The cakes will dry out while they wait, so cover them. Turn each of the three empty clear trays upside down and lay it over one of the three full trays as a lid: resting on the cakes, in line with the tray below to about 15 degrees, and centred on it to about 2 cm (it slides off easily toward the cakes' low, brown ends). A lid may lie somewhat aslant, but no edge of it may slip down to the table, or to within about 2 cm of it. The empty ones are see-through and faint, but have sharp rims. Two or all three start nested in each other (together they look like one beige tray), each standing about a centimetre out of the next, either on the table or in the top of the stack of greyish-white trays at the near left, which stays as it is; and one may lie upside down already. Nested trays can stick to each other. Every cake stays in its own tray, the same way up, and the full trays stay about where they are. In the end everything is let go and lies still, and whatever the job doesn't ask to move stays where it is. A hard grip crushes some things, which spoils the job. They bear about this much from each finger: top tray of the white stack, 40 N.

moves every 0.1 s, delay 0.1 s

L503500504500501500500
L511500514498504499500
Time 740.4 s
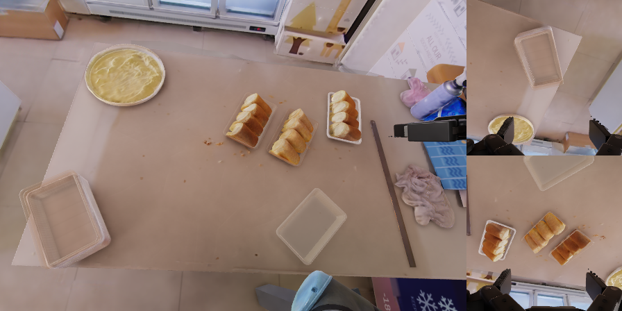C565 R591585306487587547403498477087 L414587260488588546404501473088

L524500529497508498500
L539500544495512497500
L554503557494515497500
L570507567492519497500
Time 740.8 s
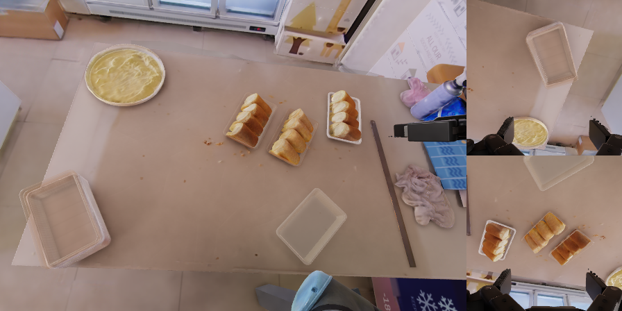C565 R591585306487587547403498477087 L424587272495590543401503484088

L585513572491521496500
L600520573489523495500
L614530571488524495500
L627540566488526496500
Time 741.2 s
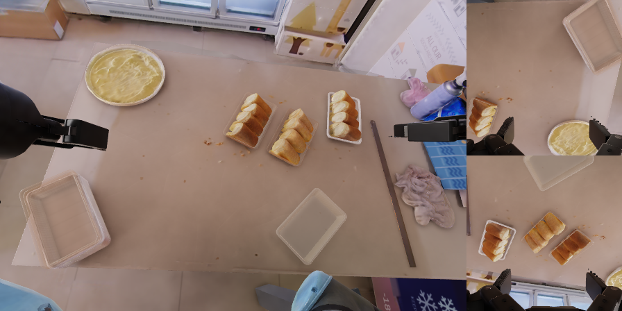C565 R591585306487587547403498477087 L456593298510595530401508510088

L637550556488526496500
L589534532492517497500
L592539524492516497500
L607550519491518497500
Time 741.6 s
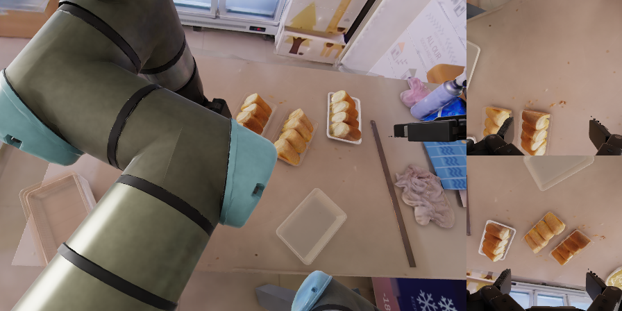C565 R591585306487587547403498477087 L496608315520597514407515535088

L594545515492516498500
L589548505492515499500
L598556497492516498500
L628577489489521498500
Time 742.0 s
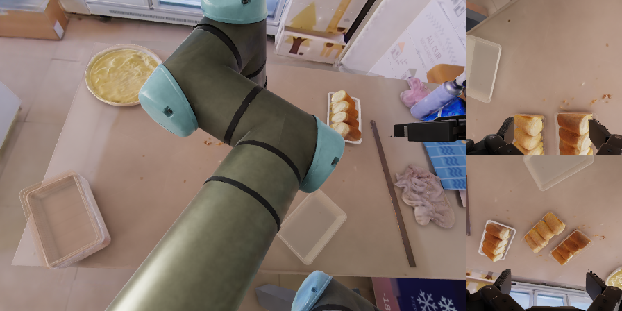C565 R591585306487587547403498477087 L526622320524597501415521549088

L611573481490518498500
L595567476491516499500
L575557475493513499500
L555543479495510499500
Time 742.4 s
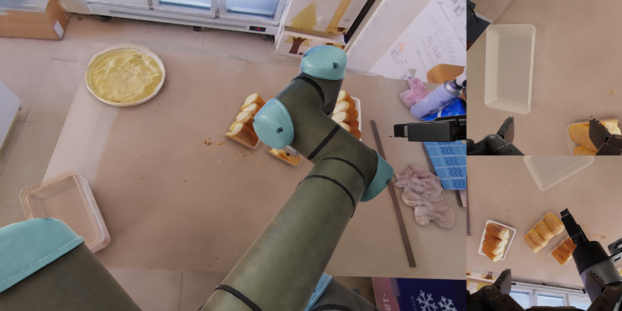C565 R591585306487587547403498477087 L572652313524595480431531565088

L533526487497505499500
L515512494
L504503498
hold
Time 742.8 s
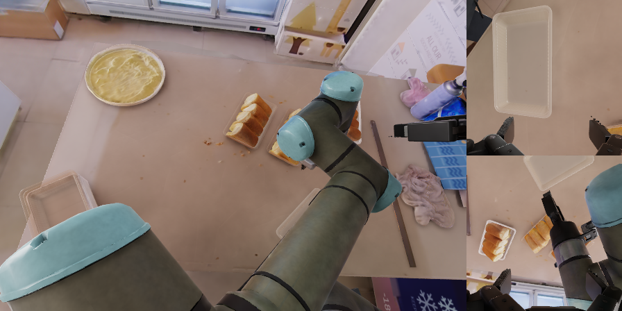C565 R591585306487587547403498477087 L584661308523594475436534569088

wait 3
L499507494
L493523481
L486535469
L485531470
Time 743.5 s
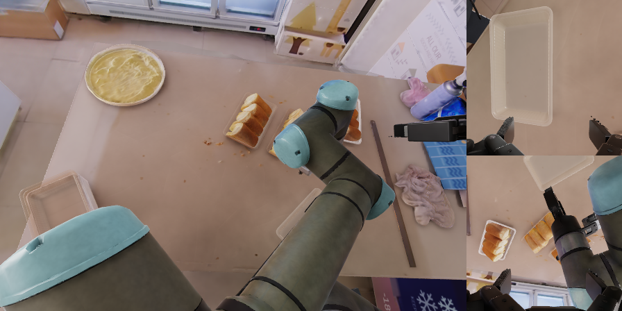C565 R591585306487587547403498477087 L583665306523594475436534569088

L492515484
L498502496
L501498500
L500498500
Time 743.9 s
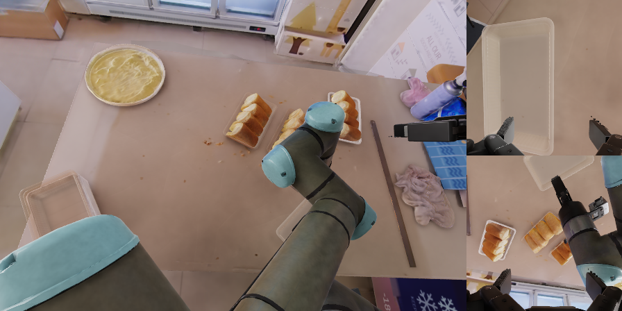C565 R591585306487587547403498477087 L579673298523594475436534569088

L501498500
L500498501
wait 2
R499500502500502502478 L500500500500500500460
R498500504500504504478 L500501499500500500460
R495501509500508509479 L499503497500499500460
R494502512500510512494 L498504495500499500460
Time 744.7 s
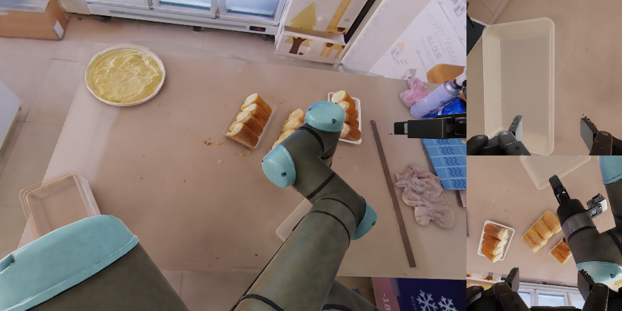C565 R591584307486587548402494481068 L579672298523594475436534569063

R493502514500512515500 L497505494500500500471
R493502514500512515500 L497505494500500500481
R492502514500513515500 L497506494500500500495
R492502514500513515500 L498506494
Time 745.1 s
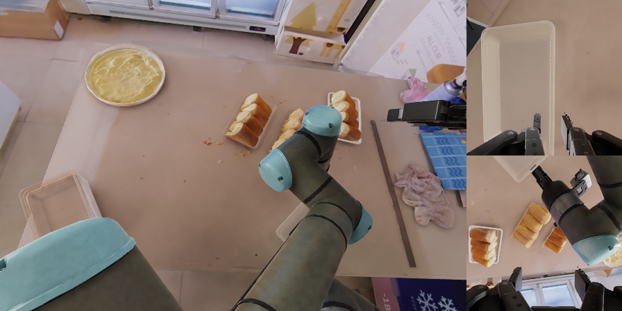C565 R588585312477583551403477495065 L578674297524594475435534568027

R493502514500513515500 L499507495
R493502514499512515500 L500507496
R493502514499512515500 L501508496
R493501514500512515500 L501509497
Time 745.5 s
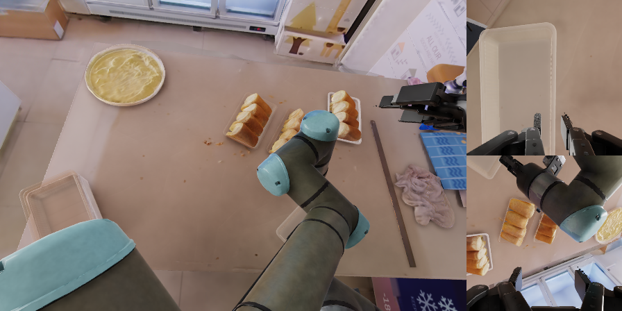C565 R585586317470578554410459510065 L578676295524594476435534568026

R492501514500513515500 L501510497
R493502514500513515500 L501511497
R492502514499513515500 L501511496
R492502514500512515500 L501511497
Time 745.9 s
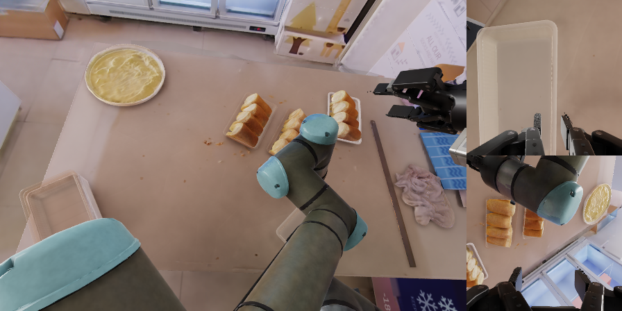C565 R582586322465572560422442524065 L578678294524594476435534568026

R492502515500512515500 L501510497
R492502514500512515500 L501509497
R492501514500512515500 L501507497
R492501514500512515500 L500506498
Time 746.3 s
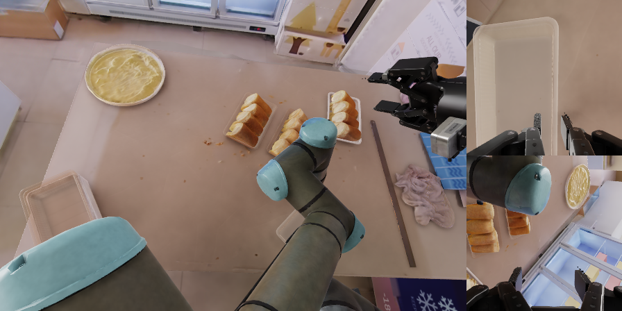C565 R580586328462565566439429535065 L579680294524594476435534568026

R493502514500513515500 L500505499499500501474
R493502514499513515500 L500504499499500501474
R492501514500512515500 L500503499499500501476
R492501513500511514500 L500501499500500500491
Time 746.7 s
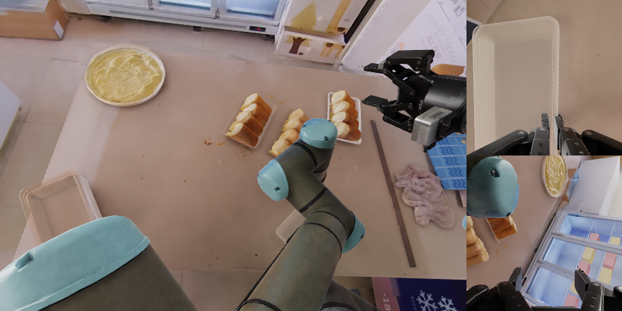C565 R577587333462558572461419544065 L579681293524594475435534568006

R495501508500507509500
R497497505503504507500 L500494499
R498492504507503507500 L499487499
R499487504511503509500 L500478500
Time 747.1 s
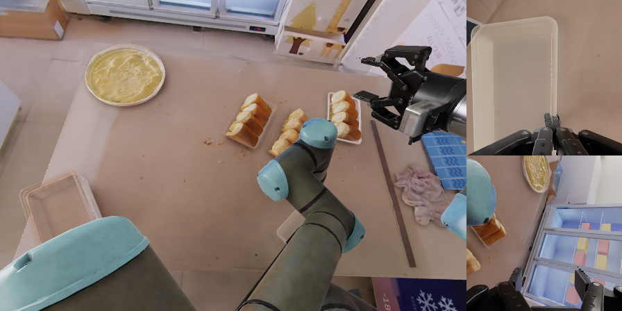C565 R575586336461551577475414544065 L579680293524594475435534568003

R500484502512501508500 L501473500
R500487500510500506500 L501477500
R500490500507500504500 L500483500
R500496500503500502500 L500492500
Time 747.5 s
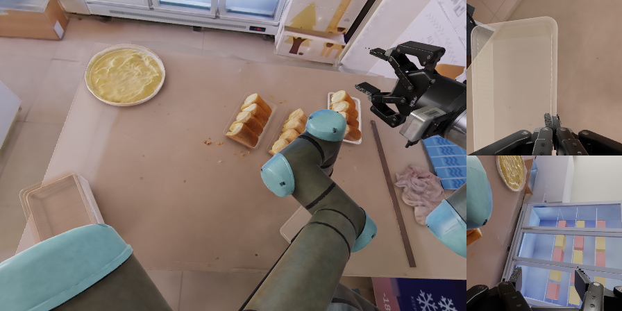C565 R575581337458536583484407532065 L579672293524594475435534568003

L500496500
hold
hold
hold
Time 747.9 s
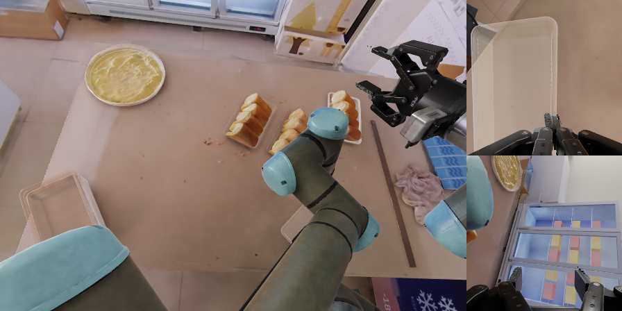C565 R575580337458534584485406531065 L579671293524594475435534568003

L496495506499497501497
L482483522497489501497
L462464545494478502497
L439447563490467502497
L420433573487459503497
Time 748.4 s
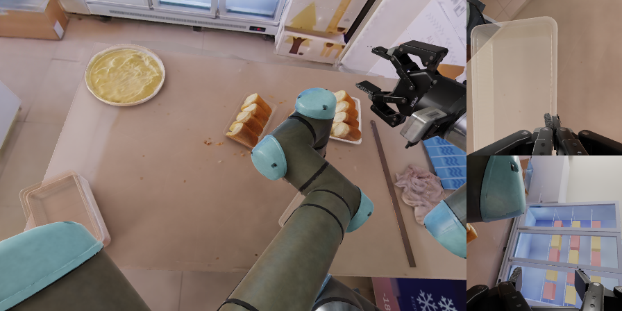C565 R575580337458534584485406531065 L570662303526593475424536553003

L403424573485454503497
L391417567484452503497
L385417555484453502497
L388421541485456501497
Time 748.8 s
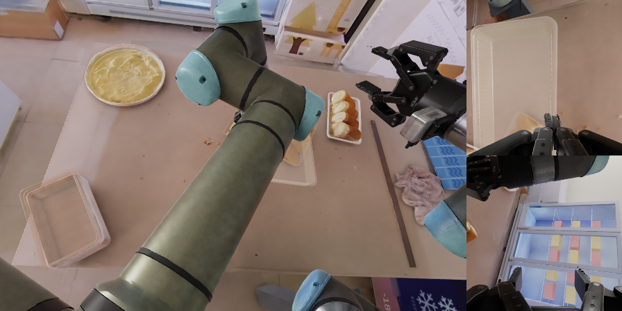C565 R575580337458534584485406531065 L540638327536590475407538503003

L400432527487462500497
L421446515489470499497
L450466507493481499497
L478485503497492500497
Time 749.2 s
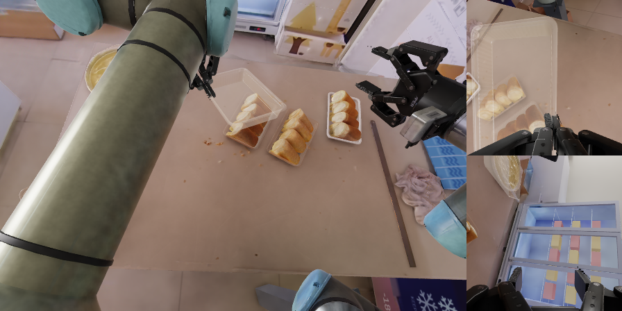C565 R575580337458534584485406531065 L500611339548586481420533449003

L495496501
hold
hold
hold
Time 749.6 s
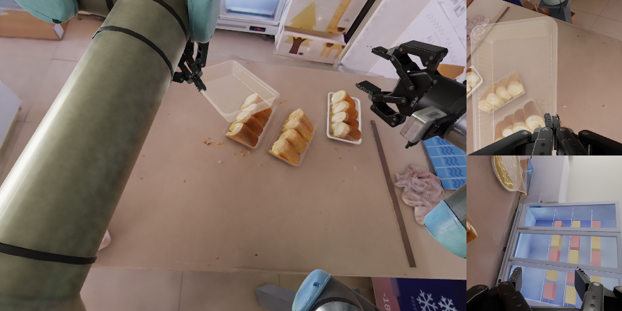C565 R575580337458534584485406531065 L497608339548586482423532445003

R499501500
R494505501500500499500
R486511502500500498500
R477516503501500497500
R470519502501499497500
R464521501502499497500
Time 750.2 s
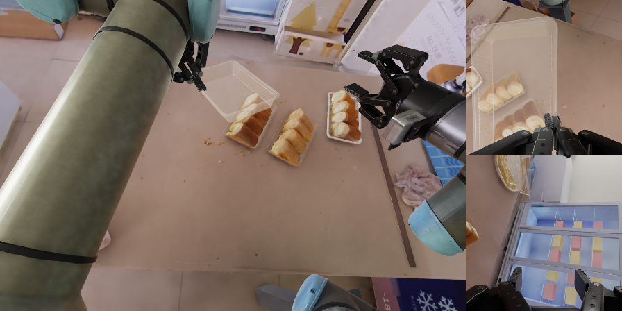C565 R569584337459535584482406530065 L497608339548586482423532445003

R459522498503499498500
R455521494505500499500
R452519489506500500500
R450516484506500501500
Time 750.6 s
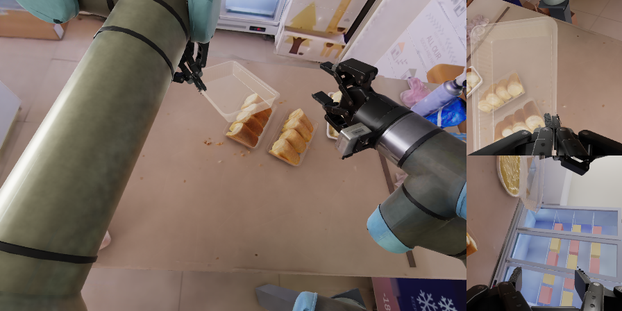C565 R556591337459533585480406527065 L497608339548586482423532445003

R450514478507500503500
R452510473507500505500
R456507469508500506500
R461504466507500507500
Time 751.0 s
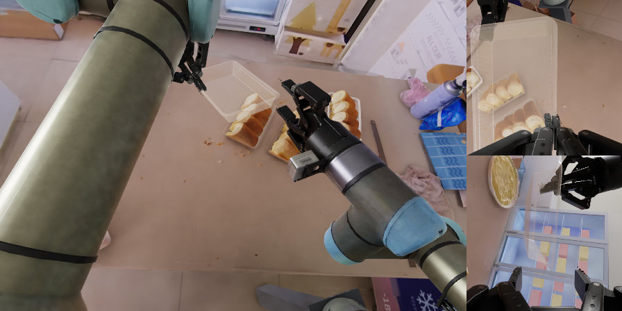C565 R536597328458522588484403517065 L497608339548586482423532445003

R466503465507500507500
R473501467505500508500
R479500471504499507500
R486499478503499506500
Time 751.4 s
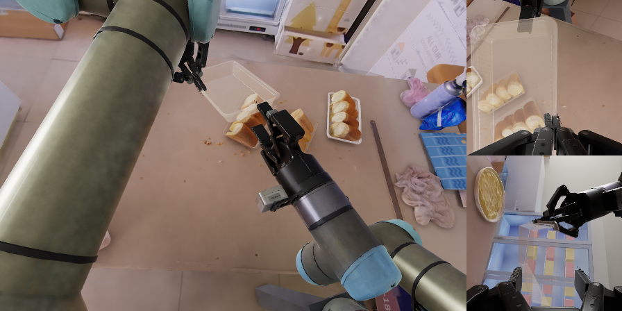C565 R524598316457511589493401509065 L497608339548586482423532445003

R491500486502499503500
R497500494
R499500498
hold
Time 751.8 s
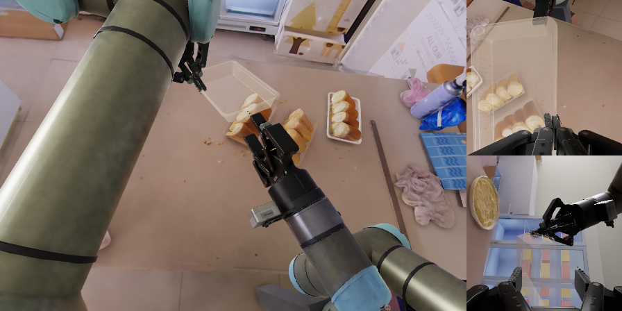C565 R522598311455508589496400507065 L497608339548586482423532445003

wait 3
R495499509
R487500526
R483502533
R489502521
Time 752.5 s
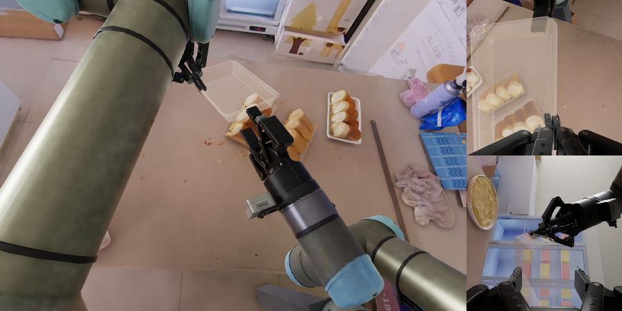C565 R520598315455508589496400507065 L497608339548586482423532445003

R496501506
hold
hold
hold
R500500500501500500460
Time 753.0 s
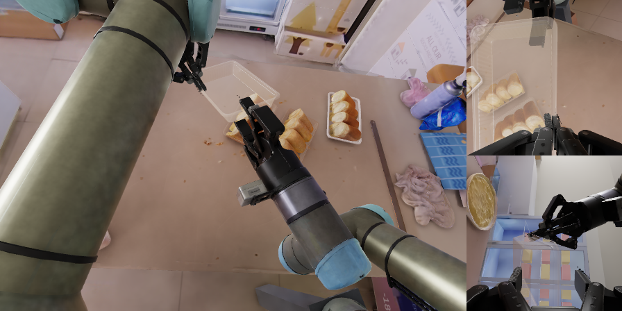C565 R517599320455508589496400507065 L497608339548586482423532445003

R500500500501500500460
R500500501500500500460
R500500500499500500460
R500500500500500500464
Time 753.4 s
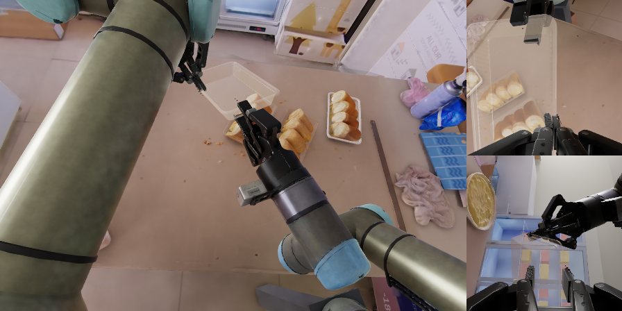C565 R517599320455507589496400506036 L497609339548586482423532445003

R500500500500500500464
R500500500501500500464
hold
hold
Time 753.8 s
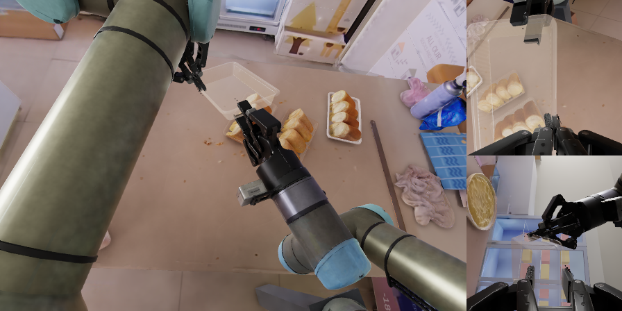C565 R517599320455507589497400506035 L497609339548586482423532445003

hold
hold
L500500499500500500524
L500500499500500500524
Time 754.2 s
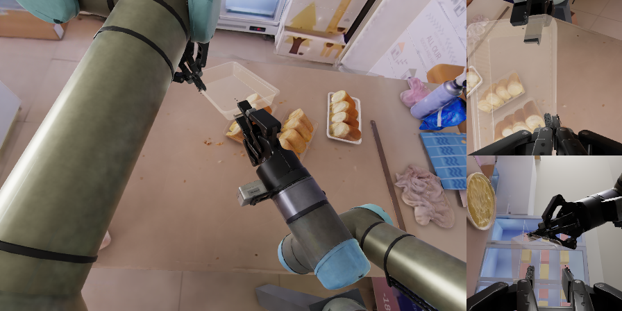C565 R517599320455507589497400506035 L497609339548586482423532445003

L499498500500500500523
L497495501500500500511
L491485501
L484478501
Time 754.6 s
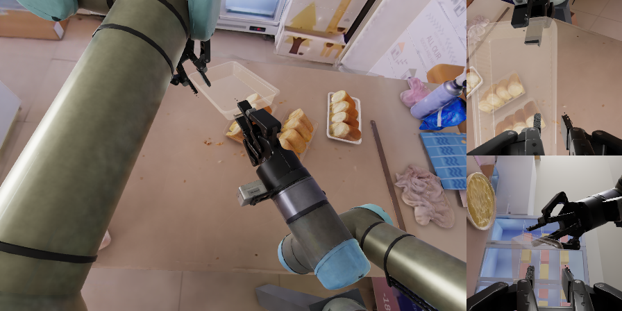C565 R517599320455507589497400506035 L496607339548586482422532445027

L483477500
L485483499
L492492499
L496497500
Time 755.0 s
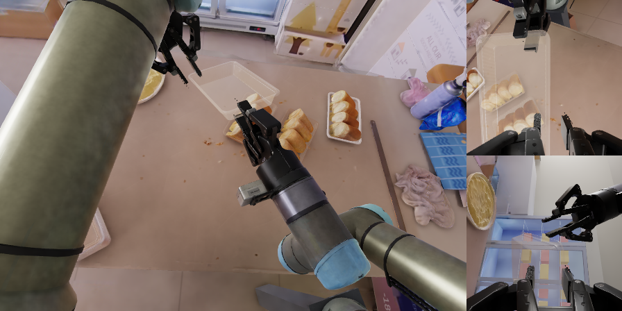C565 R517599320455507589496400506035 L491600339548586482423532445026

hold
hold
L492502500
L474506500502499500500
L447513498505498500500
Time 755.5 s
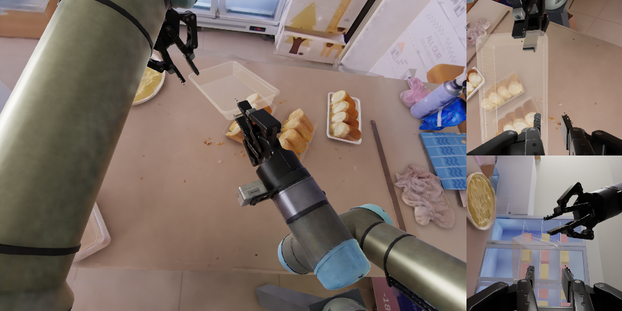C565 R517599320455507589496400506035 L489600339548586482423532445026

L421519493509498501500
L401525484511498502500
L387531473511498504500
L380536459512497505500
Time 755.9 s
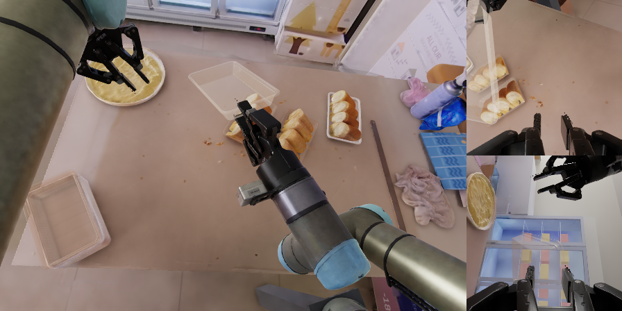C565 R517599320455507589496400506035 L460608336547588492423536447026

L380539446512497506500
L386541433512498507500
L396541424510498507500
L410540420509498508500
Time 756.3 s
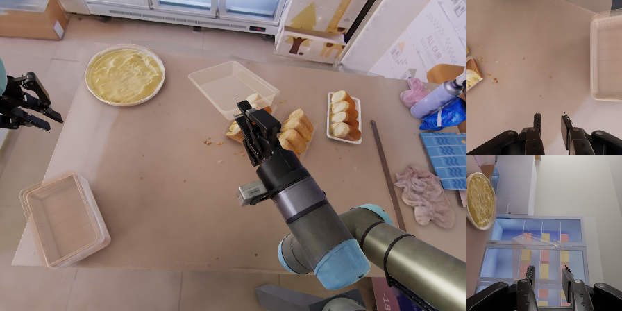C565 R517599320455507589496400506035 L416623315540591507422538450026

L427537422507498507500
L445532430505499507500
L462525444504499505500
L478515465503499504500
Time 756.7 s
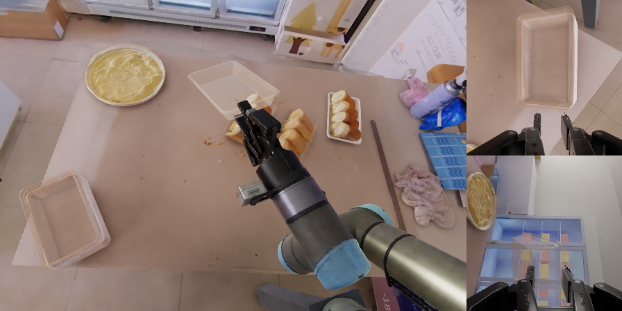C565 R517599320455507589496400506035 L390637288532594516420535451026

L491506484
L498501496
hold
hold
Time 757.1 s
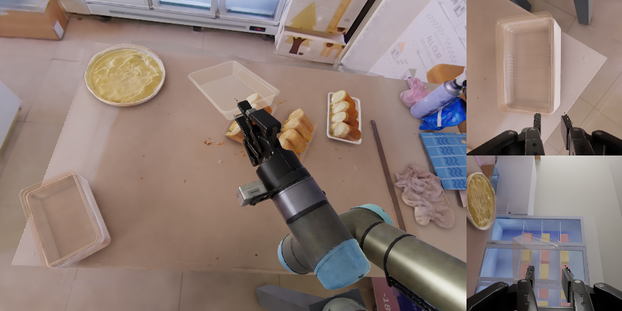C565 R517599320455507589496400506035 L386639282529594518419534452026

hold
R500500500489502522490
R500500500478504543490
R500500500471505558490
R500499500472504557490
R500498500472504557490
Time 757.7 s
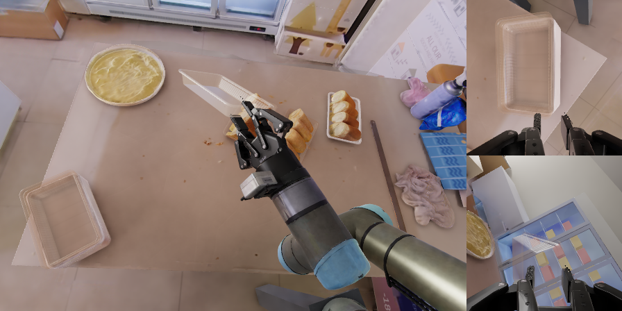C565 R517599320456507589547417530035 L386639282529594518419534452026

R501500501471504557490
R501500501471505557490
R501499500472505557490
R500499500472505557490
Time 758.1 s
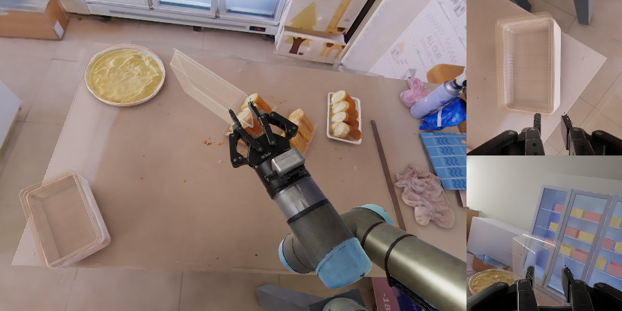C565 R517599320455507589586475545035 L386639282529594518419534452026

R500500500472504557490
R500500500482502536490
R500500500493501515490
hold
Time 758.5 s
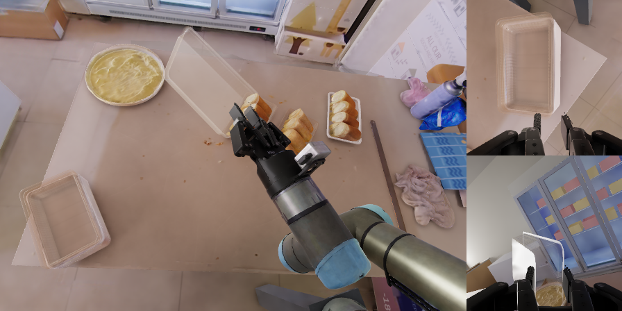C565 R517599320455507589580549536035 L386639282529594518419534452026

hold
hold
R504502505498501501490
R516510518495504504490
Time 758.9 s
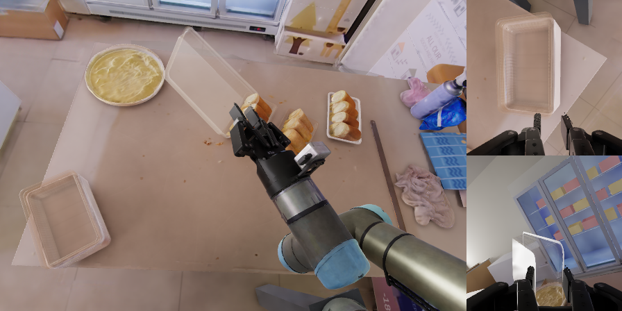C565 R517599320456507589580549536035 L386639282529594518419534452026

R535521536490509509490
R555534552485514514490
R575544561482519519490
R593552563480523523490
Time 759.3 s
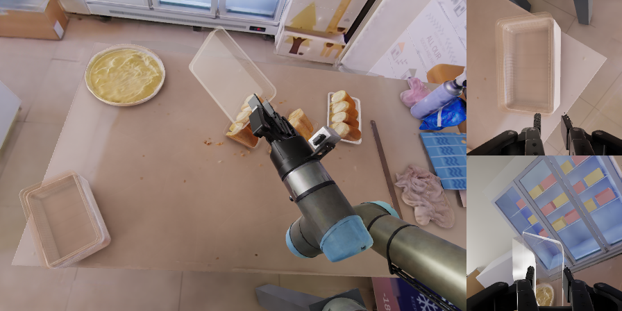C565 R528606331463513592577559522035 L386639282529594518419534452026

R608557560480526527490
R620560552481528530490
R626562540483530533490
R627560526485531533490
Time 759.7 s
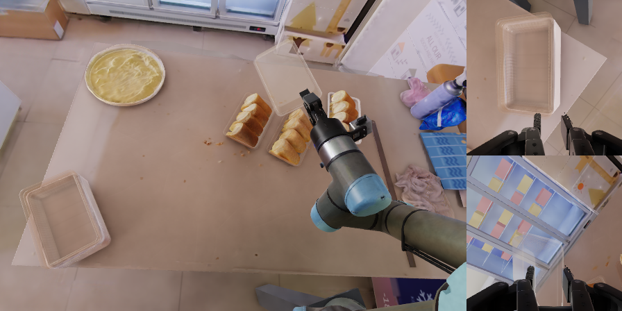C565 R572629354489531595548585478035 L386639282529594518419534452026

R621556513488530532490
R609550503491527529490
R591543496494524526490
R569532493496519520490
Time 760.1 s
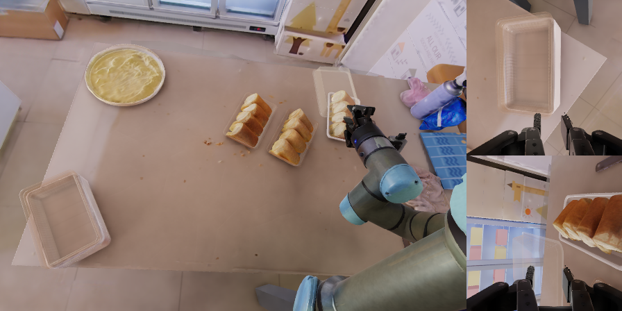C565 R614649359509544589500590456035 L386639282529594518419534452026

R543520494498512512490
R519508497499505505490
R504502499
hold
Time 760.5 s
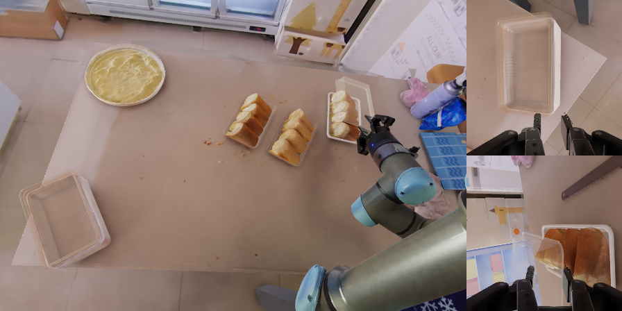C565 R629656357514548586480587454035 L386639282529594518419534452026

hold
hold
L509515496
L524542487
L531551483
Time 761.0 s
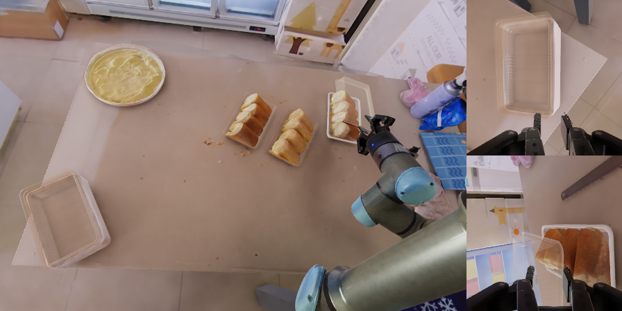C565 R629656357514549586480587454035 L388643281529594518419534452026

L520532488
L506509497
hold
hold
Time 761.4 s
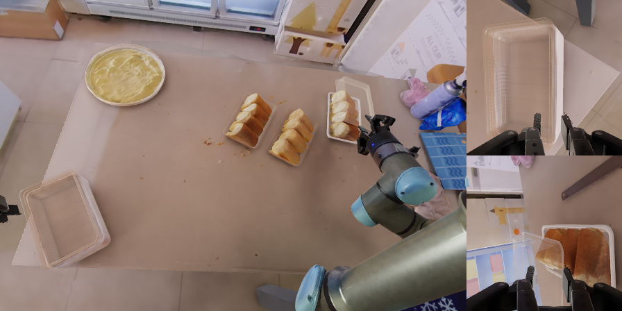C565 R629656357514549586480587454035 L394653277529594518419534452026

hold
R501502501 L501501500
R501504501 L502502499
R501510502 L504504497499499499500
R502513502 L505506496
R502516502 L507507496
R502516502 L507507496
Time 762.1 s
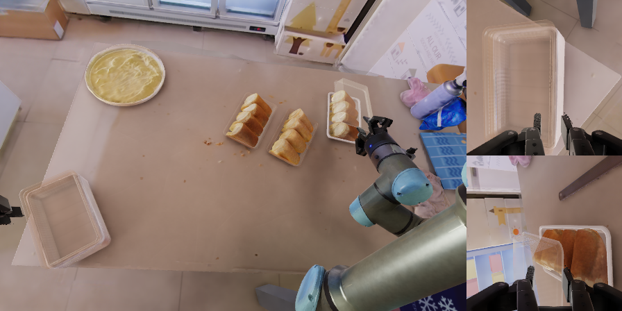C565 R629659358514548586480587455035 L396655276530594517420534451026

R502516502 L506507497
R502516501 L505507497
R501514500 L505509499
R501512500 L504510500
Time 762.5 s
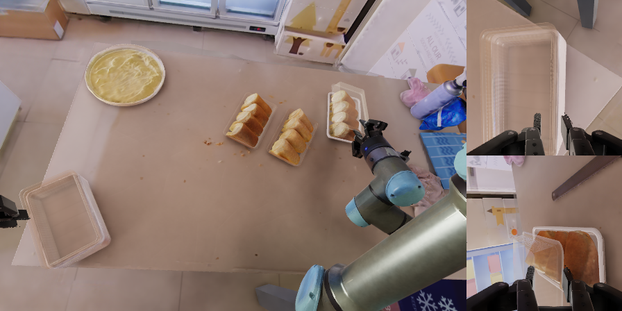C565 R630665358514548586480587455035 L398658275530594517420534451026

R501507500500500500514 L504511502
R501503499500500500510 L503510502
R500499497500500500510 L503509501
R500497494500500500506 L503508501
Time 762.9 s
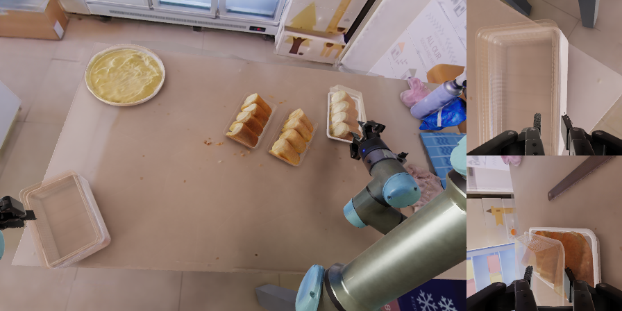C565 R630667358514548586480587455042 L399661276530594518420534451026

R499494491 L502506500
R499493488 L501504500
R499492488501500499500 L500502500500500500474
R499492488 L500501500500500500474
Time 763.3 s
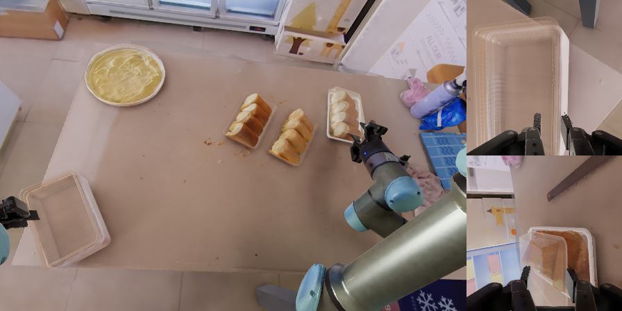C565 R629665355514548586480587455045 L400663276530594518420534451026

R499490489503500499521 L500500499500500500475
R499489490504500500521 L500499499500500500491
R500492493503500500520
R500490495503500500507 L500492500
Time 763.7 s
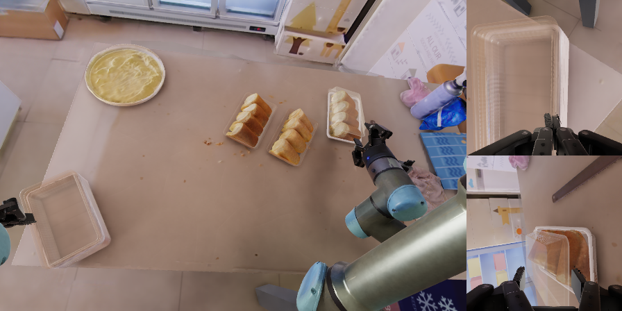C565 R628661350515545588481589458062 L400663276530594518420534451003

R500484495503500499500 L500485500
R500477494504500499500 L500476501
R500476495503500499500 L500473501
R501481497503500500500 L500477501
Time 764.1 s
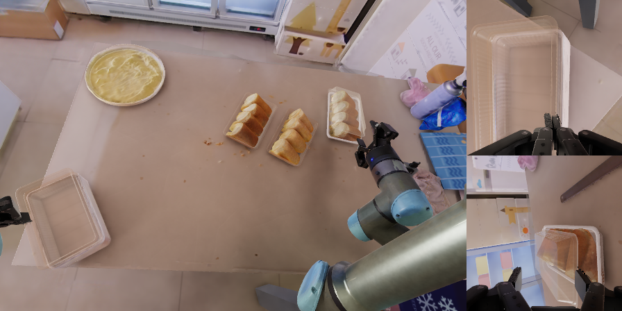C565 R628655349515541590482591462066 L400657276530594517420534451003

R501487498 L500483501
R501494498 L500491501
R500498499 L499495501
hold
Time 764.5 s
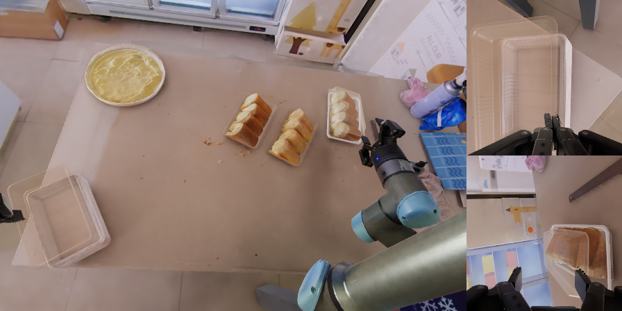C565 R628650348515539591482592464066 L400652276530594517420534451003

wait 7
L506498509499500499497
L523495531497501496497
L550491559493503493497
L579489581489504490497
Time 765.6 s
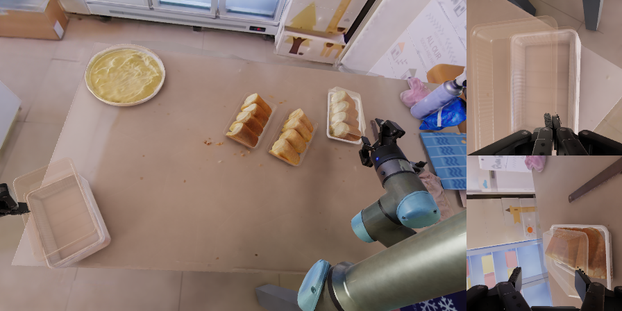C565 R628650348515539591482591464066 L404650283532593515421535450003

L604489590486504490497
L623492587484504490497
L633495574483504492497
L629498555483504494497
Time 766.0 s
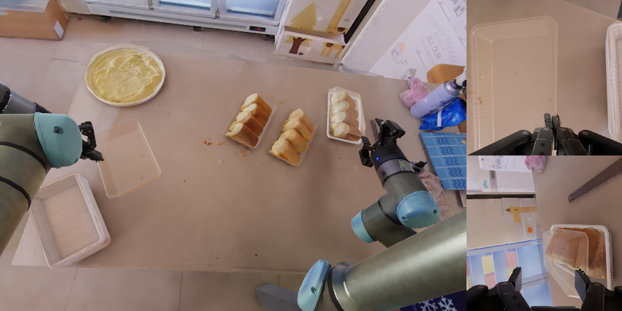C565 R628650348515539591482591464066 L443646314544590497423536448003

L610501536486503497497
L573502519491502498497
L533502507496501499497
L508501501
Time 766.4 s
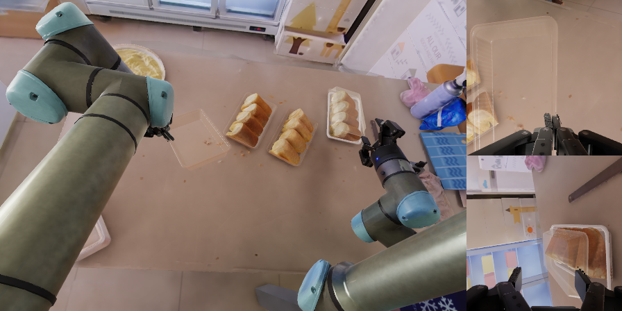C565 R628650348515539591482591464066 L478646327548586482422532446003

hold
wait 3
R493499501501499499500
R472497504502495498500
R441494506504490497500
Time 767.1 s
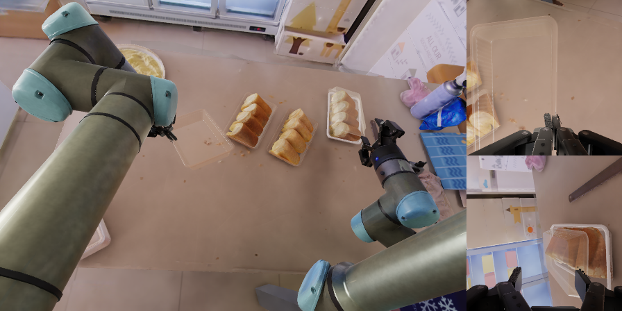C565 R626650348514538591483592464066 L479646327548586481422531446003

R412491503506485496500
R390489496508482495500
R376486485510479495500
R369484472511477497500
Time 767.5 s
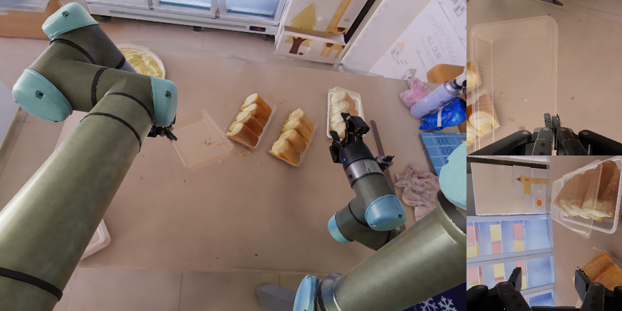C565 R594646348498530595495595470066 L479646327548586481422531446003

R371483457512477498500
R380483446512478500500
R395484441511479501500
R415485442509482502500
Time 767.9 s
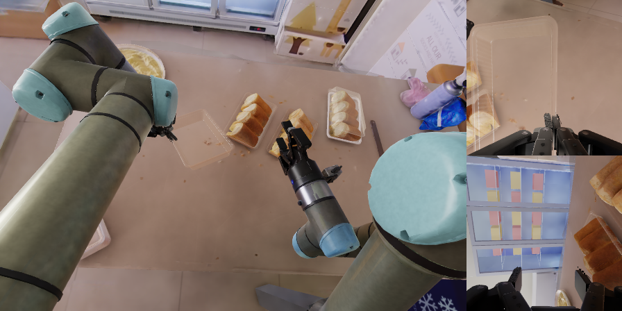C565 R547640333471515594503599485066 L479646327548586481422531446003

R438488451507486502500
R463493467504492501500
R485497485502496501500
R496499496
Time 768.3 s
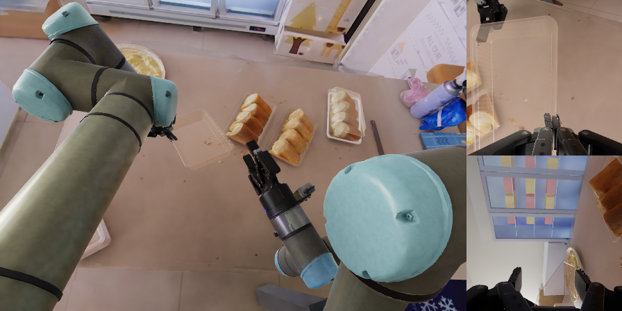C565 R526636317456507589503600493066 L479646327548586481422531446003

hold
hold
hold
R495500499
R481502497
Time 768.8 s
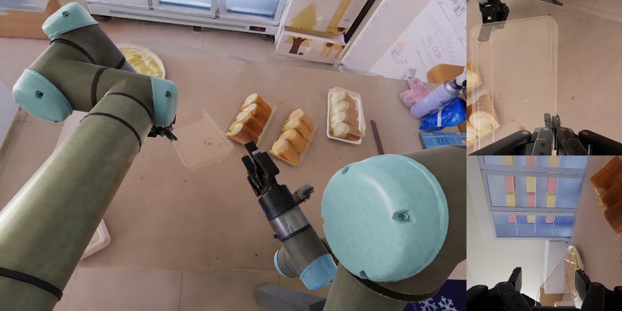C565 R526636317455507589503600494066 L479646327548586481422531446003

R462502493
R447502486
R442500480
R447498476
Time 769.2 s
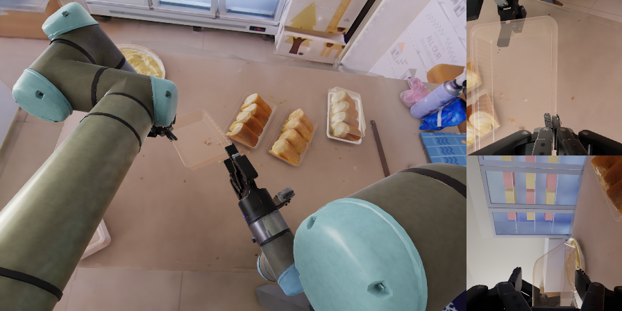C565 R512637313455507589503600494066 L479646327548586481422531446003

R463497481
R483498490
R496498498
hold
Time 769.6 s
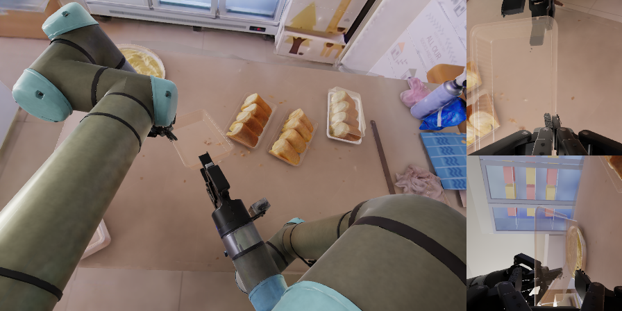C565 R500637308455507589503600494066 L479646327548586481422531446003

hold
hold
R500499500500500500460
R500499500500500500460
R500500500500500500460
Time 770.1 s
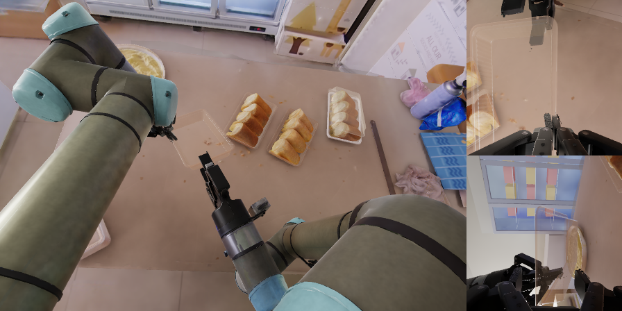C565 R499636308455507589503600494057 L479646327548586481422531446003

R501500500500500500460
R500500500500500500464
R500501500500500500464
R500501500500500500464
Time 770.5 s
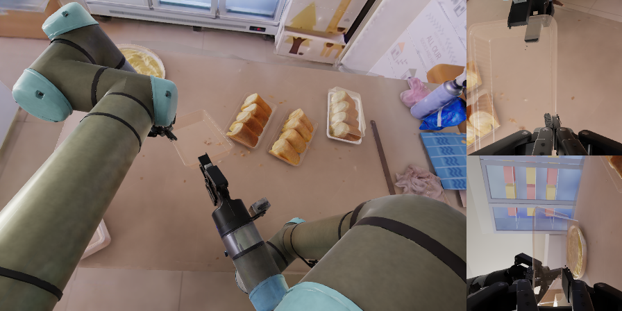C565 R500636308455507589503600494035 L479646327548586481422531446003

hold
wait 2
L500500500500500500524
L500500500500500500524
L498498500500500500523
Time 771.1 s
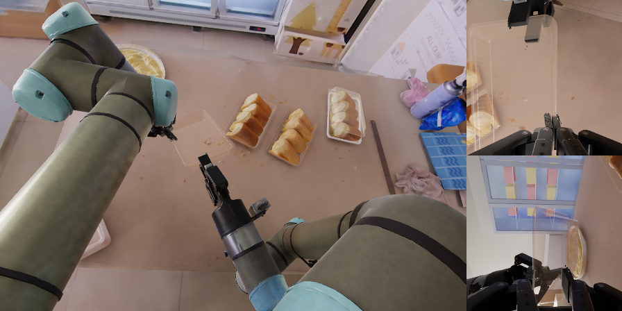C565 R500636308455507589503600494035 L479646327548586481422531446009

L497496501500500500511
L491486502
L485477502
L483475500
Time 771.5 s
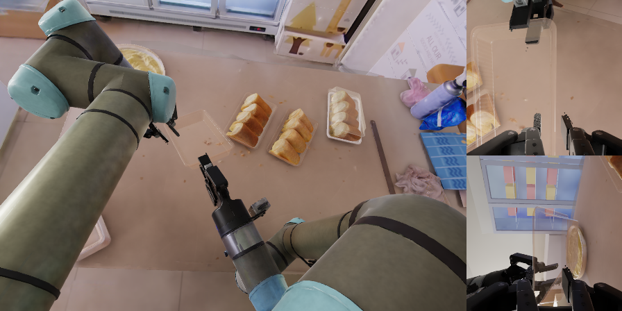C565 R500636308455507589503600494035 L478643327548586481422531446026

L486479499
L492488499
L496494500
L498498500
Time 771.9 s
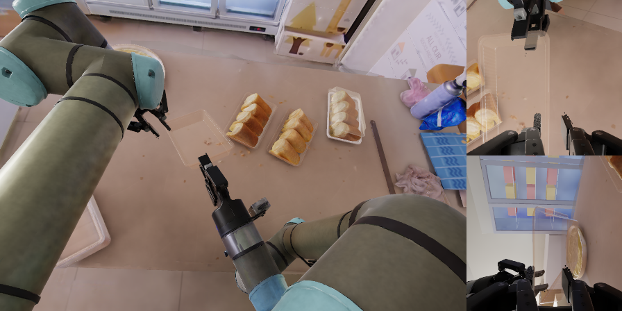C565 R500636308455507589503600494035 L474637327548586481422531446026

L498498500
hold
hold
hold
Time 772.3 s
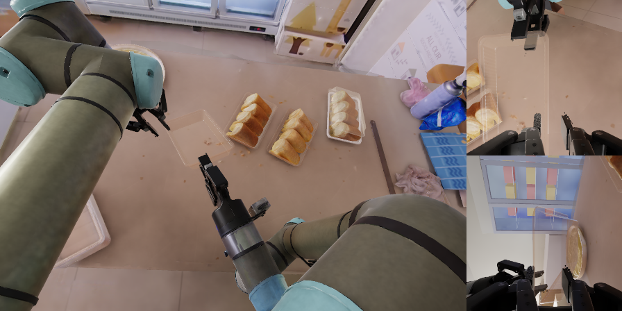C565 R500636308455507589503600494035 L473637327548586481422531446026

L489502498501500501500
L459507491505499501500
L420515478510497502500
L387522460515496504500
L372527441517496507500
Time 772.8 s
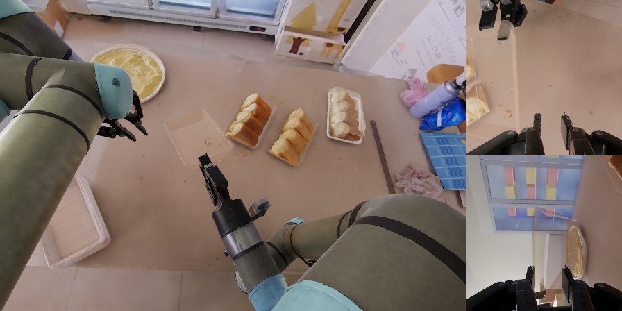C565 R500636308455507589503600494035 L454640322547588489423535447026

L371531423517496509500
L383531412515496510500
L405529411513496510500
L431524423509497509500
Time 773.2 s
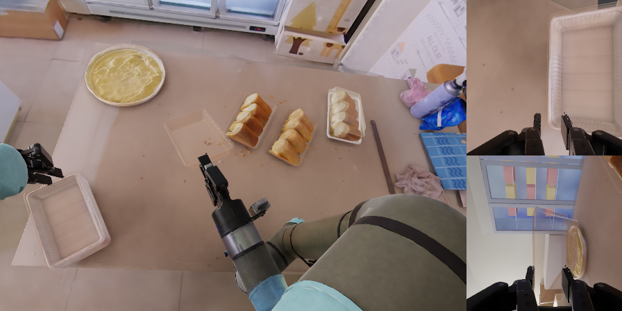C565 R500636308455507589503600494035 L409651294536593511421536450026

L460516448505498506500
L483508477502500503500
L497503495
hold
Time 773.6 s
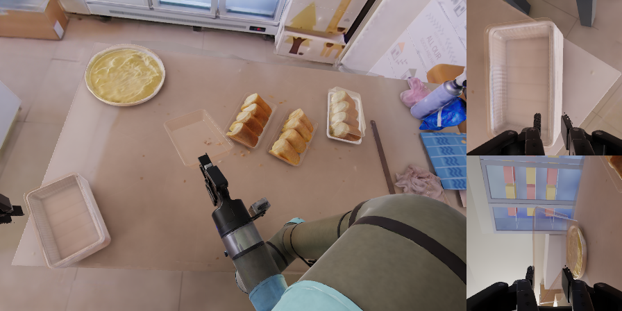C565 R500636308455507589503600494035 L394656277529594518420534451026

hold
hold
R500500500510499479490
R500500500521497457490
R500499500529496442490
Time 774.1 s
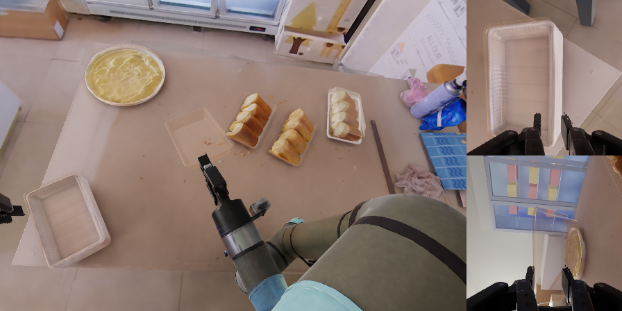C565 R500637308455507589518598501035 L394657277529594518420534451026

R500498499529495443490
R500499500529495443490
R500499500529495443490
R500499500529496443490
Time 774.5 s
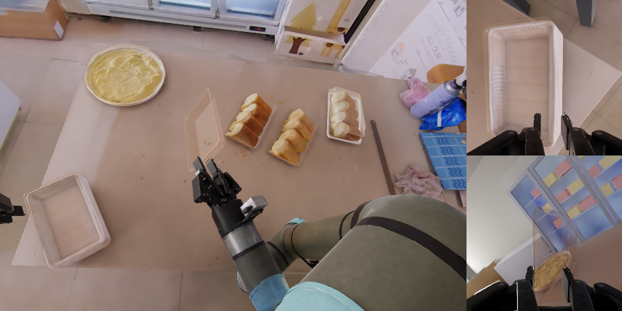C565 R500637308455507589577554534035 L395657277529594518420534451026

R500499500528496443490
R500499499528496443490
R500498499528495443490
R500499499518497465490
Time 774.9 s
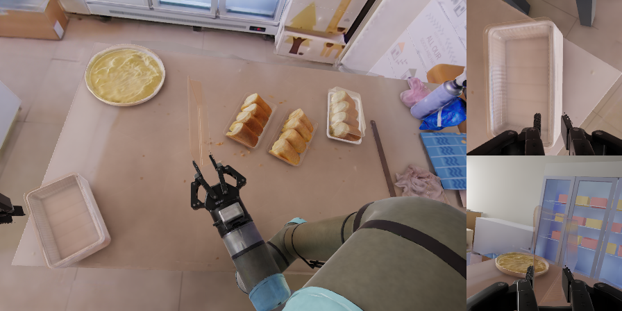C565 R500637308456508589586474545035 L395657277529594518420534451026

R500499500508499486490
hold
hold
R503502504499501498490
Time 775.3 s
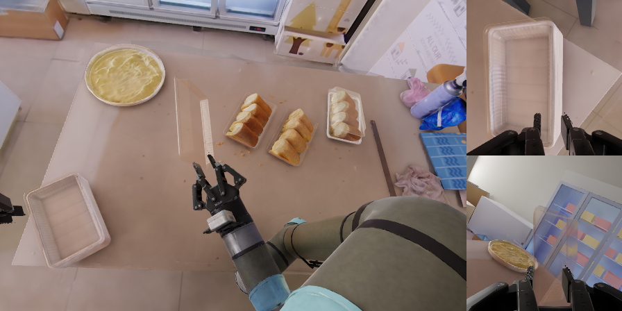C565 R500636308456507589577452542035 L395657277529594518420534451026

R516507516498506492490
R536515533496513485490
R557521545494519477490
R574526550491522472490
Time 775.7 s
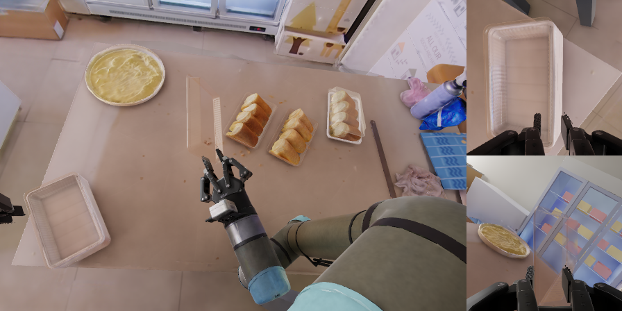C565 R508640316467515593574443536035 L395657277529594518420534451026

R588527547488523468490
R597527539485523466490
R599524527483522466490
R594519516482519468490
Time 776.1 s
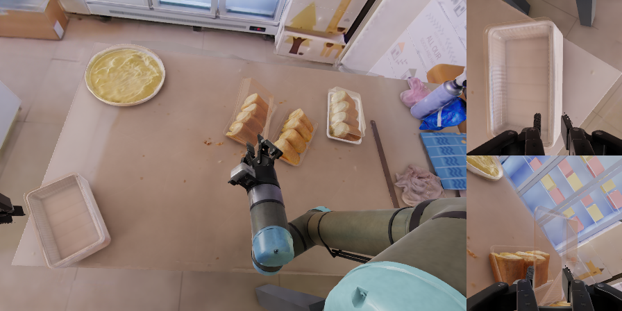C565 R540651332505537593555421528035 L395657277529594518420534451026

R582514506483516473490
R564509501486512479490
R540505498491507487490
R518501499496503494490
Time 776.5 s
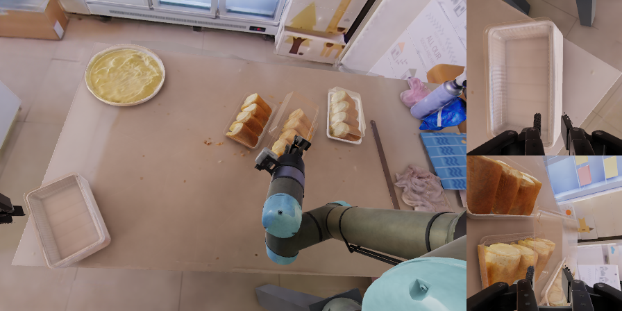C565 R568656334536548580534413536035 L395657277529594518420534451026

R505499499
hold
hold
hold
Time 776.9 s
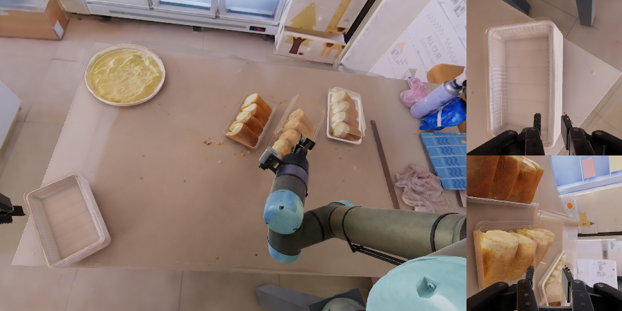C565 R571656334539548578531413538035 L395657277529594517420534451026

R500501500 L501500499
R499504501 L502501498
R499509501 L503504497
R499513501 L504505496
R499515501 L506506495
R499515501 L506506495500499500500
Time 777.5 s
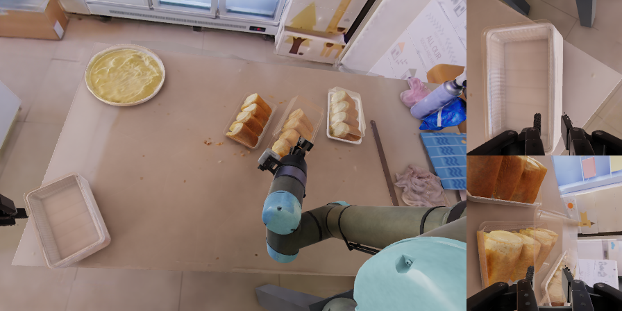C565 R571659334539548578532413538035 L396658276529594517420534451026

R499515501 L506506496
R499516501 L505507497
R499513501 L504508500
R499511500 L503509501
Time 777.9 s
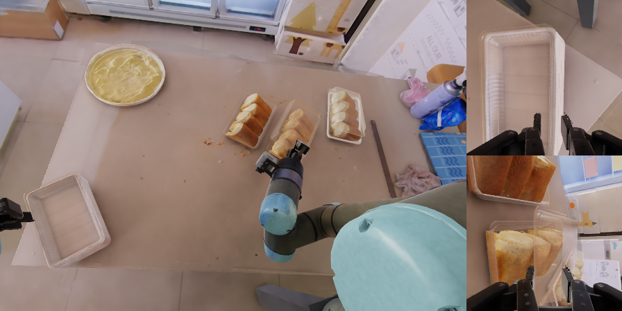C565 R571665335539548578532413538035 L398661275529594518420534451026

R499505499500500501514 L503510502
R499502499500500501510 L503510501
R498497497500500501510 L502509502
R498496495500500500506 L502507501
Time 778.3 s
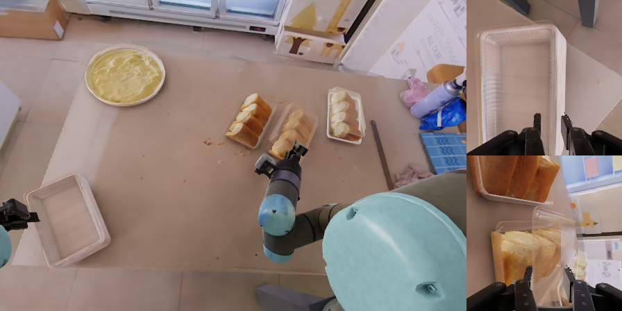C565 R570667335539548578532413538042 L399665275529594518420534451026

R496494491 L501504501
R495494489 L501502500
R494492488 L500501501500500500474
R494491489501500499500 L500501500500500500474
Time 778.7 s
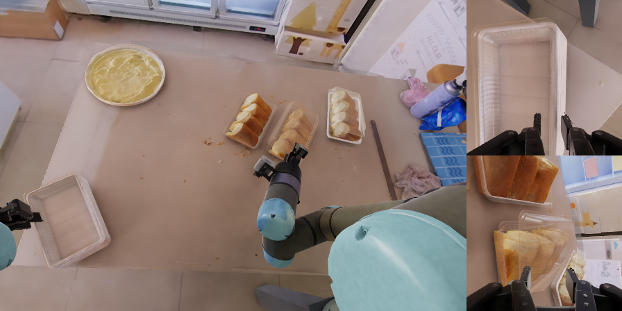C565 R569665331539548578532413538045 L400666275529594518420534451026

R495489490503500498521 L500500500500500500475
R496489491504500498521 L500498500500500500490
R497492494503500499520 L500498500
R497489495502500499507 L500491500
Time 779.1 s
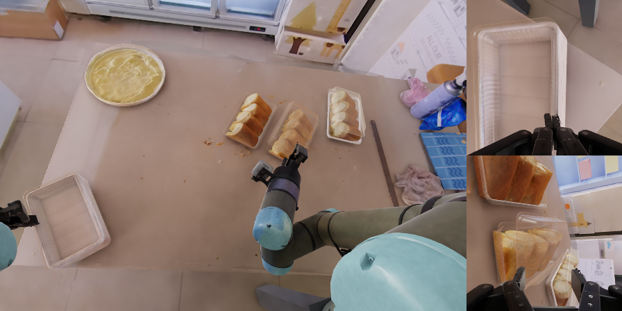C565 R567661328540545580531411534062 L400666275529594517420534451003

R498483495503500498500 L500484501
R498477494504500498500 L500476501
R498477495503500498500 L499473501
R498481497 L499477501
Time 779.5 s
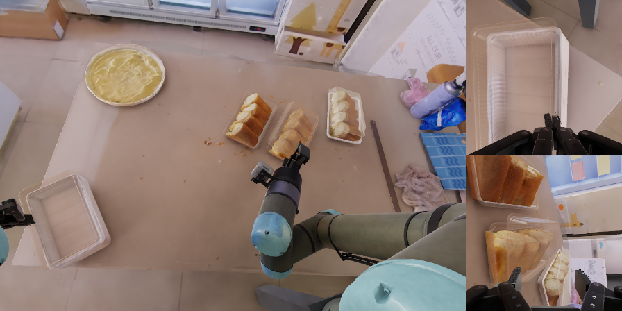C565 R567655326541541582529409531066 L400661275529594517420534451003

R499486498502500499500 L499483501
R499493499 L500492501
R499496499 L499496501
R499500500
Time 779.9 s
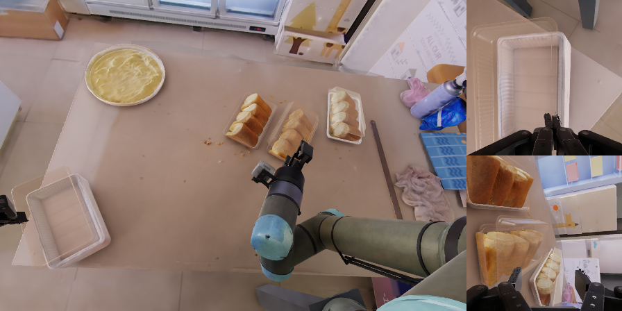C565 R566650325541539583528408529066 L400655275529594517420534451003

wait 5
R490499500500496500500
R462494499502486499500
R423485493505472498500
R390475481510460497500
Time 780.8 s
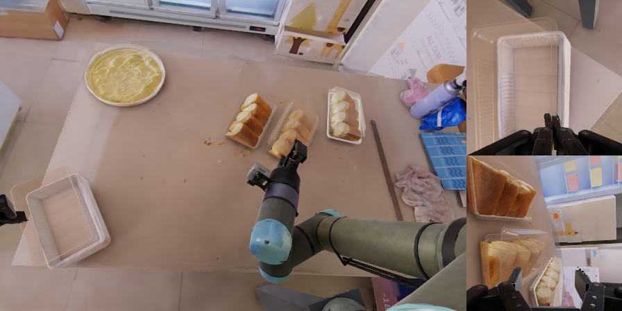C565 R558648325532537587524408530066 L400655276529594518420534451003

R374467464514454496500
R373461447517453495500
R387460435519457494500
R413465436518465495500
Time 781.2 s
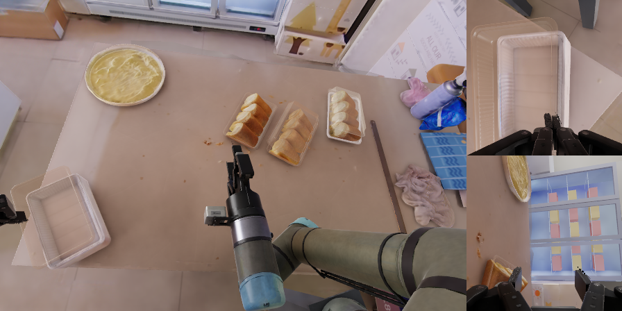C565 R513636311480520596504402521066 L399655276529594518420534451003

R447477453513478497500
R477490478506490499500
R495498495
hold
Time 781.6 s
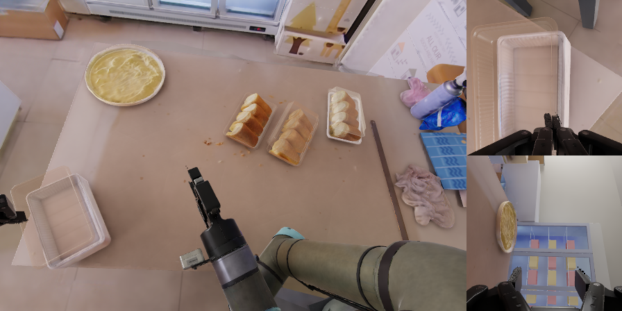C565 R494628296456507589497400506066 L399655276529594518420534451003

hold
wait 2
L506497508499500499497
L521491528497501496497
L545484555493502493497
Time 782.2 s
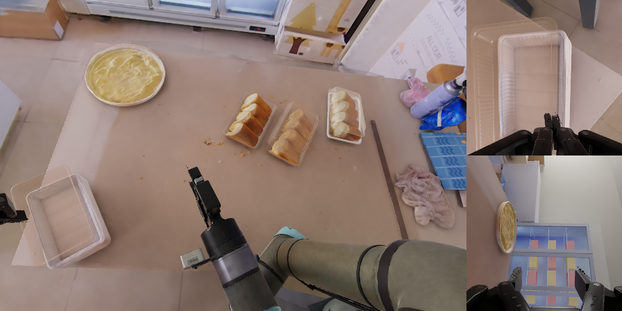C565 R495628296455507589497400506066 L401654278530594517420534450003

L569478576489504490497
L592475584486504490497
L609474581484505490497
L618476570483504492497
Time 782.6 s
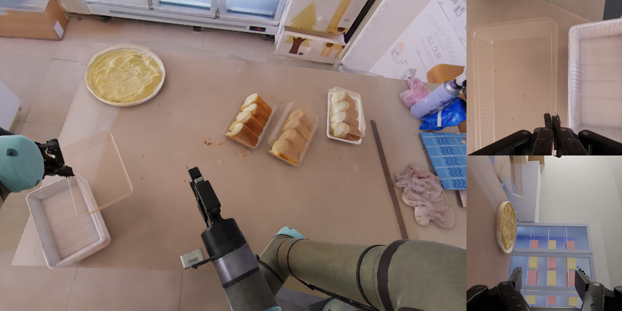C565 R495628296455507589497400506066 L427646304541591502422537449003

L613480554483504494497
L596485536486503496497
L564491519491502498497
L529496507496501499497
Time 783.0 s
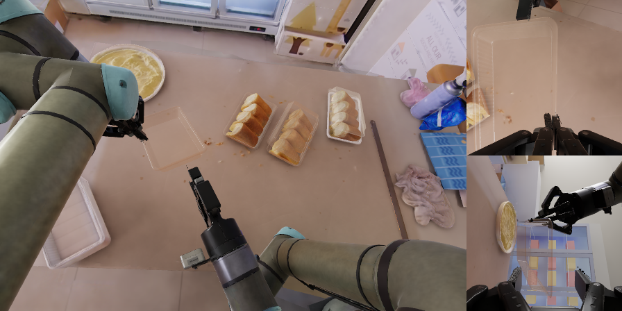C565 R495628296455507589497400506066 L465639323547586483422532446003

L507500501
hold
hold
hold
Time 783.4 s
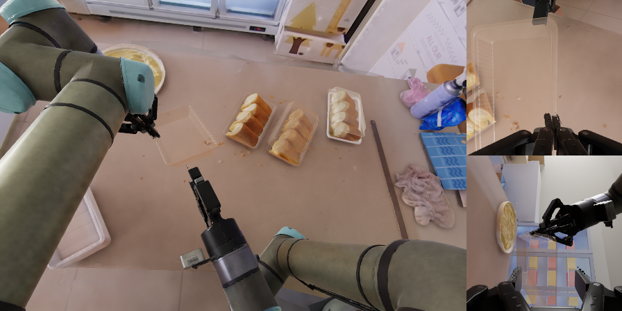C565 R495628296455507589497400506066 L470638325548586481422531446003

R495501509
R486502526
R483502533
R489501522
R497501507
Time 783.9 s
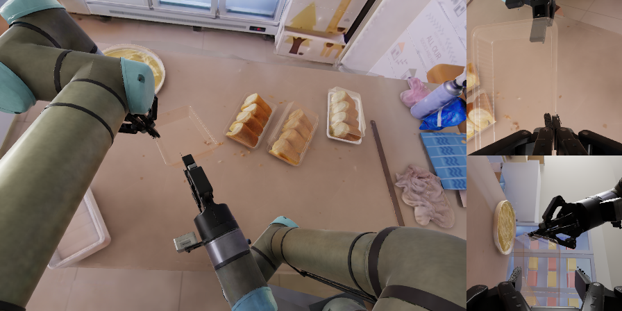C565 R491629303455507589497400506066 L470638325548586481422531446003

hold
hold
hold
hold
R499499500500500500460
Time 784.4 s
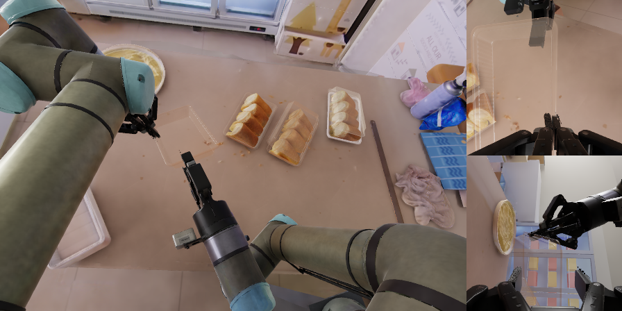C565 R490629305455507589497400506066 L470638325548586481422531446003

R499499500500500500460
R500500500500500500460
R500499499500500500460
R500499499500500500465
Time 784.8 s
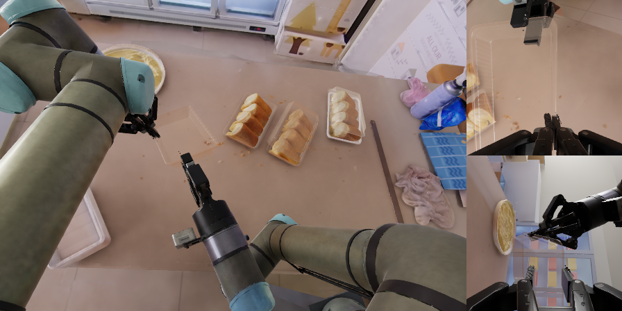C565 R490629305456507589497400506035 L470638325548586481422531446003

R500499499500500500465
R500500500500500500465
hold
L500500500500500500524
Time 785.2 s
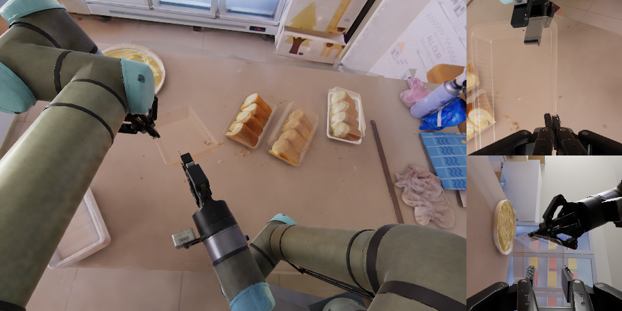C565 R490629305456507589497400506035 L470638324548586481422531446003

L500499500500500500524
L497495501500500500523
L495490502500500500511
L484476498
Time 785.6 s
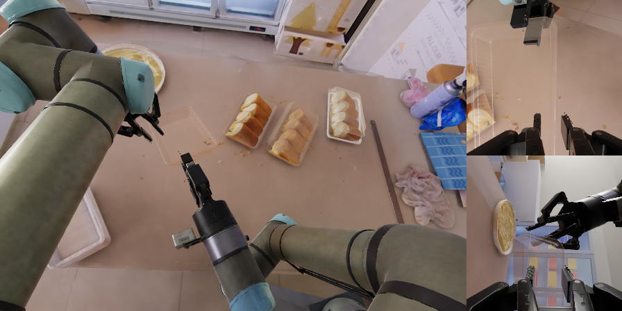C565 R490629305456507589497400506035 L469638324548586481422531446027

L475467493
L465460482
L463460475
L469468476
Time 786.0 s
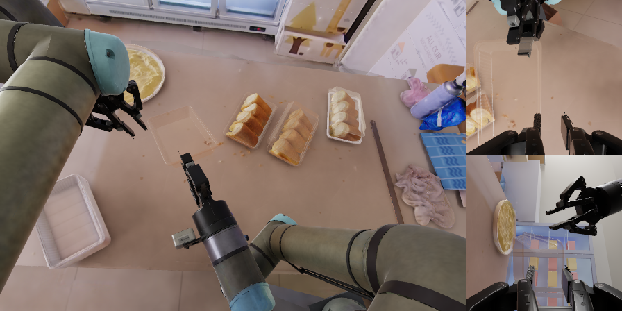C565 R490629305456507589497400506035 L460627320548586480422531445026

L478477482
L490488492
L495494497
L499498501
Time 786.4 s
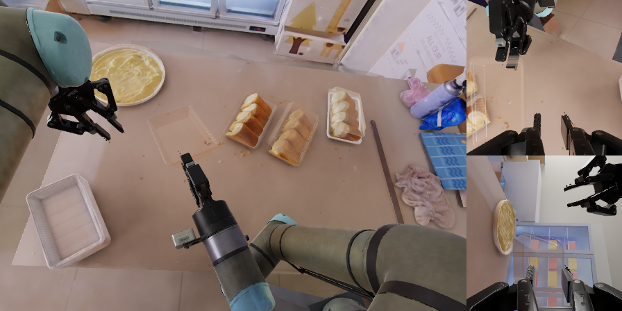C565 R490629305456507589497400506035 L453620314548586480422531445026

L500498501
L500498501
R500500500490502522490
R500500500479503543490
R500500500471504558490
R500501500471504557490
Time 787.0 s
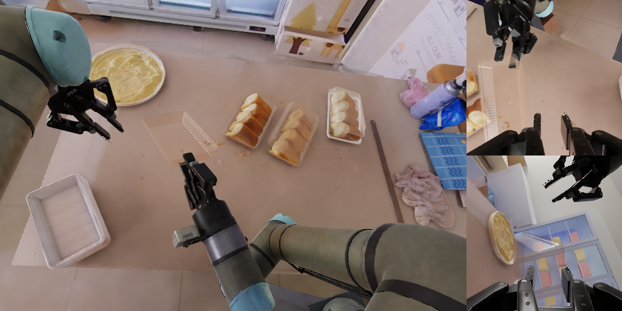C565 R490629305455507589530407522035 L453620314548586481422531446026

R500500500471505557490
R500500500471505556490
R499500499472504557490
R500500499472504557490
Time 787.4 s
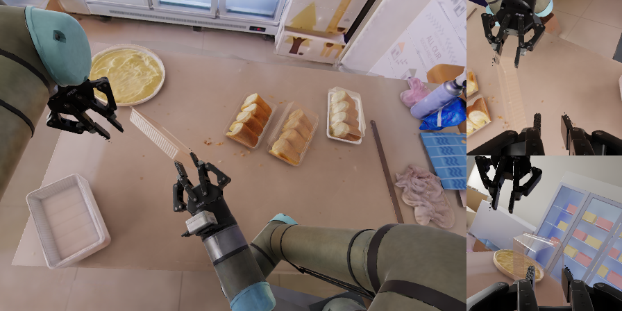C565 R490629305456507589579455543035 L453619315548586481422531446026

R500501500472504557490
R500501501471504556490
R500501500471505557490
R501501500471505557490
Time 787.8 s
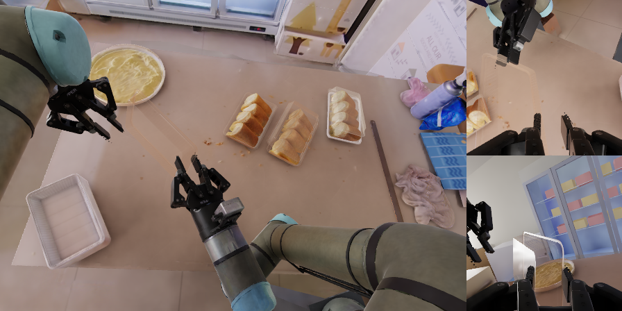C565 R490629305455507589585535540035 L453619315548586481422531446026

R500500500471505557490
R500501500472504557490
R500501500482503536490
R500501500493501515490
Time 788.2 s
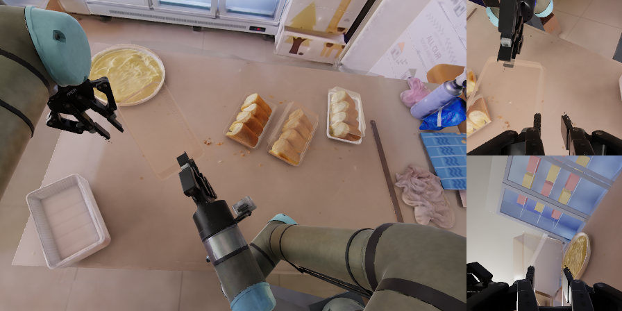C565 R490629305456507589530595507035 L453619315548586481422531446026

hold
hold
hold
R502503504499501500490
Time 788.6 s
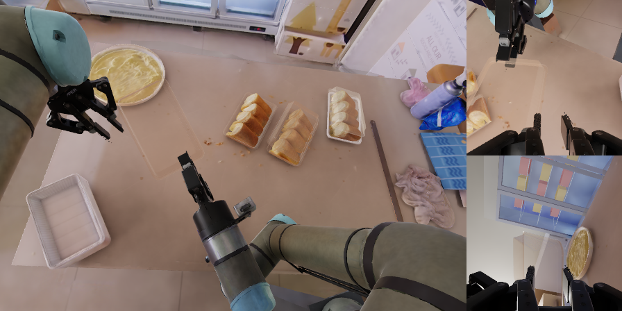C565 R490629305455507589523597504035 L453619315548586481422531446026

R506508513495504501490
R512516526490509503490
R519523538486515506490
R526528546484519508490
R533532550482523509490
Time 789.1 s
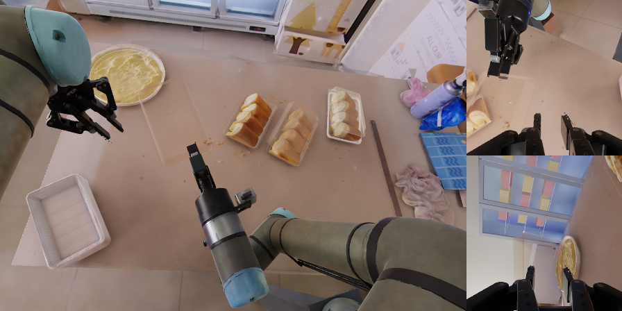C565 R494634313464515592520598492035 L453619315548586481422531446026

R541534551482526509490
R547532549484529509490
R551528545486530509490
R551525539489530508490
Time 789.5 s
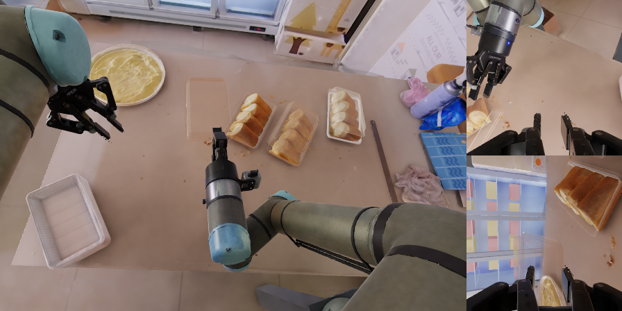C565 R510647334496536593499593464035 L453619315548586481422531446026

R550520533491529507490
R546514526494526505490
R540511520496522504490
R531506514498516503490
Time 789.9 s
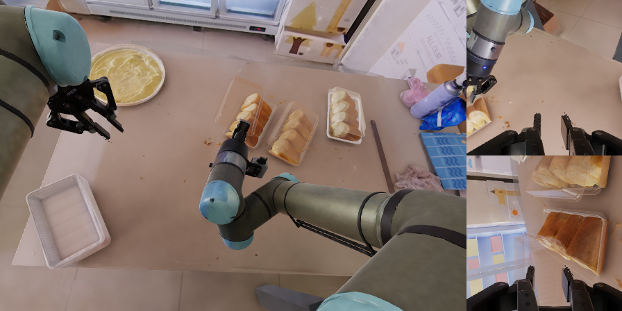C565 R527655344522546586479588458035 L453619315548586481422531446026

R519503508499510502490
R508502503500504501490
R502499501
hold
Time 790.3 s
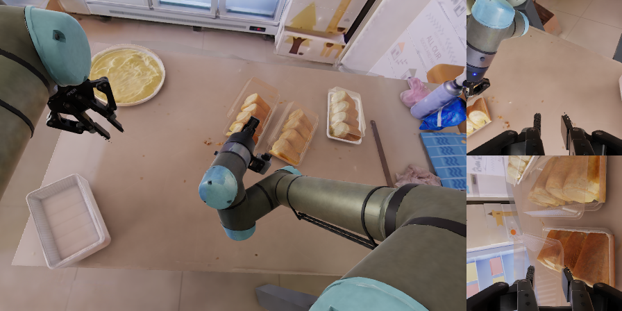C565 R535656348534548581470587460035 L453619315548586481422531446026

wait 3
R500503500
R500505500
R500509501499501499490
R500512502
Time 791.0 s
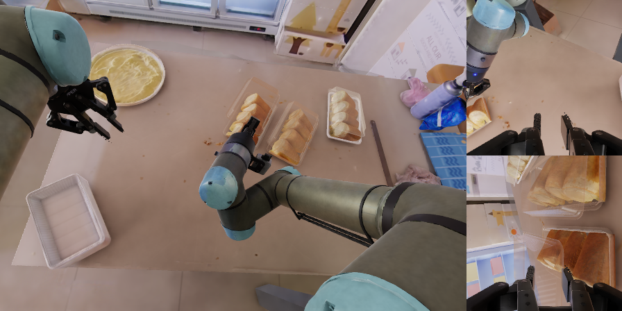C565 R535657348534548581470587461035 L453619315548586481422531446026

R499514502
R498515501
R499515501
R499515501
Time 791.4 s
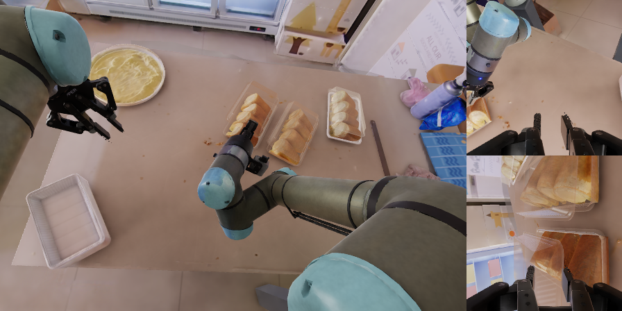C565 R535662349535549580471587460035 L453619315548586481422531446026

R499512501
R499510500
R499505500500500500514
R499502499500500500511
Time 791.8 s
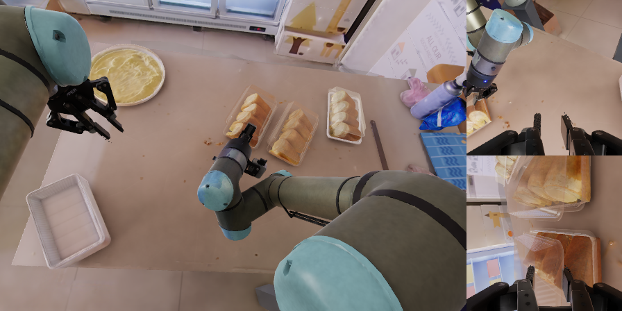C565 R535667349535549580471587460035 L453619315548586481422531446026

R498498497500499500511
R497496495500498500507
R495494492500496500500
R494492490500495501500
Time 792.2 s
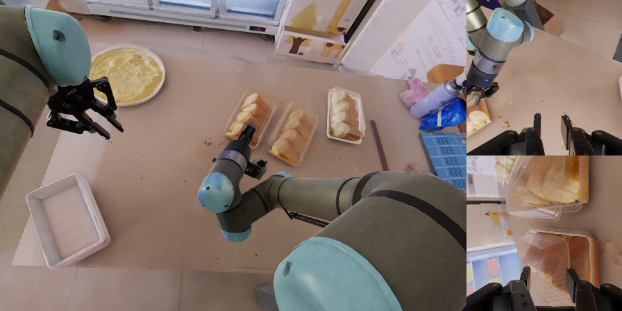C565 R535667348534549581471587459046 L453619315548586481422531446026

R493485488500493501500
R493477487500491500500
R492463486501489500508
R491453485501487500508
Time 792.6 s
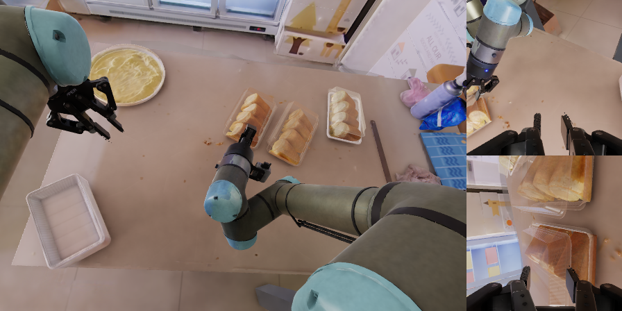C565 R532661343526549583475587457046 L453619315548586481422531446026

R493457488501489501508
R496469492500492500500
R498486496500497500500
R499493498
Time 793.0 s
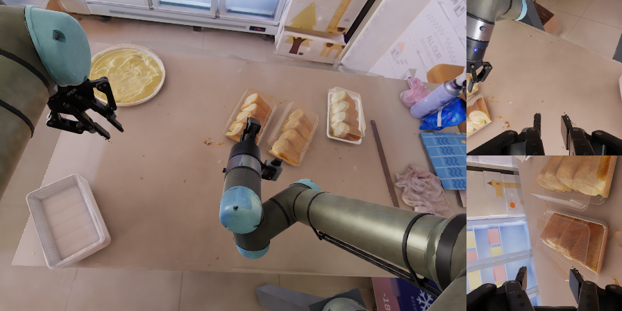C565 R530647339515549586480587454054 L453619315548586481422531446026

hold
hold
hold
hold
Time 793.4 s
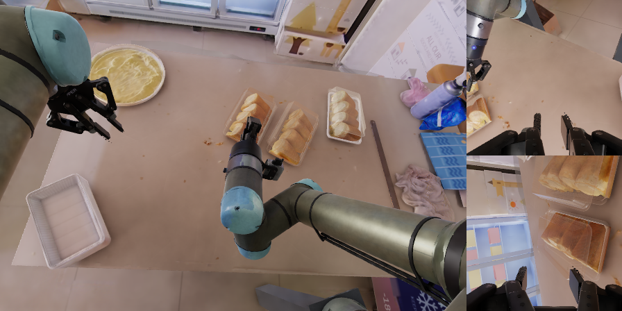C565 R530647339515549586481587454054 L453619315548586481422531446026

hold
hold
hold
hold
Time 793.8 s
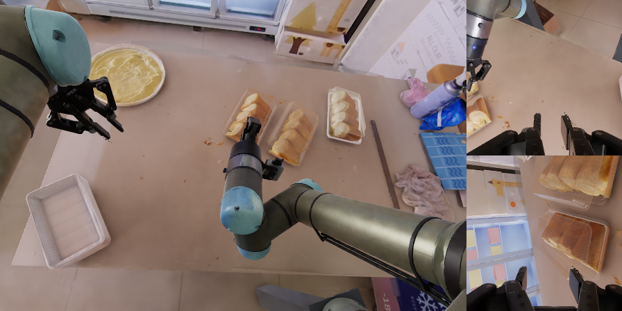C565 R530646339515549586481587454054 L453619315548586481422531446026

hold
hold
hold
hold
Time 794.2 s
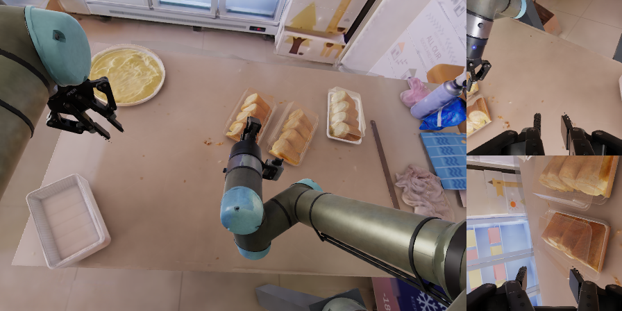C565 R530646339515548586481587454054 L453619315548586481422531446026

hold
hold
hold
hold
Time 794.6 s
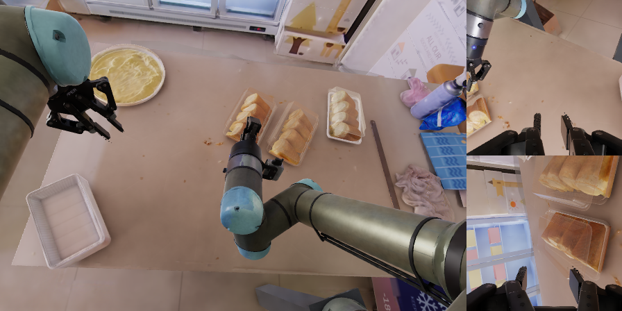C565 R530646339515548586481587454054 L453619315548586481422531446026

done
